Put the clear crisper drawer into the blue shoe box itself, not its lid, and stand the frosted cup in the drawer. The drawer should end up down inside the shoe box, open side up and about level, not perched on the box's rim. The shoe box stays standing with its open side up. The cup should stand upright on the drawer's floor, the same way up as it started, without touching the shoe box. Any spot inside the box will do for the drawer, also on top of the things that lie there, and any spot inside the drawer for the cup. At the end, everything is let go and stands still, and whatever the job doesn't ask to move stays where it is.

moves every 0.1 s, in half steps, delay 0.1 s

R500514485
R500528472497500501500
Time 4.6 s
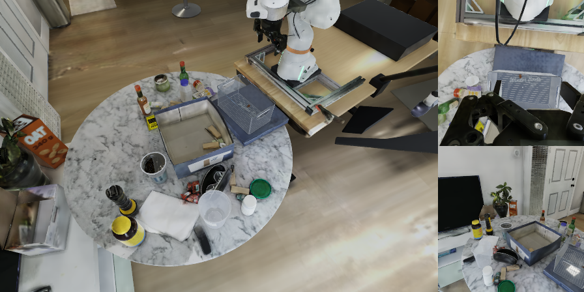C556 R548643460510596525564513424088e626549524

R500550446492502503490
R502570425487502506490
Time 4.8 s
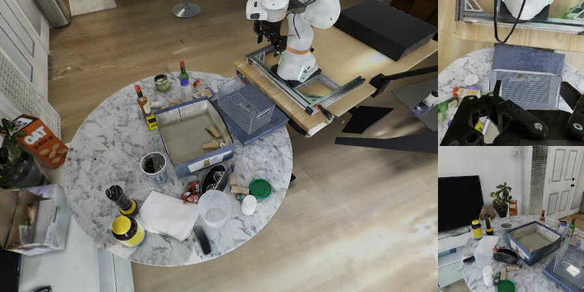C556 R548645458509597524564513424086e624548523

R502590404482504508483
R503604391478506511491
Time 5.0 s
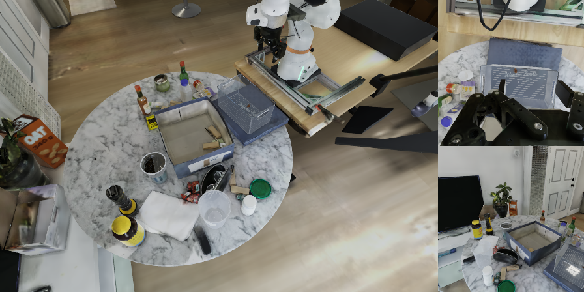C556 R548651451507598519564510424076e622547521

R505610386478506511484
R505612386477506510492
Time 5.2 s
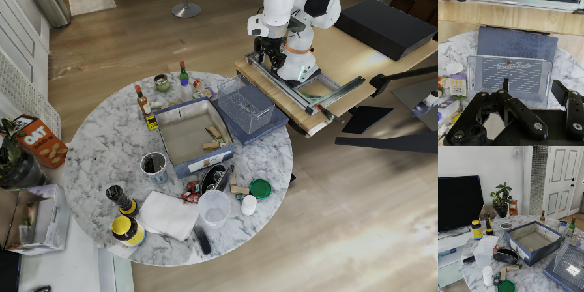C556 R548659443504599513563508423067e617544517

R506602395480506507487
R504592403483506506494
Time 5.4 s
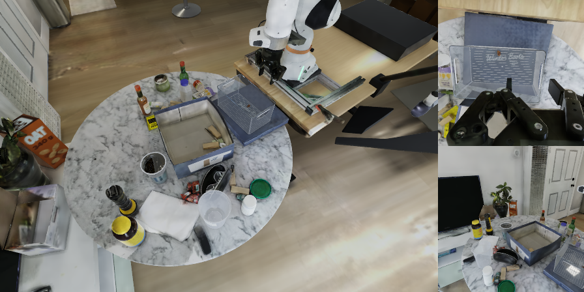C556 R548666435501600507563505422060e612542512

R504576420488506504490
R504564431490506503495
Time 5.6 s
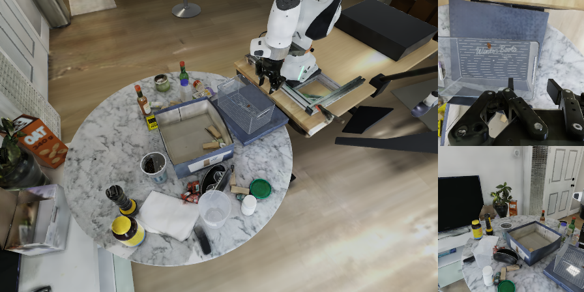C556 R548672429499600504562504422053e607540507

R502540451494504500500
R501520466
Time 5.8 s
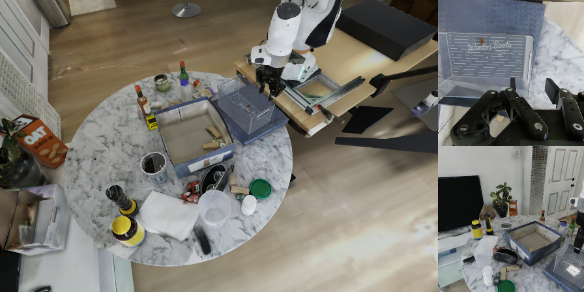C556 R548677426499600502562503421050e603539503

R498506478
R498498484
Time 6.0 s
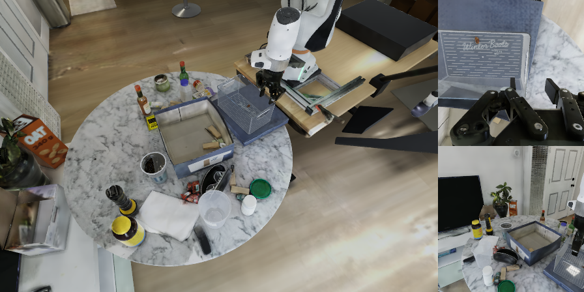C556 R549678425499600502562502421050e601539501

R497496486
R497496490
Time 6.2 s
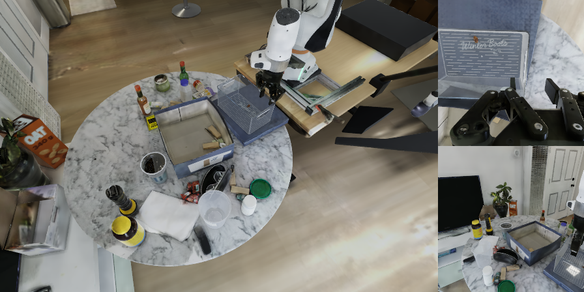C556 R548678424499600502561502421050e601539500

R500500494
hold
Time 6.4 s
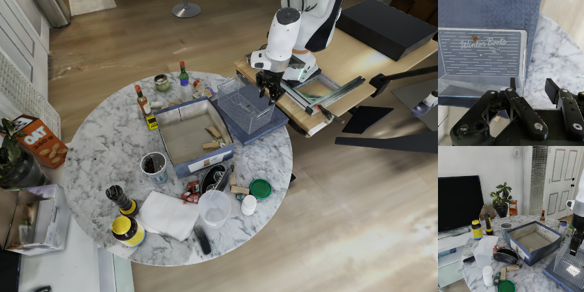C556 R548677423499600501561502421050e601539500

hold
hold
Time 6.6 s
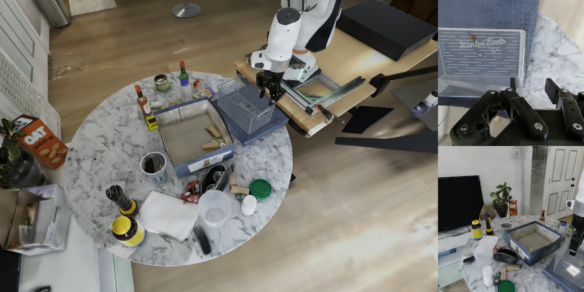C556 R549677423499600501561501421050e601539500

hold
hold
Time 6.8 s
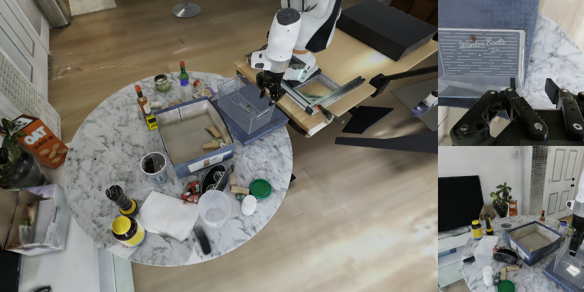C556 R548678423499600501561501420050e601539500

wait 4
R499528502
R499558504
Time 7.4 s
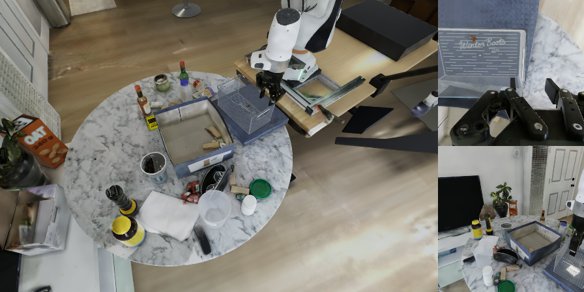C556 R548678423499600501561501420050e600539499

R500568506
R503584510
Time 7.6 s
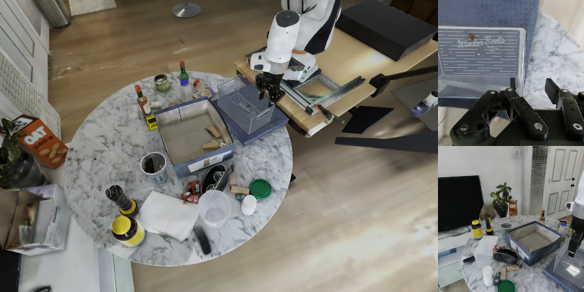C556 R548683423499600500560500420050e596539495

R501582509
R501576509
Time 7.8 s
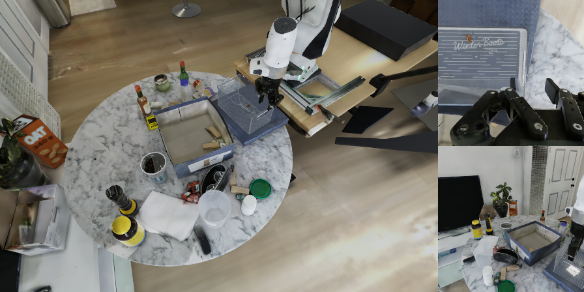C556 R548687423499600500560500420050e593539492

R501568509
R501552509
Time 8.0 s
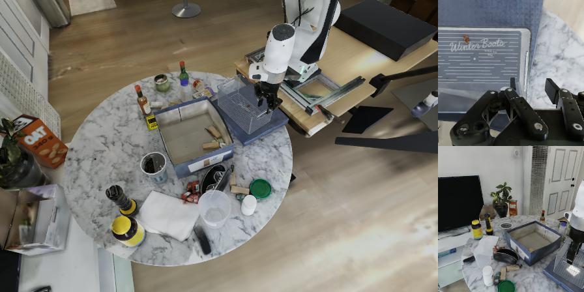C556 R548694423500600500560501420050e587540487

R501542507
R501534507
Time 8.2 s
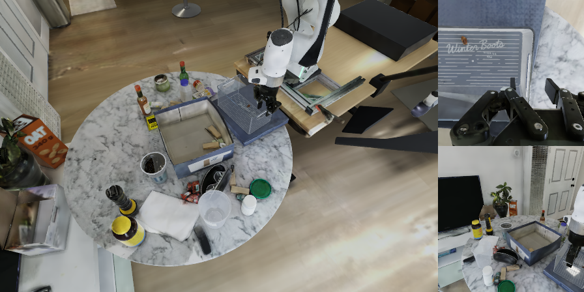C556 R548696424500600500560500420050e584541485

R500528504
R500524504
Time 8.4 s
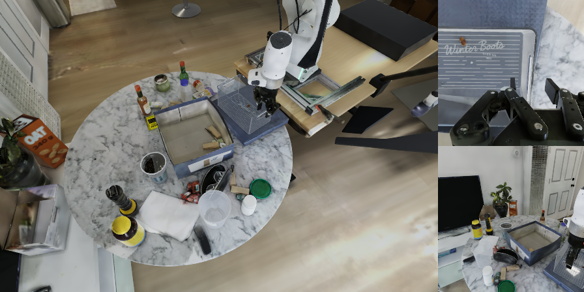C556 R548698424500600501560501420050e582541484

R500524504
R499522504
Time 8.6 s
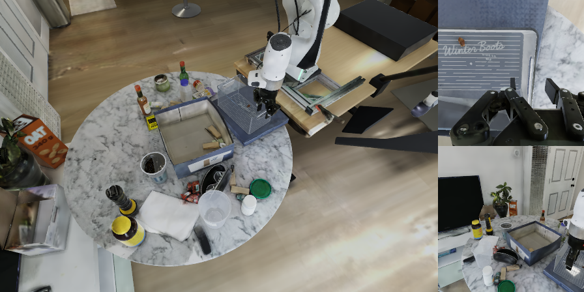C556 R549700424500600501560501420050e580542483

R499522504
R499518504
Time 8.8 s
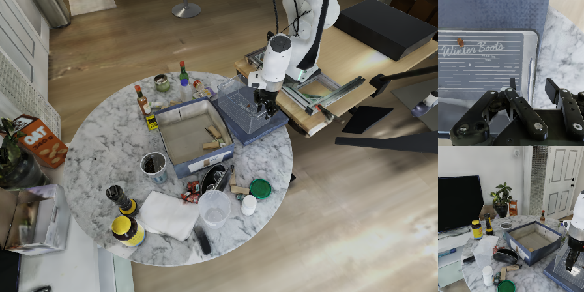C556 R549701424500600501560501420050e578542482

R497512503502500501460
R496508505502500501460
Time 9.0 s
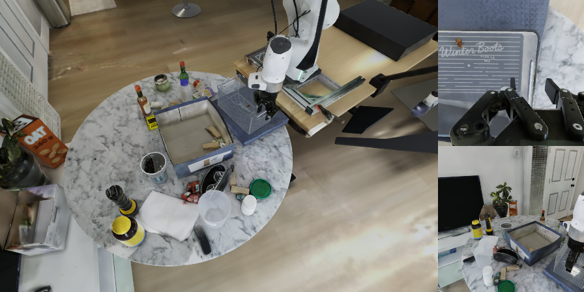C556 R549702424500600501560501420048e577543481

R494504504501500503460
R493502506501498503463
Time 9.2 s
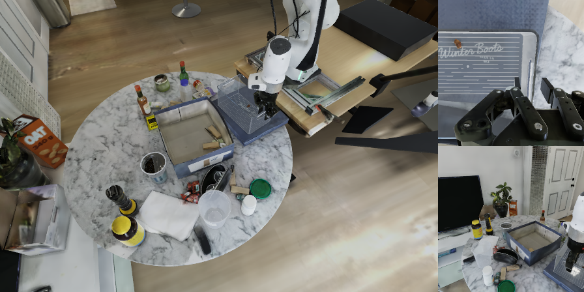C556 R549702424500600501560501420028e577543481

R493502506501498503472
R496502505502498501482
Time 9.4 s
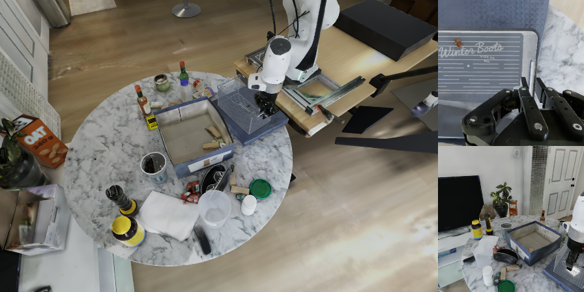C556 R548702424499600501560501420006e576543481

R499502504502500501491
hold
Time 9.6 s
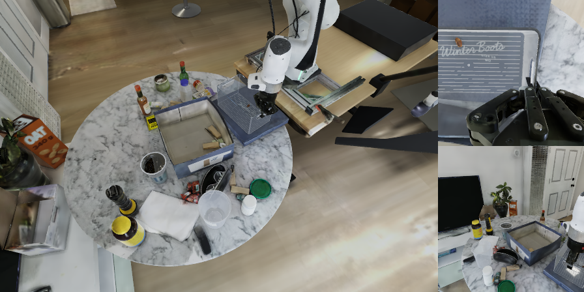C556 R548702424499600501560501420004e576543481

hold
hold
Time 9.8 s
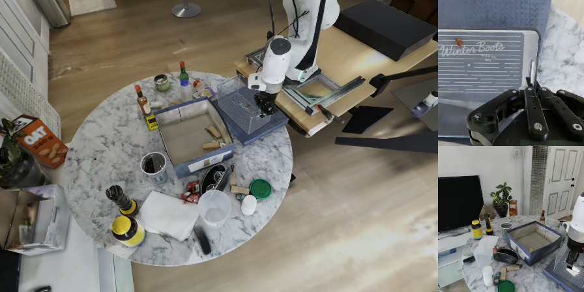C556 R548702424499600501560502420004e576543481

hold
hold
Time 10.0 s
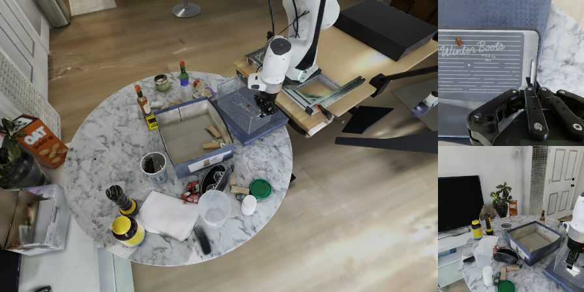C556 R548702424499600501560502420004e576543481

hold
hold
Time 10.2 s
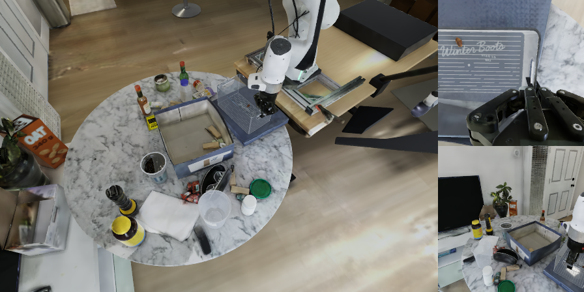C556 R548702424499600501560502420004e576543481

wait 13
R501482503
R501462503
R501426503
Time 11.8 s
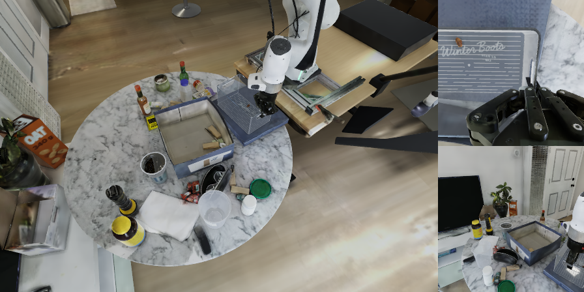C556 R548702425500600502559502419004e577543481

R503392499
R503346493498498506496
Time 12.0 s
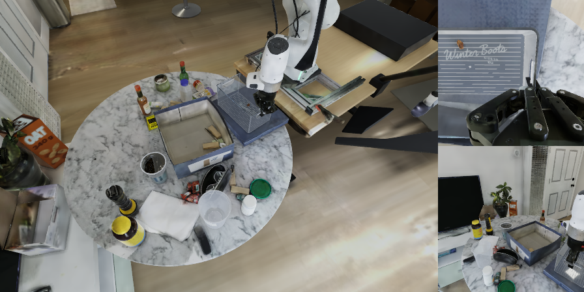C556 R548697426503600504558502418004e583541485

R504312491494498509496
R470306473494502510496
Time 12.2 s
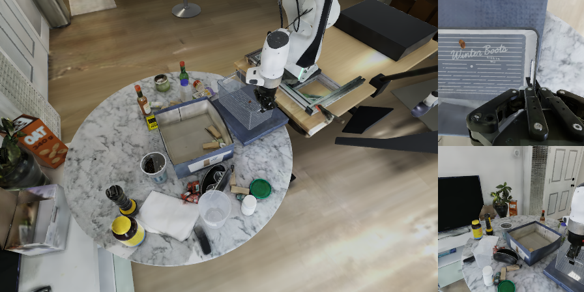C556 R548690425503600505557503418004e589540490

R436312455494504510496
R396354432494506509496
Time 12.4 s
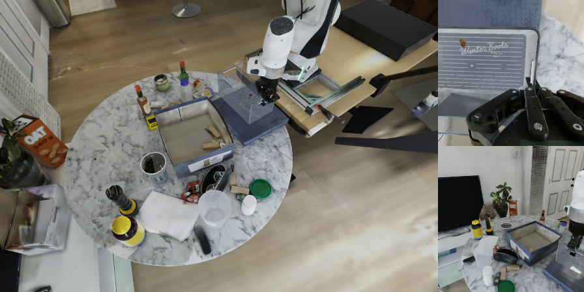C556 R544677423500600505556504417004e597539496

R368396415496508505496
R345442403499510502496
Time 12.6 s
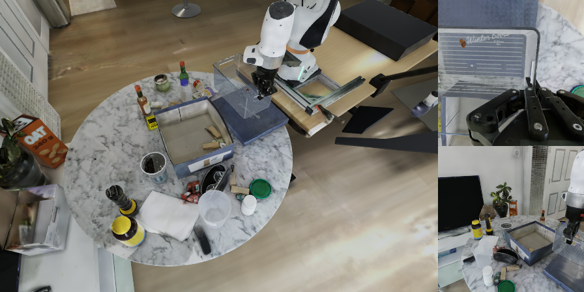C556 R536667419497600503553504415004e598539497

R336472393503512499496
R333492384503514497496
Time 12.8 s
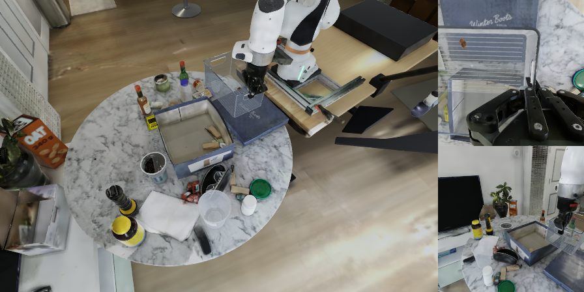C556 R524664414496600503550505414004e591539493

R332500375503514497496
R335504369503512499496
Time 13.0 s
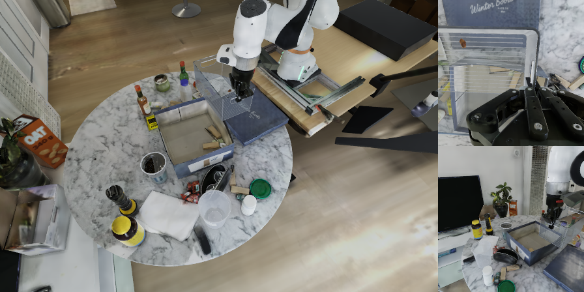C556 R512665408497600505547506412004e579541486

R335506367501512498496
R343512370500510500496
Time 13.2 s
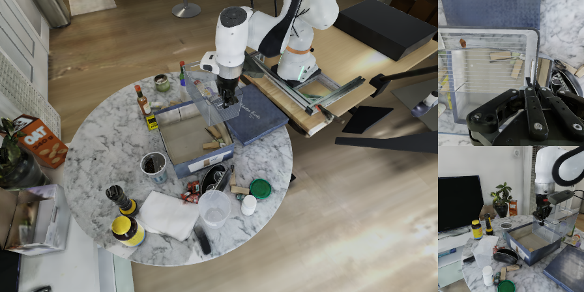C556 R499667401497600506544507410004e568546480

R347516372500508500496
R366522382
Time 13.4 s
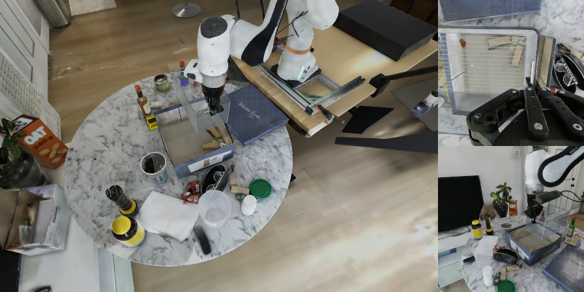C556 R487670395497600507541508409004e558552474

R385526389
R415522401
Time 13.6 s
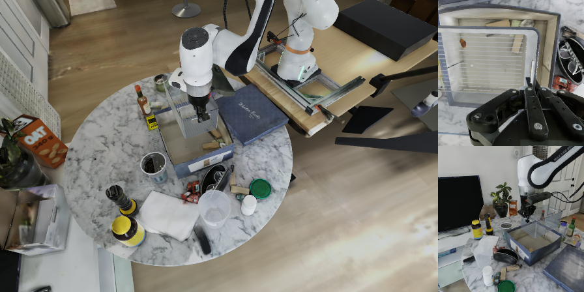C556 R477674390498600508540508409004e550559469

R434516411
R464496429
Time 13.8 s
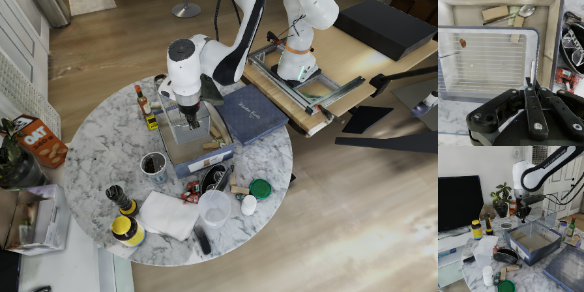C556 R471679386498600508539508408004e544565465

R484478444
R499464454
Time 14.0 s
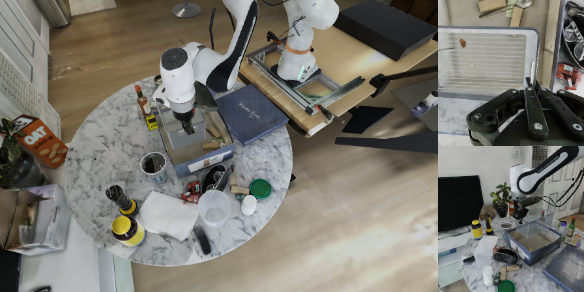C556 R468682383498600508539508408004e542569463

R507456462
R510456465
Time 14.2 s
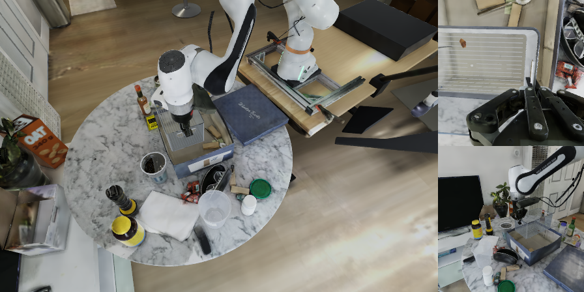C556 R468681382498600508539508408004e541570462

R511462472
R511474483
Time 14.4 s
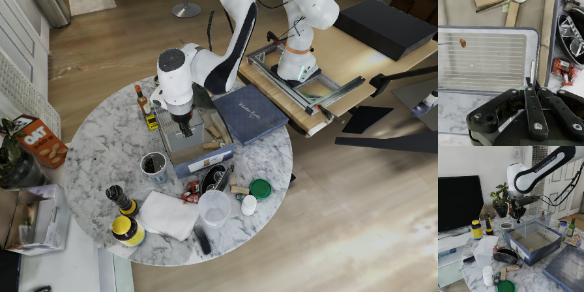C556 R468678379497600507540508409004e542570461

R510486497
R507496505
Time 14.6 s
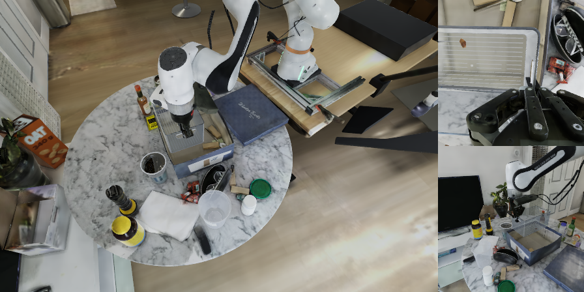C556 R469676378497600507540508409004e542569461

R503500508
R503504508
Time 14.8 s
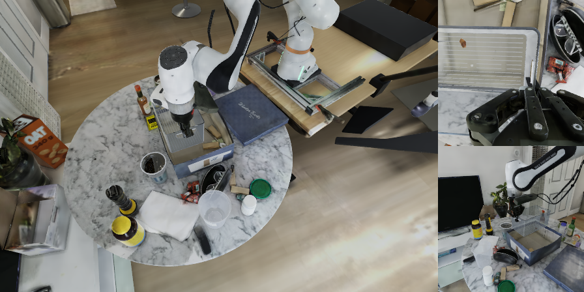C556 R469676378497600507540508409004e542569461

R503504508
R504502506
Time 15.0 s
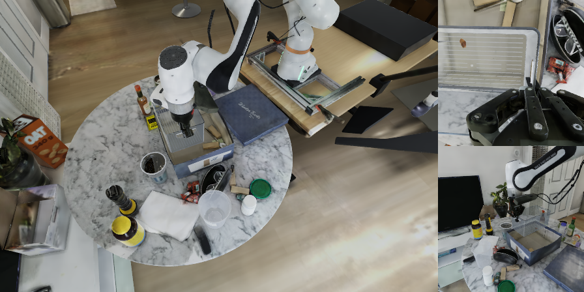C556 R469676378497600507540508409004e542569461

R503500503
hold
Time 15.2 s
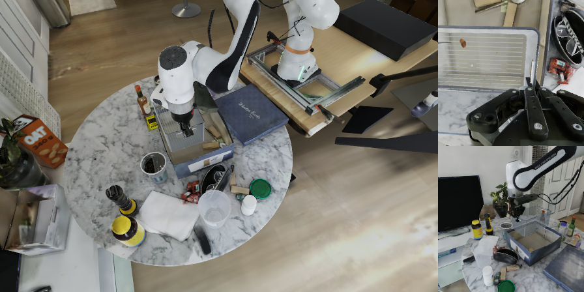C556 R469676379497600508540508409004e542569462

R503498497
R502500494
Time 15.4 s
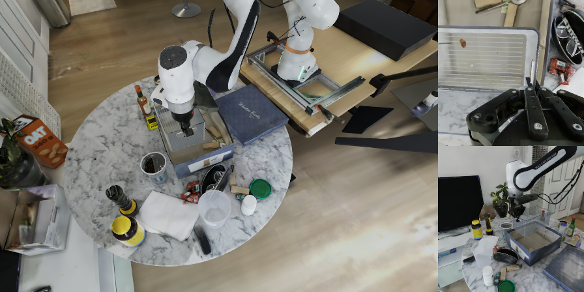C556 R469676379497600508540508409004e543569462

R500500496
R500502496
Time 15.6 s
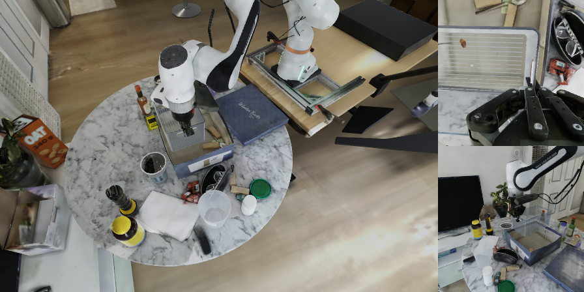C556 R469676379497600507540508409004e543569462

R497502497
R497502497
R497502497
R497502497
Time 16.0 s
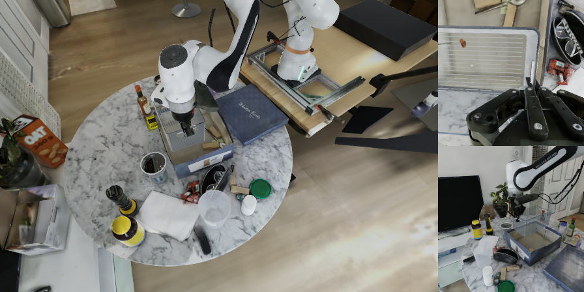C556 R469676379497600507540507409004e543569462

hold
hold
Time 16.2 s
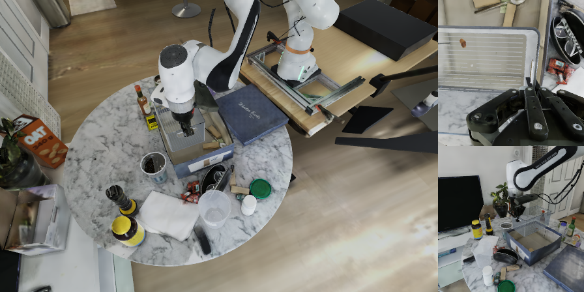C556 R469676379497600507540507409004e543569462

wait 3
R498528495500502500496
R497556490499504497496
R492584488
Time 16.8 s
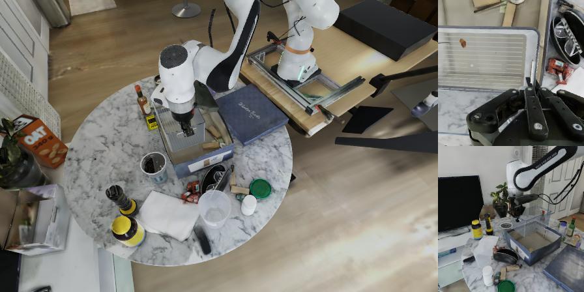C556 R469677379498600506541507409004e542569462

R484602485499506497496
R480592486501506498496
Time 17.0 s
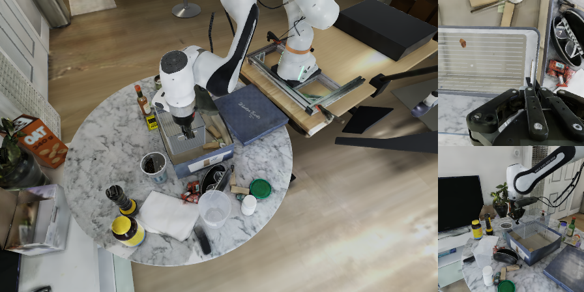C556 R469684378499600506540506409004e540572461

R478592485
R475584481
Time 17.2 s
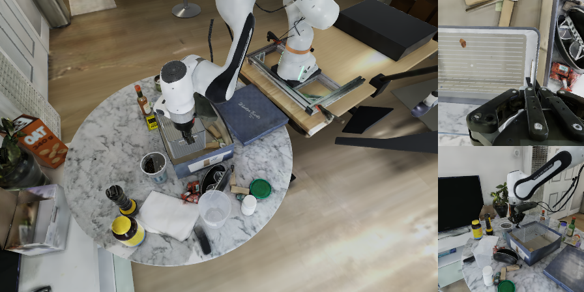C556 R469691379500600506540505408004e538575459

R476574480
R480566481
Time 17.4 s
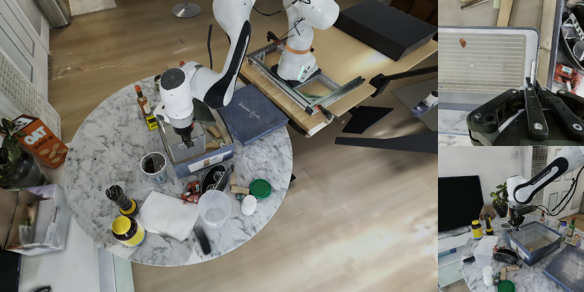C556 R468697378501600505539504408004e537579458

R483558484
R486548486502502505496
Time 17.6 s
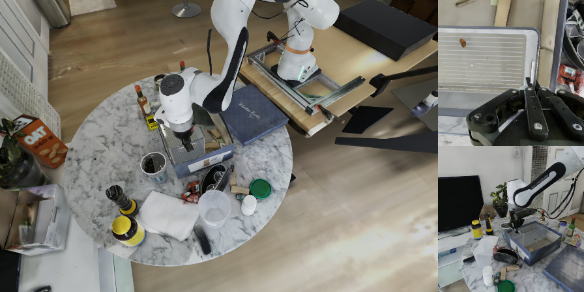C556 R468701378501600505539504408004e535581457

R487542488504502506496
R487532490504502506496
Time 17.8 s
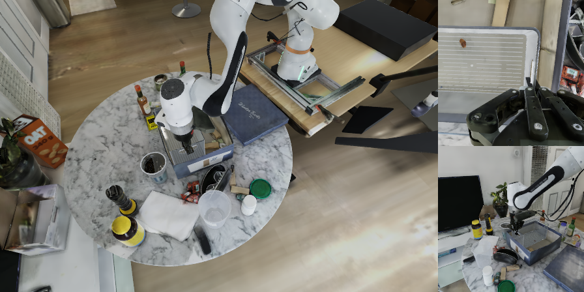C556 R468704377502600504539503408004e535583457

R490526492504502506496
R494522493504502506496
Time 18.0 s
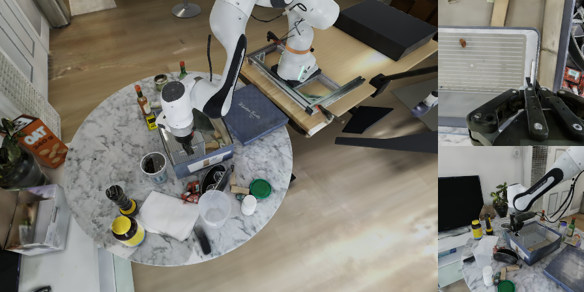C556 R468706377502600504539503408004e535584456

R497520497504502506496
R499522497504502506496
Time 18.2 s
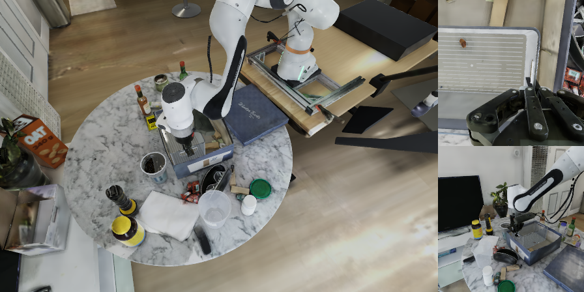C556 R468707377502600504539503408004e534584456

R502524501507502505496
R501520503507502505524
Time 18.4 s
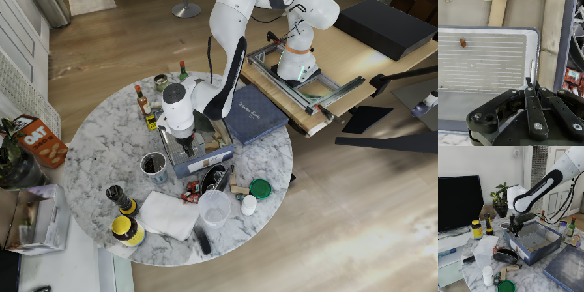C556 R468708377502600504539503408004e534585456

R499516502506502507524
R497512501504502506523
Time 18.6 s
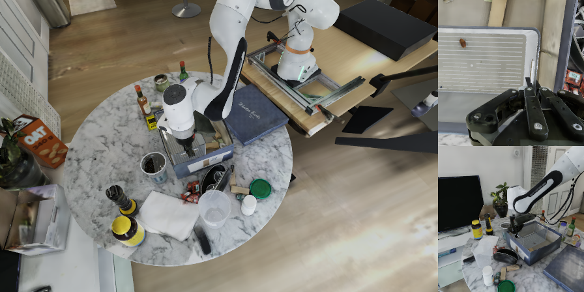C556 R469708377502600504540503408015e534585456

R497512503504504506513
R499514504505504504500
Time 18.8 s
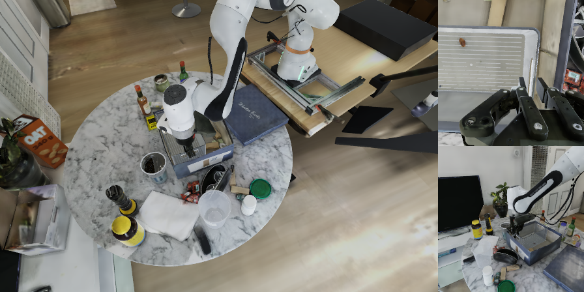C556 R469708376501600504540503408029e534585455

R499514504507504505500
R501512503505502504500
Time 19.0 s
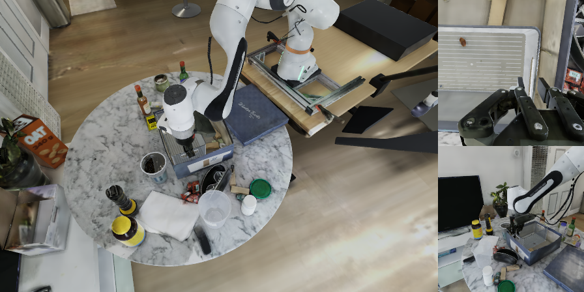C556 R468708377500600505539504408028e535585455

R502512501
R502510501
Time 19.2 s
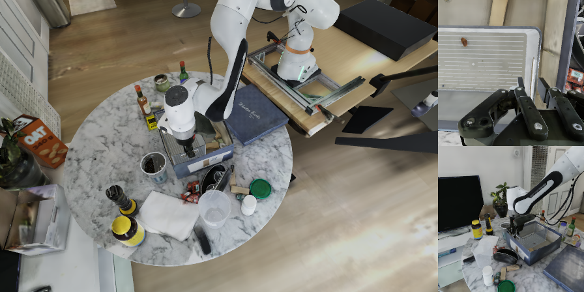C556 R469708377499600506539506408028e535585455

R498508499
R497506501
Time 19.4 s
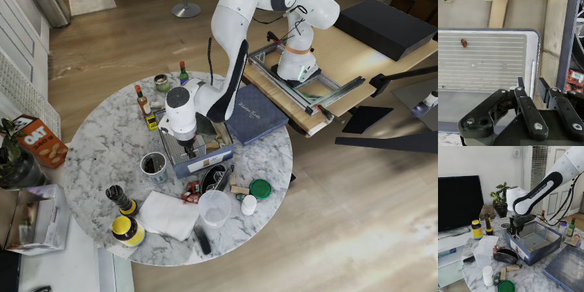C556 R469709377499600506538506408028e535585454

R496502499
R497500497
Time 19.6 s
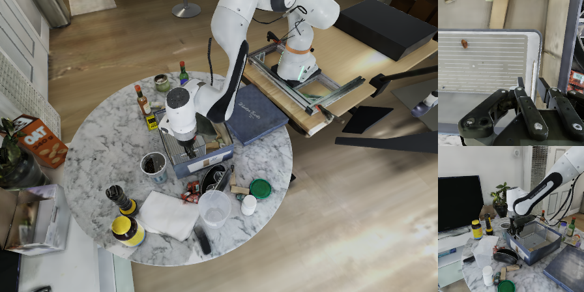C556 R469710378499600507538507408028e535585454

R497500497
R497500497
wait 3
R499478497
R500458496
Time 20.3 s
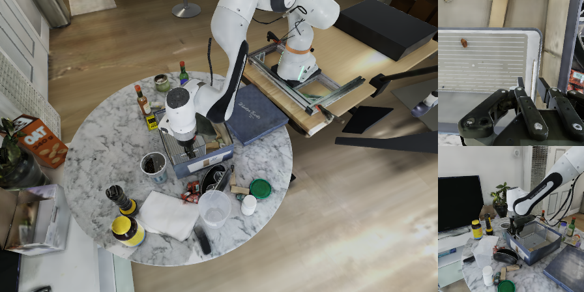C556 R468709377499600506538506408028e535585454

R502422494
R509392495499500497500
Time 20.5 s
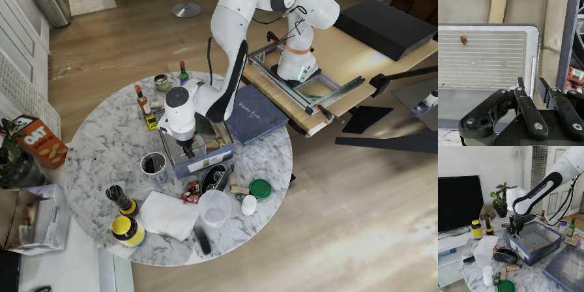C556 R467707376497600505538506408028e535584455

R527368474496500494508
R545356451493500491508
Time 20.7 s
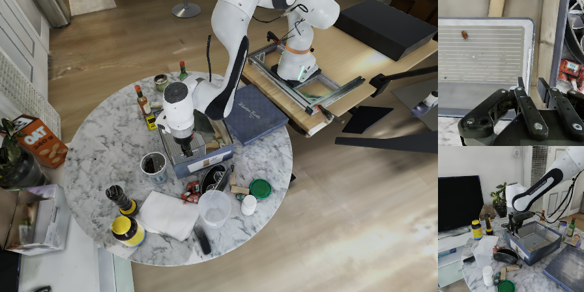C556 R466699374496600504538505408029e537582455

R569388413488500487513
R584424387486500486507
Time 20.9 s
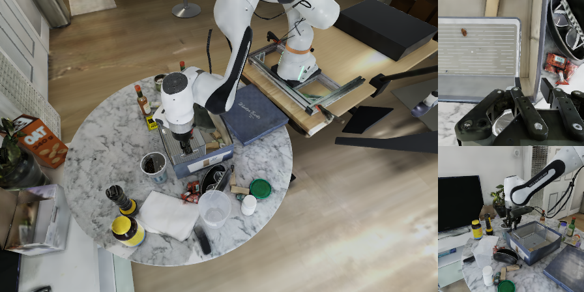C556 R468689368497600500538501408037e539579456

R591464370486500486512
R592490362488500487507
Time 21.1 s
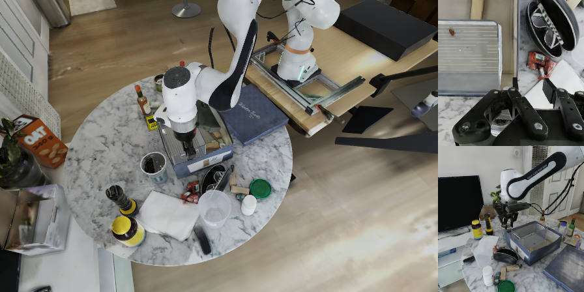C556 R476684356499600495539496408047e541579453

R581502369490502487505
R568506379491502486500
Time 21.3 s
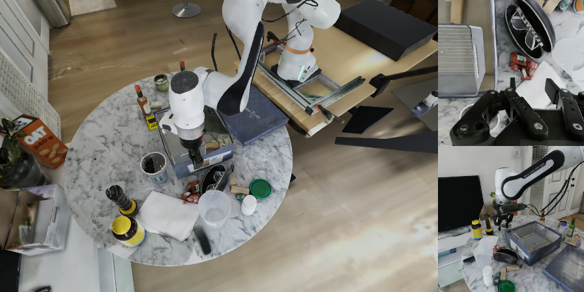C556 R480684348499600492539493408050e542581450

R553506400493502486500
R542502418496502490500
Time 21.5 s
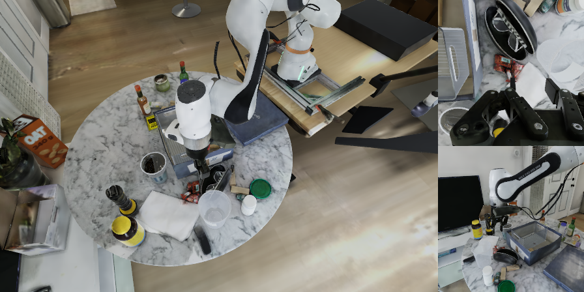C556 R485684340501599490539490409050e543585446

R527500448497502490500
R520498471499502491500
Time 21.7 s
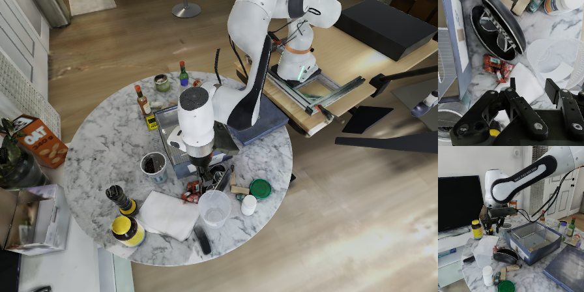C556 R486685334501599488539489409050e543589444

R513496488501502492500
R512494496502502490500
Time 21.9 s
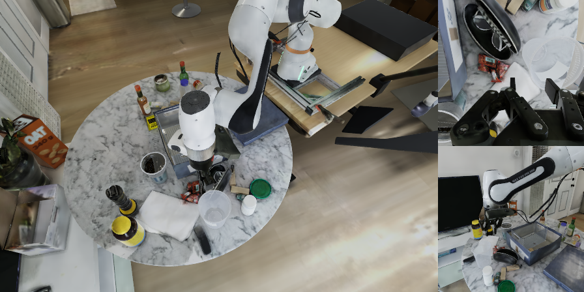C556 R486685333501599488539488409050e543590443

R515494500502502490500
R518494499502502490500
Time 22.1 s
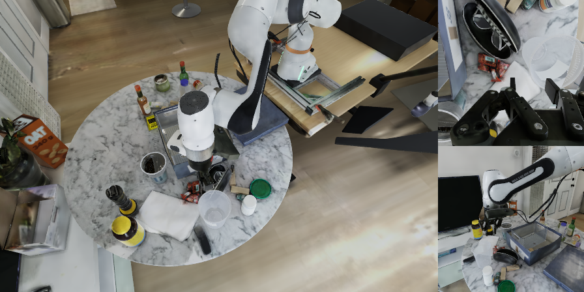C556 R486685333503599488538488408050e543591443

R516496498500500494500
R512498498
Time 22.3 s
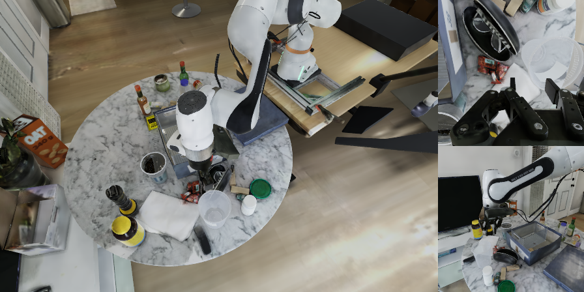C556 R487684333504599488537487408050e543591443

R507500499
hold
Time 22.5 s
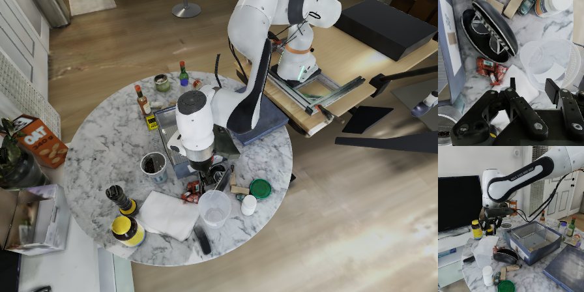C556 R488684333505599488537487408050e543591443

hold
hold
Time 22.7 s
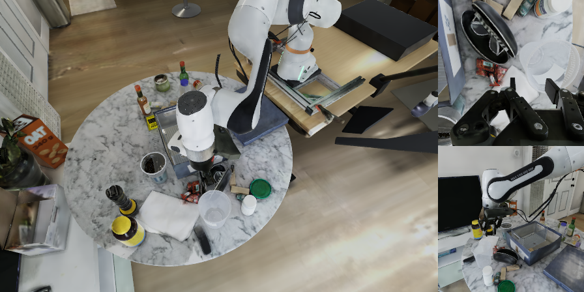C556 R488684333505599488537487408050e543591443

hold
R501528496
R506558491
R506560490
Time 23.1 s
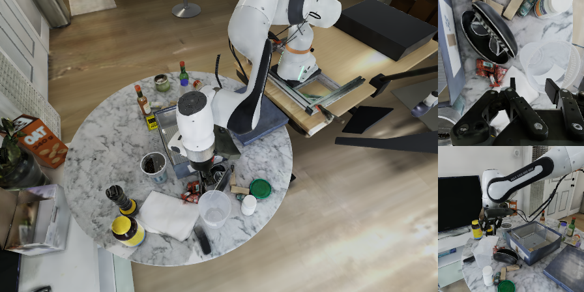C556 R489686333506599489537488408050e543592442

R502568484
R495564481
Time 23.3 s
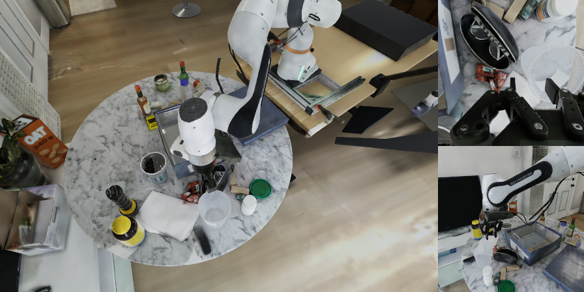C556 R491692333507599490537488408050e543595441

R490558481498500506500
R488552482498500506500
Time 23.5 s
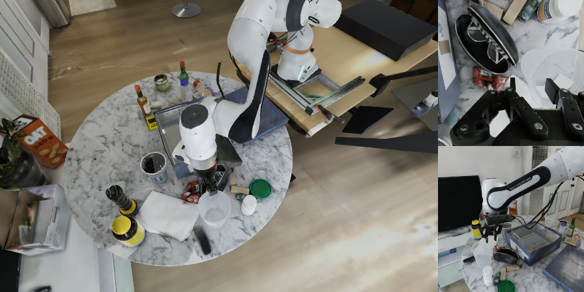C556 R491696333508599490537488408050e543598440

R488538482497498507500
R485530483497498507500
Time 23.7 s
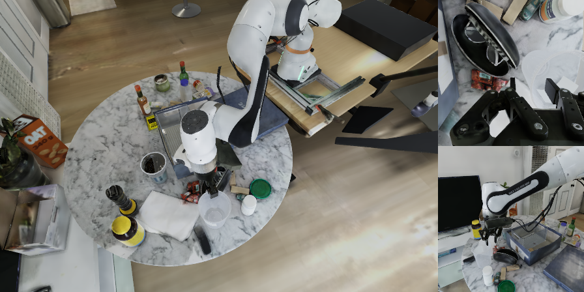C556 R492700332508599491537488408050e543600439

R484524485495498507500
R484522485495500507500
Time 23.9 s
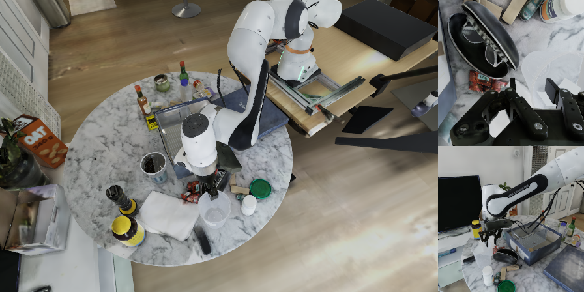C556 R492702332508599491538488408050e543602439

R486522488497500507500
R486522488497500507500
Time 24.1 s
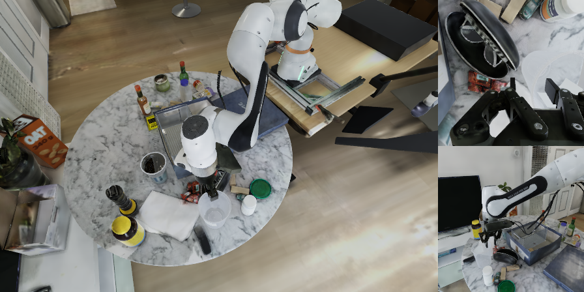C556 R492703332508599491537488408050e543603439

R487522488496500509500
R486520488496500509500
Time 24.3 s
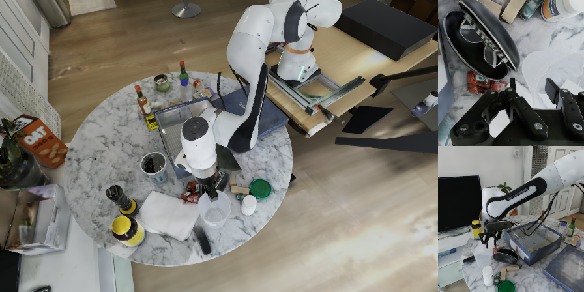C556 R492705331508599491537488408050e543604438

R487514488497500507460
R487508490497500507460
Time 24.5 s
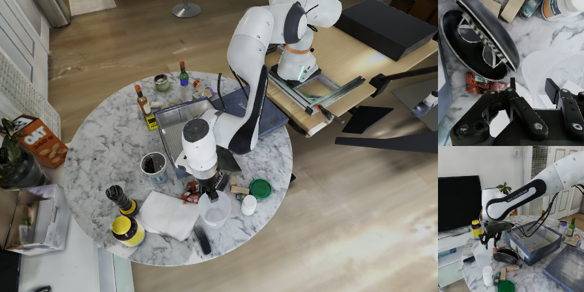C556 R492706331508599490538488408047e543605438

R484504491497500507460
R486502492497500507463
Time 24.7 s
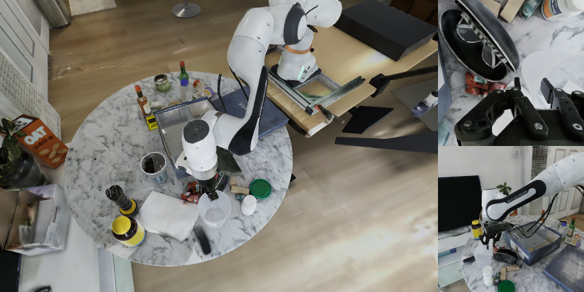C556 R492706331508599490537488408027e543606438

R486502492497500507473
R488502493497500507482
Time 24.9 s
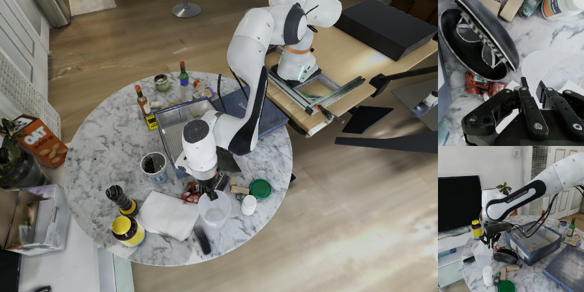C556 R491706331508599490537488408010e543606438

R489504496498500506491
R493504497498500506491
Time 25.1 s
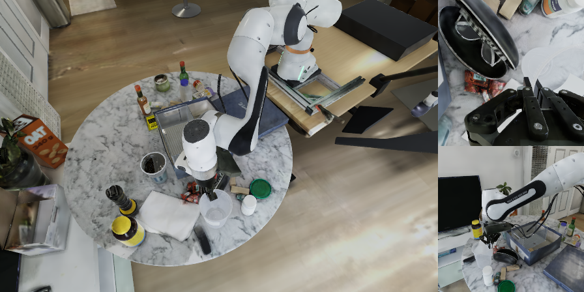C556 R491706330506599489538488408009e543606438

R494504500499500504491
R497504503
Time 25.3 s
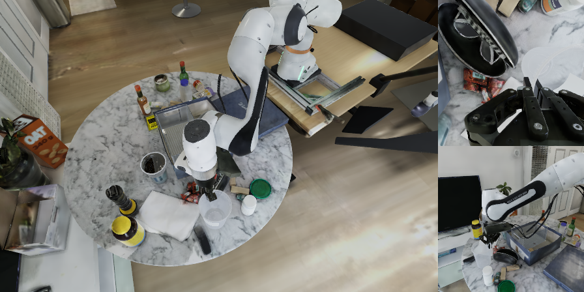C556 R490706329505599488538487408009e543606438

R500504504
R502504505
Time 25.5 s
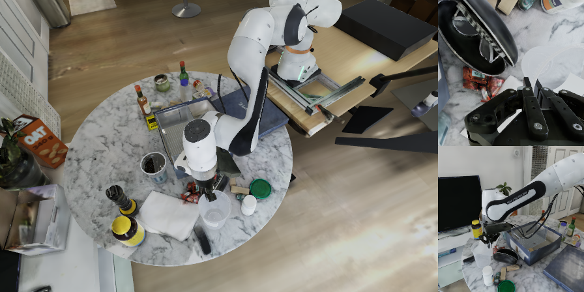C556 R490706329505599488538487408009e543606438

R501504507
R501504507
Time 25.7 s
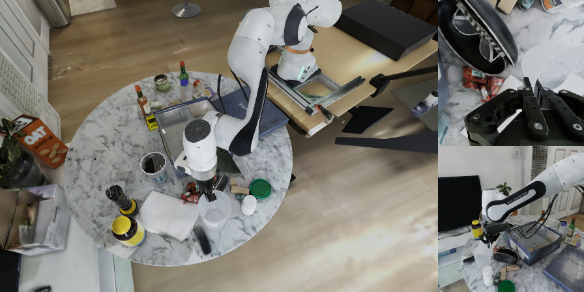C556 R490706329505599488538487408009e543606438

R503504508
R503504508
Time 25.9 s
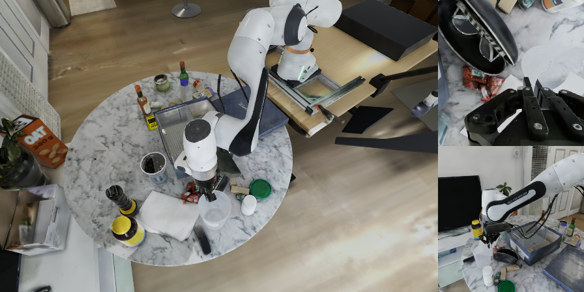C556 R489706329504599488538487408009e543606438

R503504508
R503504508
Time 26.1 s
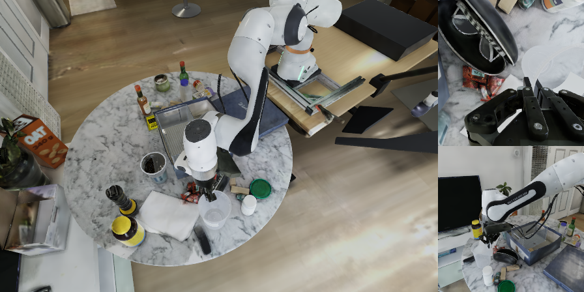C556 R489706329504599488538487409009e543605438

R503504508
R504504506
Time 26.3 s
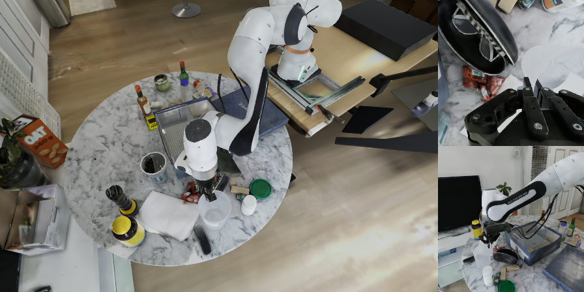C556 R490706329504599488538487409009e543605438

R502504505
R503502503
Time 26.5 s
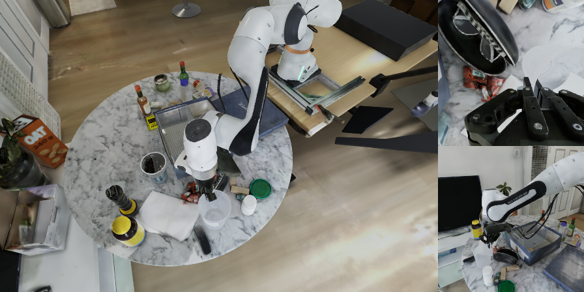C556 R490706330504599488538487408009e543605438

R503502503
R503502503
R503502503
R503502503
R504502501
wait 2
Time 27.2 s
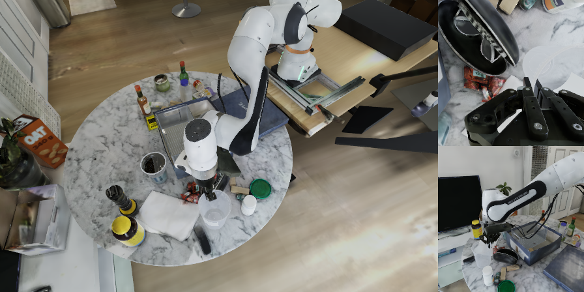C556 R490706330504599488538487408009e543605438

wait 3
R502484501
R502464501
R502430501
R500396500
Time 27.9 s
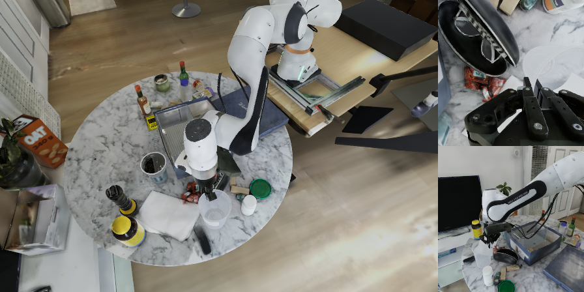C556 R490706330504599488538488408009e543604438

R501350498
R503316499
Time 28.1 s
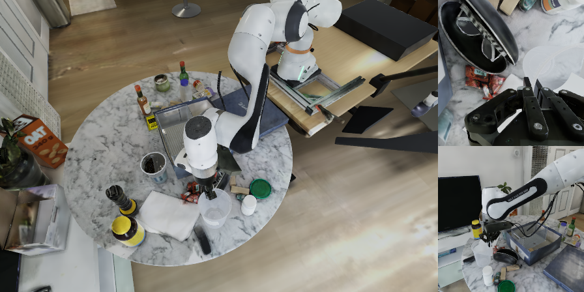C556 R489700330504599488538488408009e544601439

R501298507
R503294514
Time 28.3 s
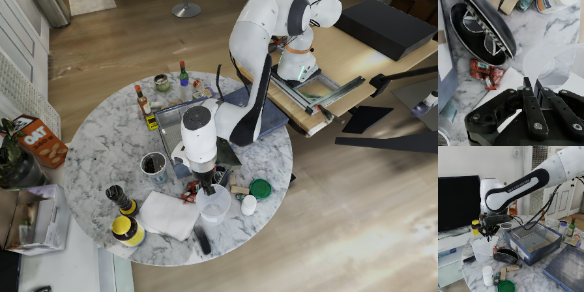C556 R488687330502599489538489408009e544595440

R489322554500500494491
R477354590499500493491
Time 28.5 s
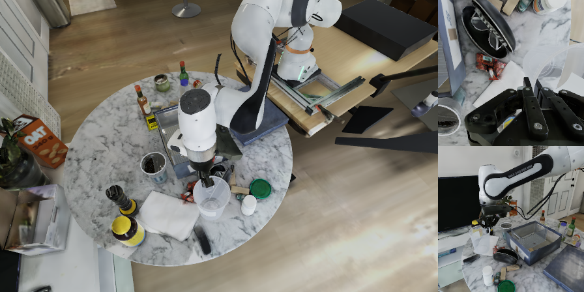C556 R487674332501599490538490408009e545589442

R462398627497498490491
R457428651497496490491
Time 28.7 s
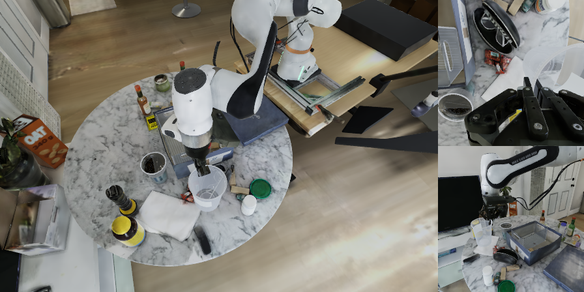C556 R482666340501600491536491407009e545582447

R455450661497494492491
R457460657494494493491
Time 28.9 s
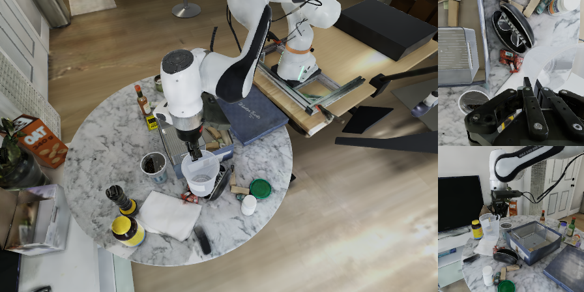C556 R476664353503600492536492407009e544575454

R461466650493494495491
R461468646491494496491
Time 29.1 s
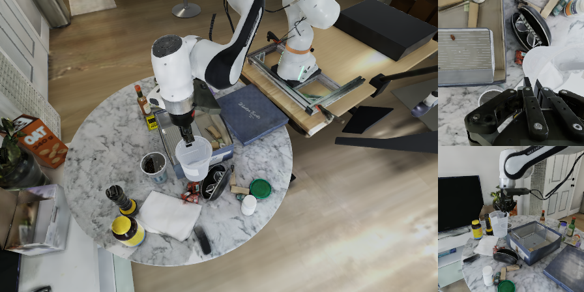C556 R471664366504600493536492407009e543569461

R458470643490494498491
R452472640489494500491
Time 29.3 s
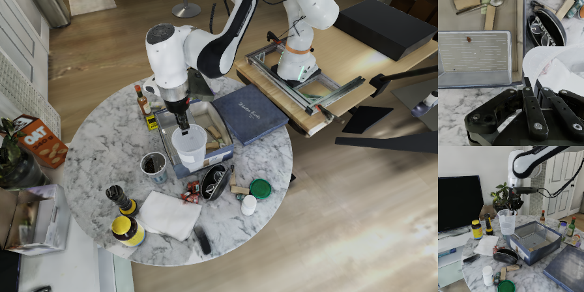C556 R467665379505600493536492407009e544565467

R451476633489494500491
R450480624489494500491
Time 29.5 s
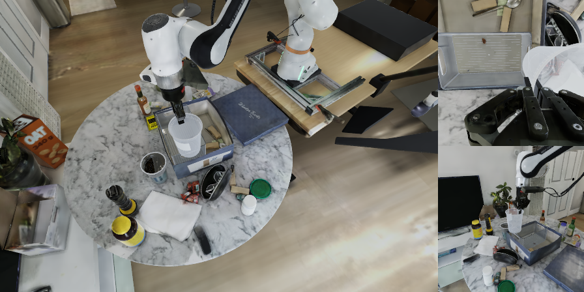C556 R462666394506600493536492407009e544561473

R457484603488494502491
R460486585490494503491
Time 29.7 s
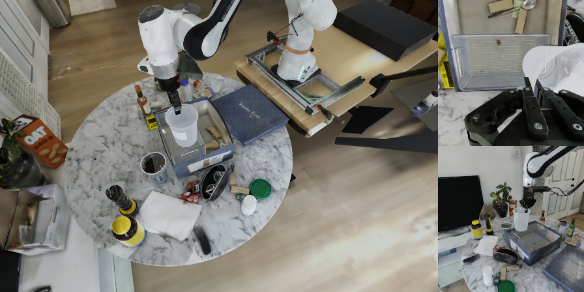C556 R459667403506600493536492407009e544559476

R468486558490494503491
R472484538490494503491
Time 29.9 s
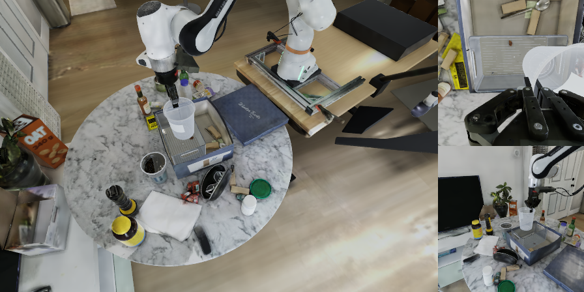C556 R456669411506600494536492407009e544558478

R481476510488496502491
R486470488488496504491
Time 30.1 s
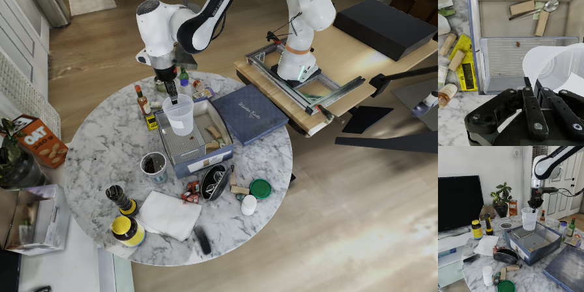C556 R455670415506600494536492407009e544558479

R490464477488496504491
R492462471488494504491
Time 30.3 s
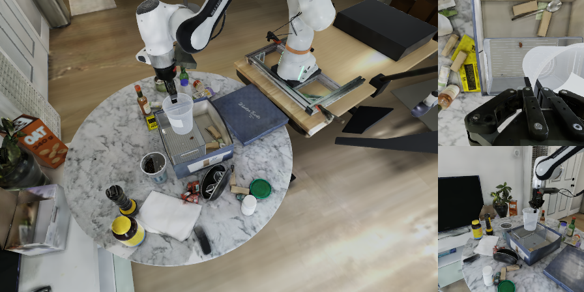C556 R455670415506600494536492407009e544558480

R492462471488494502491
R490464470490494503491
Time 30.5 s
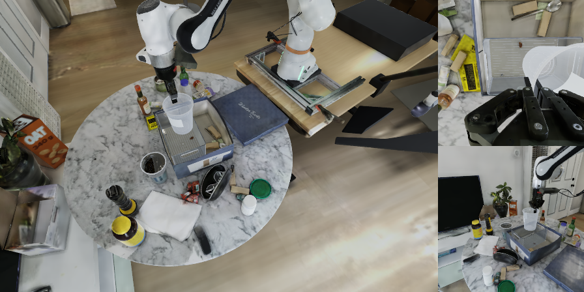C556 R455670415506600493536491407009e544557480

R491468475492496503491
R490478481495498502491
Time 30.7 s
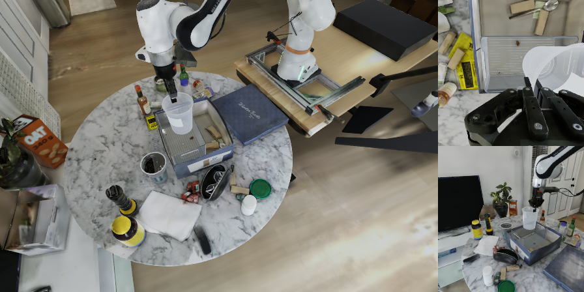C556 R455667414505599491537489408009e545557480

R493488486
R495500491
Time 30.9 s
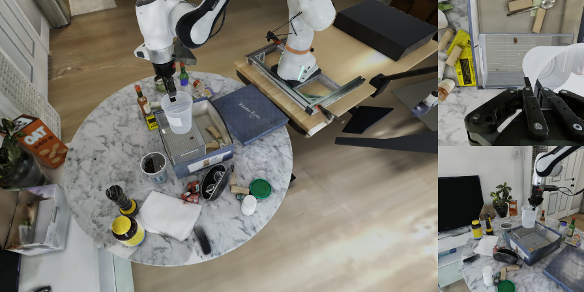C556 R454665412505599489538488408009e546557480

R497504497
R499506497
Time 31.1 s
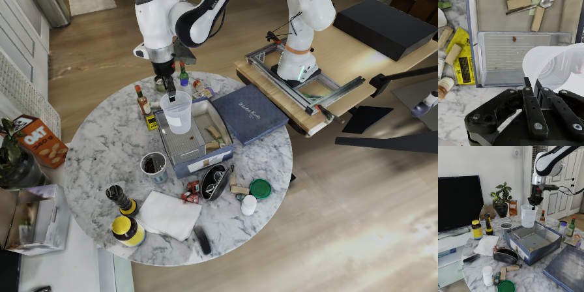C556 R454665412504599489538488408009e546556480

R499508497
R499506497
R499506497
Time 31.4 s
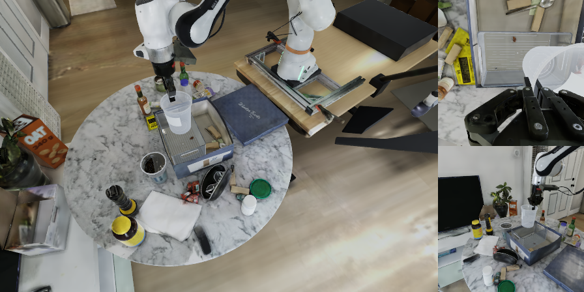C556 R454665412505599489538488408009e545557480

R498504499
hold
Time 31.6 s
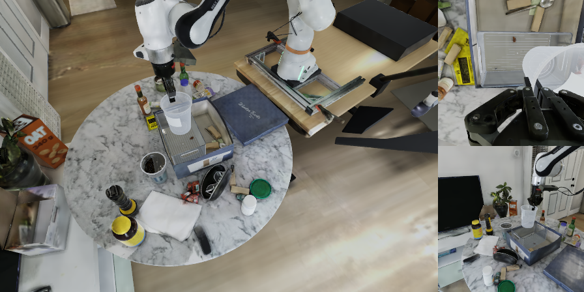C556 R454666412505599489538488408009e545557480

hold
hold
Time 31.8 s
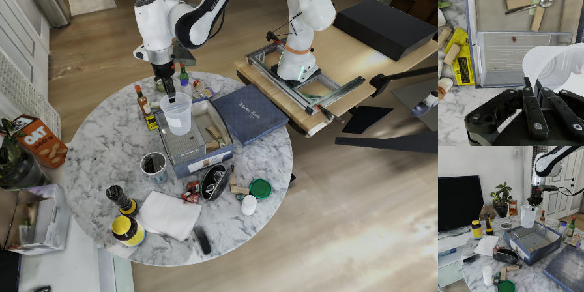C556 R454666412505599489538488408009e545557480

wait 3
R502522501
R500544500
R500572500
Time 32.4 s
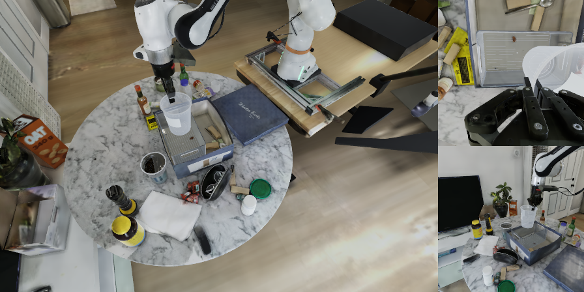C556 R454667412506599489538488408009e544558479

R496592499
R494592500
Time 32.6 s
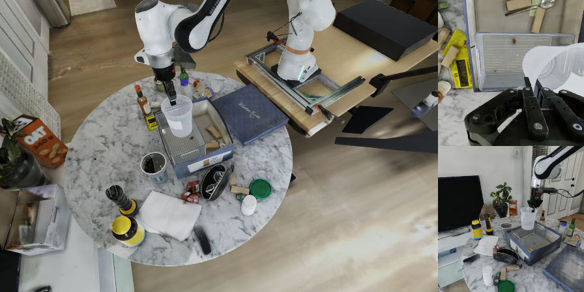C556 R454673411507599489538487408009e542560479

R495596502
R494596504
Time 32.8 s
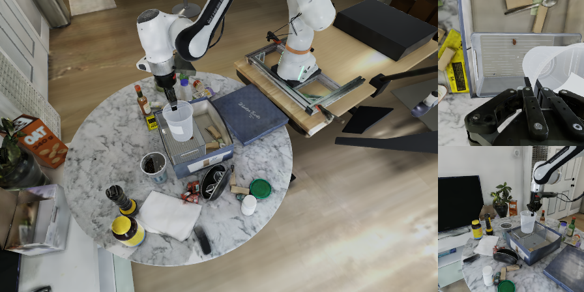C556 R454682411508599489537487408009e539563477

R493590506500498506491
R493584506501498507491
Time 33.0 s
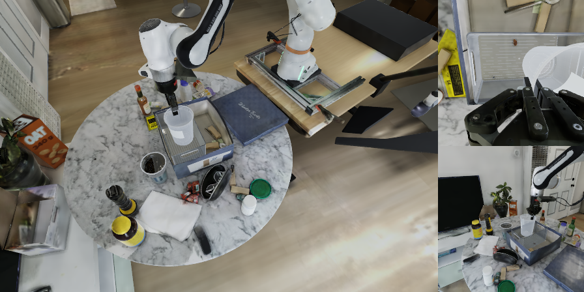C556 R454687411508599488537486408009e537565477

R493572506501496507491
R495560507501496507491
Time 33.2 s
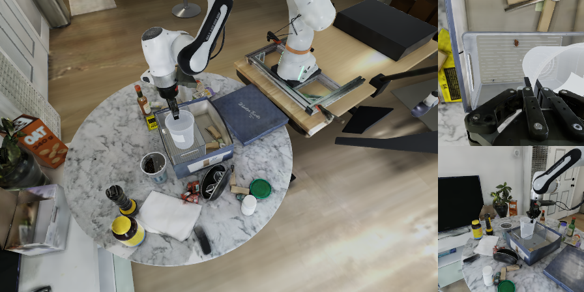C556 R454693411508599488536486408009e535567476

R493548506501496507491
R493534508501496507491
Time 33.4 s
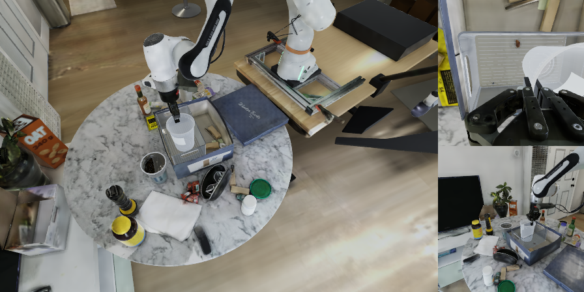C556 R455697411508599488536486408009e534569475

R493526508501496507491
R493522508501496507491
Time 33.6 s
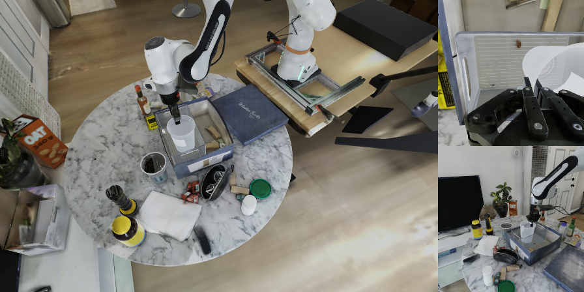C556 R455699411508599488537486408009e533570475

R493522508501496507491
R493524508501496507491
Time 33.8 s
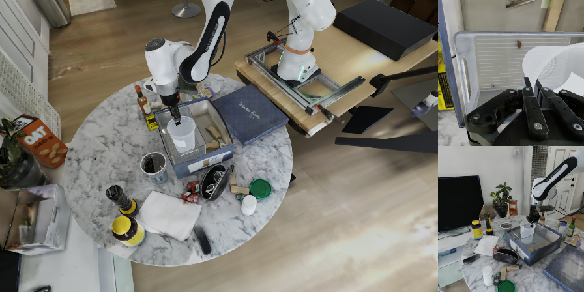C556 R455700411508599488537486408009e533571475

R493524508501496507491
R493524506501496507491
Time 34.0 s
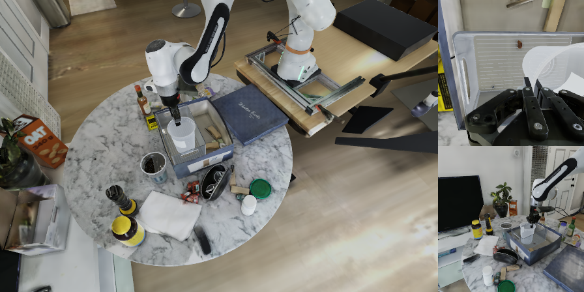C556 R455701411508599488537486408009e532571475

R491518505501496507491
R491512505503496508491
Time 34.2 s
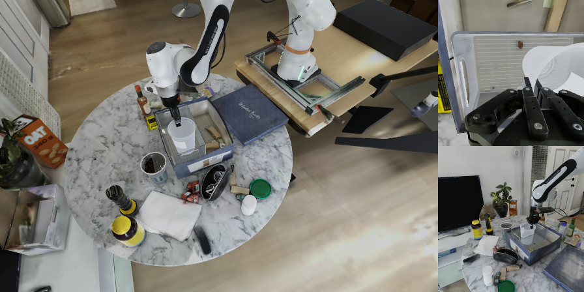C556 R455703411508599488537486408009e532572474

R491508505503498508491
R491504505501498507491
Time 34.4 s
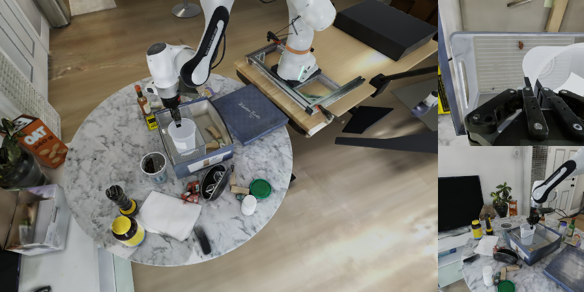C556 R455703411508599488537486408009e532572474

R491504505502498505491
R491504505502498505491
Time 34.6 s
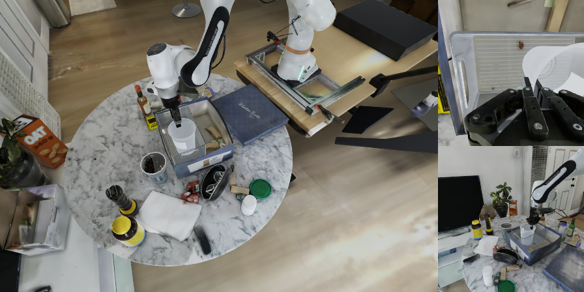C556 R455703411507599488537486408009e532572474

R493504506
R497504503
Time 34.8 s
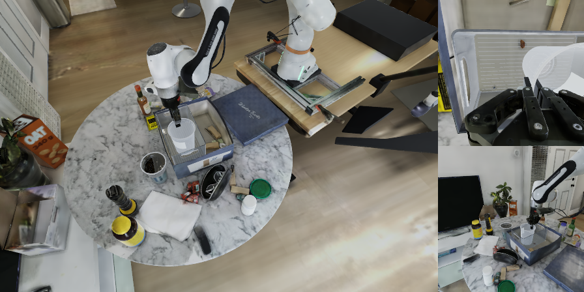C556 R454703411506599489538487408009e532572474

hold
hold
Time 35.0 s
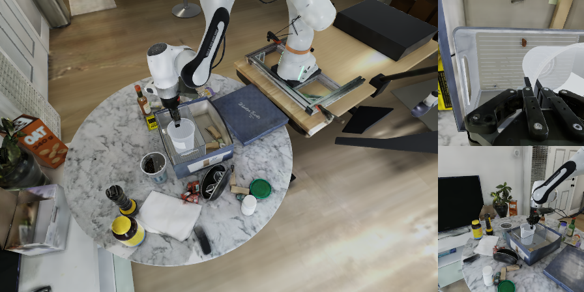C556 R453704411505599489539488409009e532573474

hold
hold
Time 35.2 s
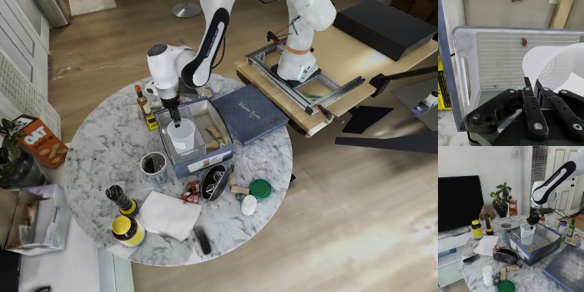C556 R454704412505599489539488409009e532573474

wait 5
R502496501500500500523
R500496500500500500523
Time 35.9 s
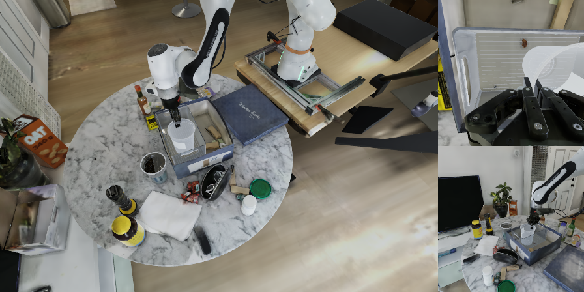C556 R454704412505599489538488408009e532573474

R502496501500500500523
R502496501500500500514
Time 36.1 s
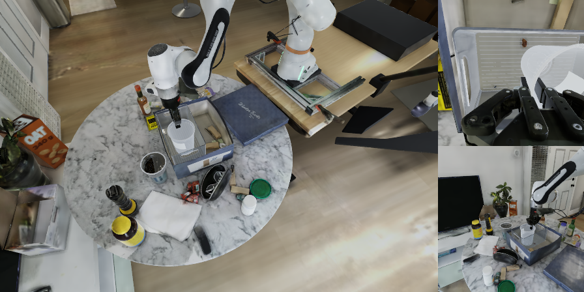C556 R454704412505599489538488408030e532573474

hold
hold
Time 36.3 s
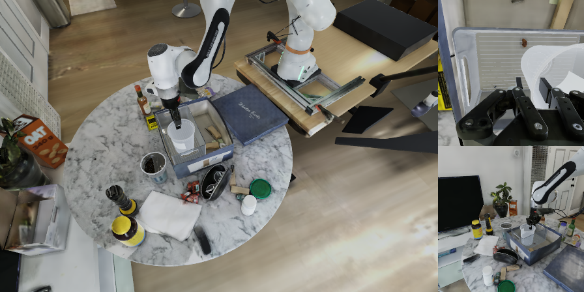C556 R454704412505599489538488408032e532573474

hold
hold
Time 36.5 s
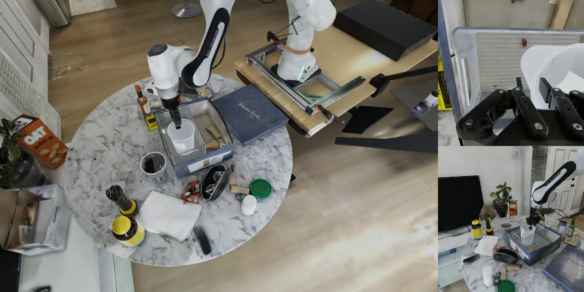C556 R454704412505599489538488408032e532572474

hold
hold
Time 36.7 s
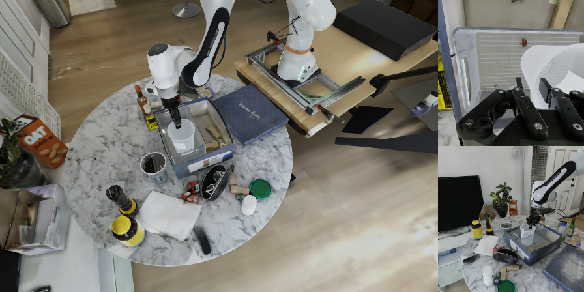C556 R454704412505599489538488408032e532572474

hold
hold
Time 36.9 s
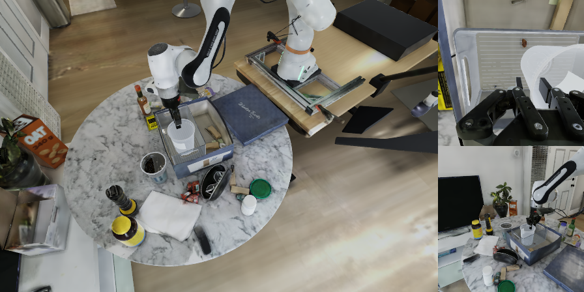C556 R454704412505599489538488408032e532572474

R499486502
R497472503
R498448506
R498428510
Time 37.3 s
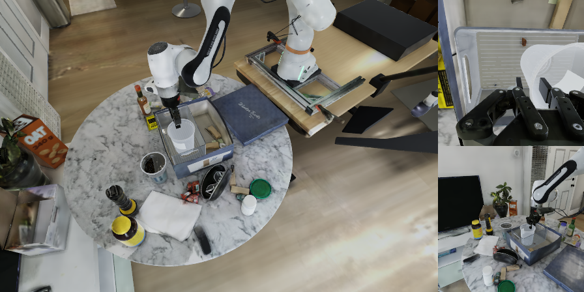C556 R453701411504599489539488409032e533571474

R502406516501500496505
R504390521501500496505
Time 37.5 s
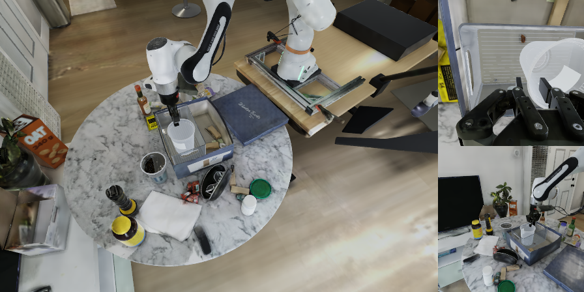C556 R452693412503599489539489409035e535567475

R507392520500500496507
R510400519
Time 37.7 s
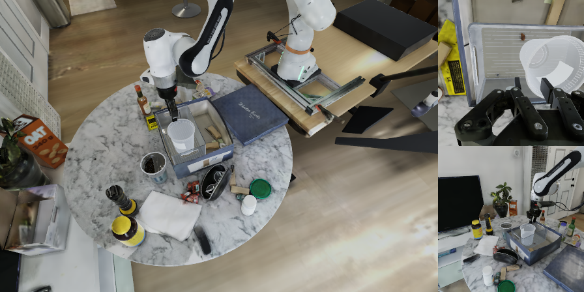C556 R451687413502599489539489408038e538565477

R512436513499500493500
R515466506499500491500
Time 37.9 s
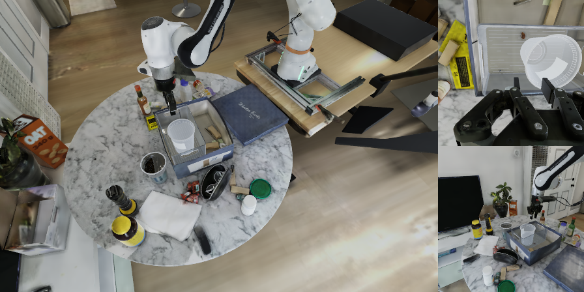C556 R451680414501599490539490408039e540562478

R514492501497500490500
R514504497497500490500
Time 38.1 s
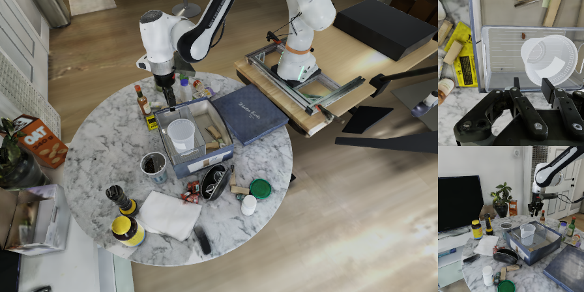C556 R451678415502600490539490408039e541561478

R512504496497500492500
R510502496497500492500
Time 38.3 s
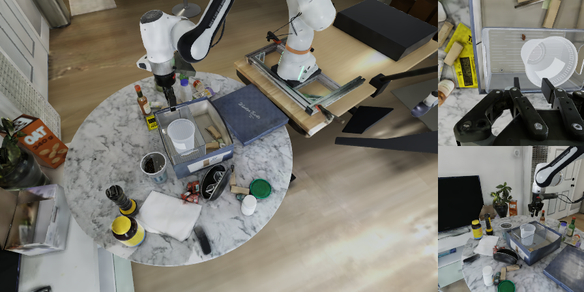C556 R452679415502600491539490408039e541561478

R507500494496500494500
R501500496
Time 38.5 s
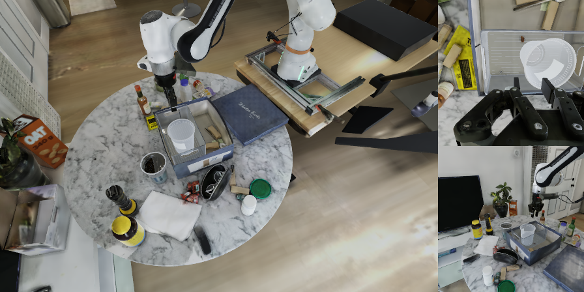C556 R453679415504599490537489408039e541561479

hold
R497500497
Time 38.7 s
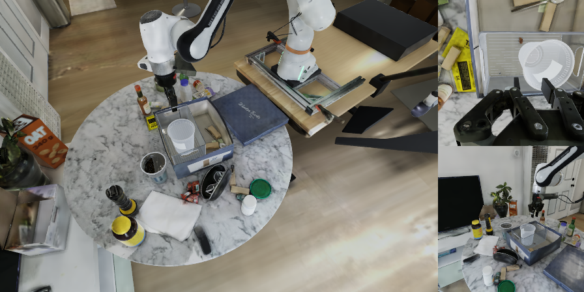C556 R453679415505599489537488408039e541561479

R497500497
R495500496
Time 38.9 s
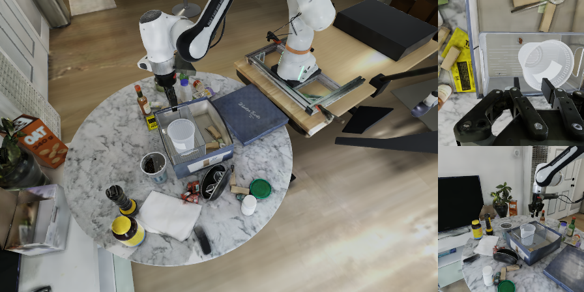C556 R453679415505599489538488408039e541561479

R495500496
R496502499
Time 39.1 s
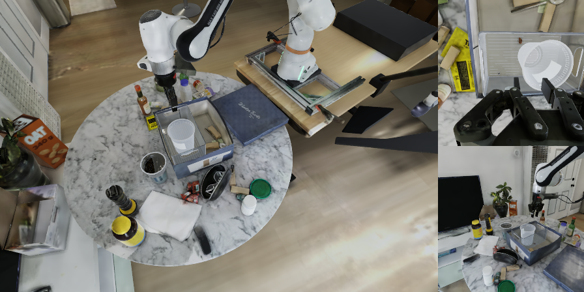C556 R453678415505599489538488408039e541561479

R496502499
R498504499
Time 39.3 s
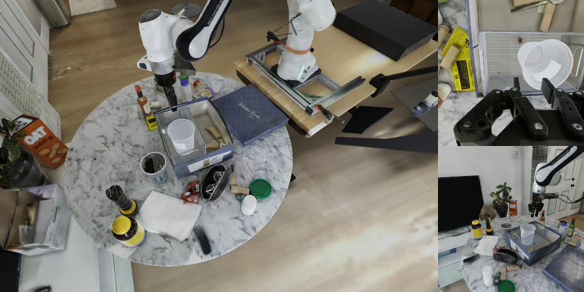C556 R453678414505599489538488409039e541561479

hold
hold
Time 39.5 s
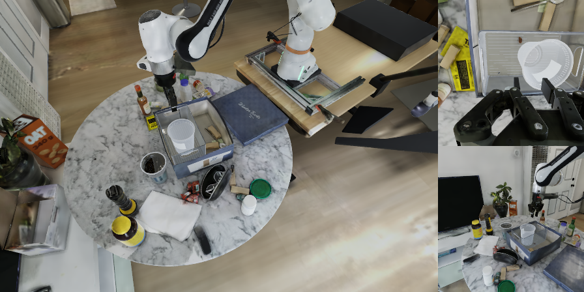C556 R453679414505599489538488408039e541561479

hold
hold
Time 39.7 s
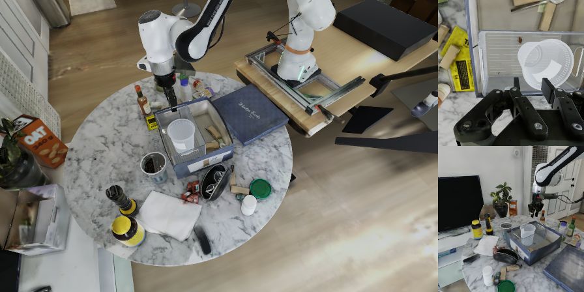C556 R452679414505599489538488408039e540561479

hold
hold
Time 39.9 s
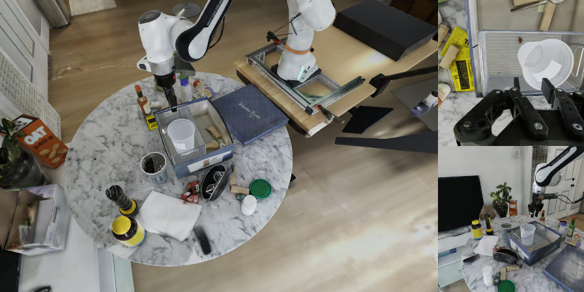C556 R452679414505599489538488408039e540561479

hold
hold
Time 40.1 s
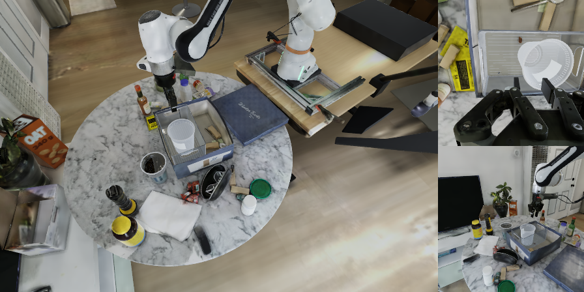C556 R452679414505599489538488408039e540561479

hold
hold
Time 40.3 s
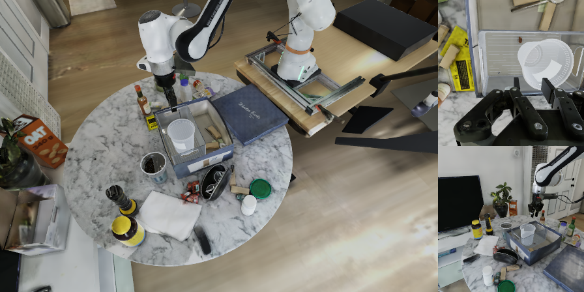C556 R452679414505599489538488408039e540561479

hold
hold
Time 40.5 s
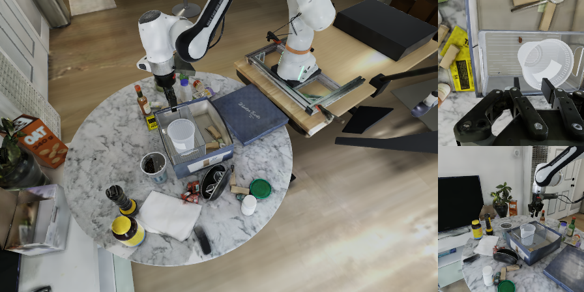C556 R452679414505599489538488408039e540561479

hold
hold
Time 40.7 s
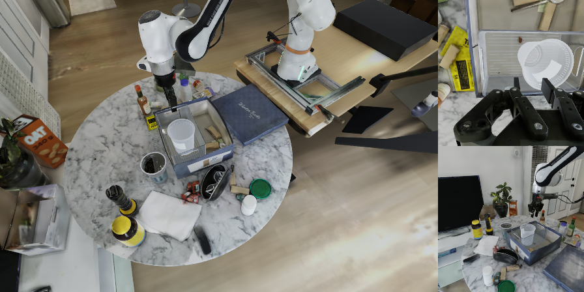C556 R452679414505599489538488408039e540561479

done
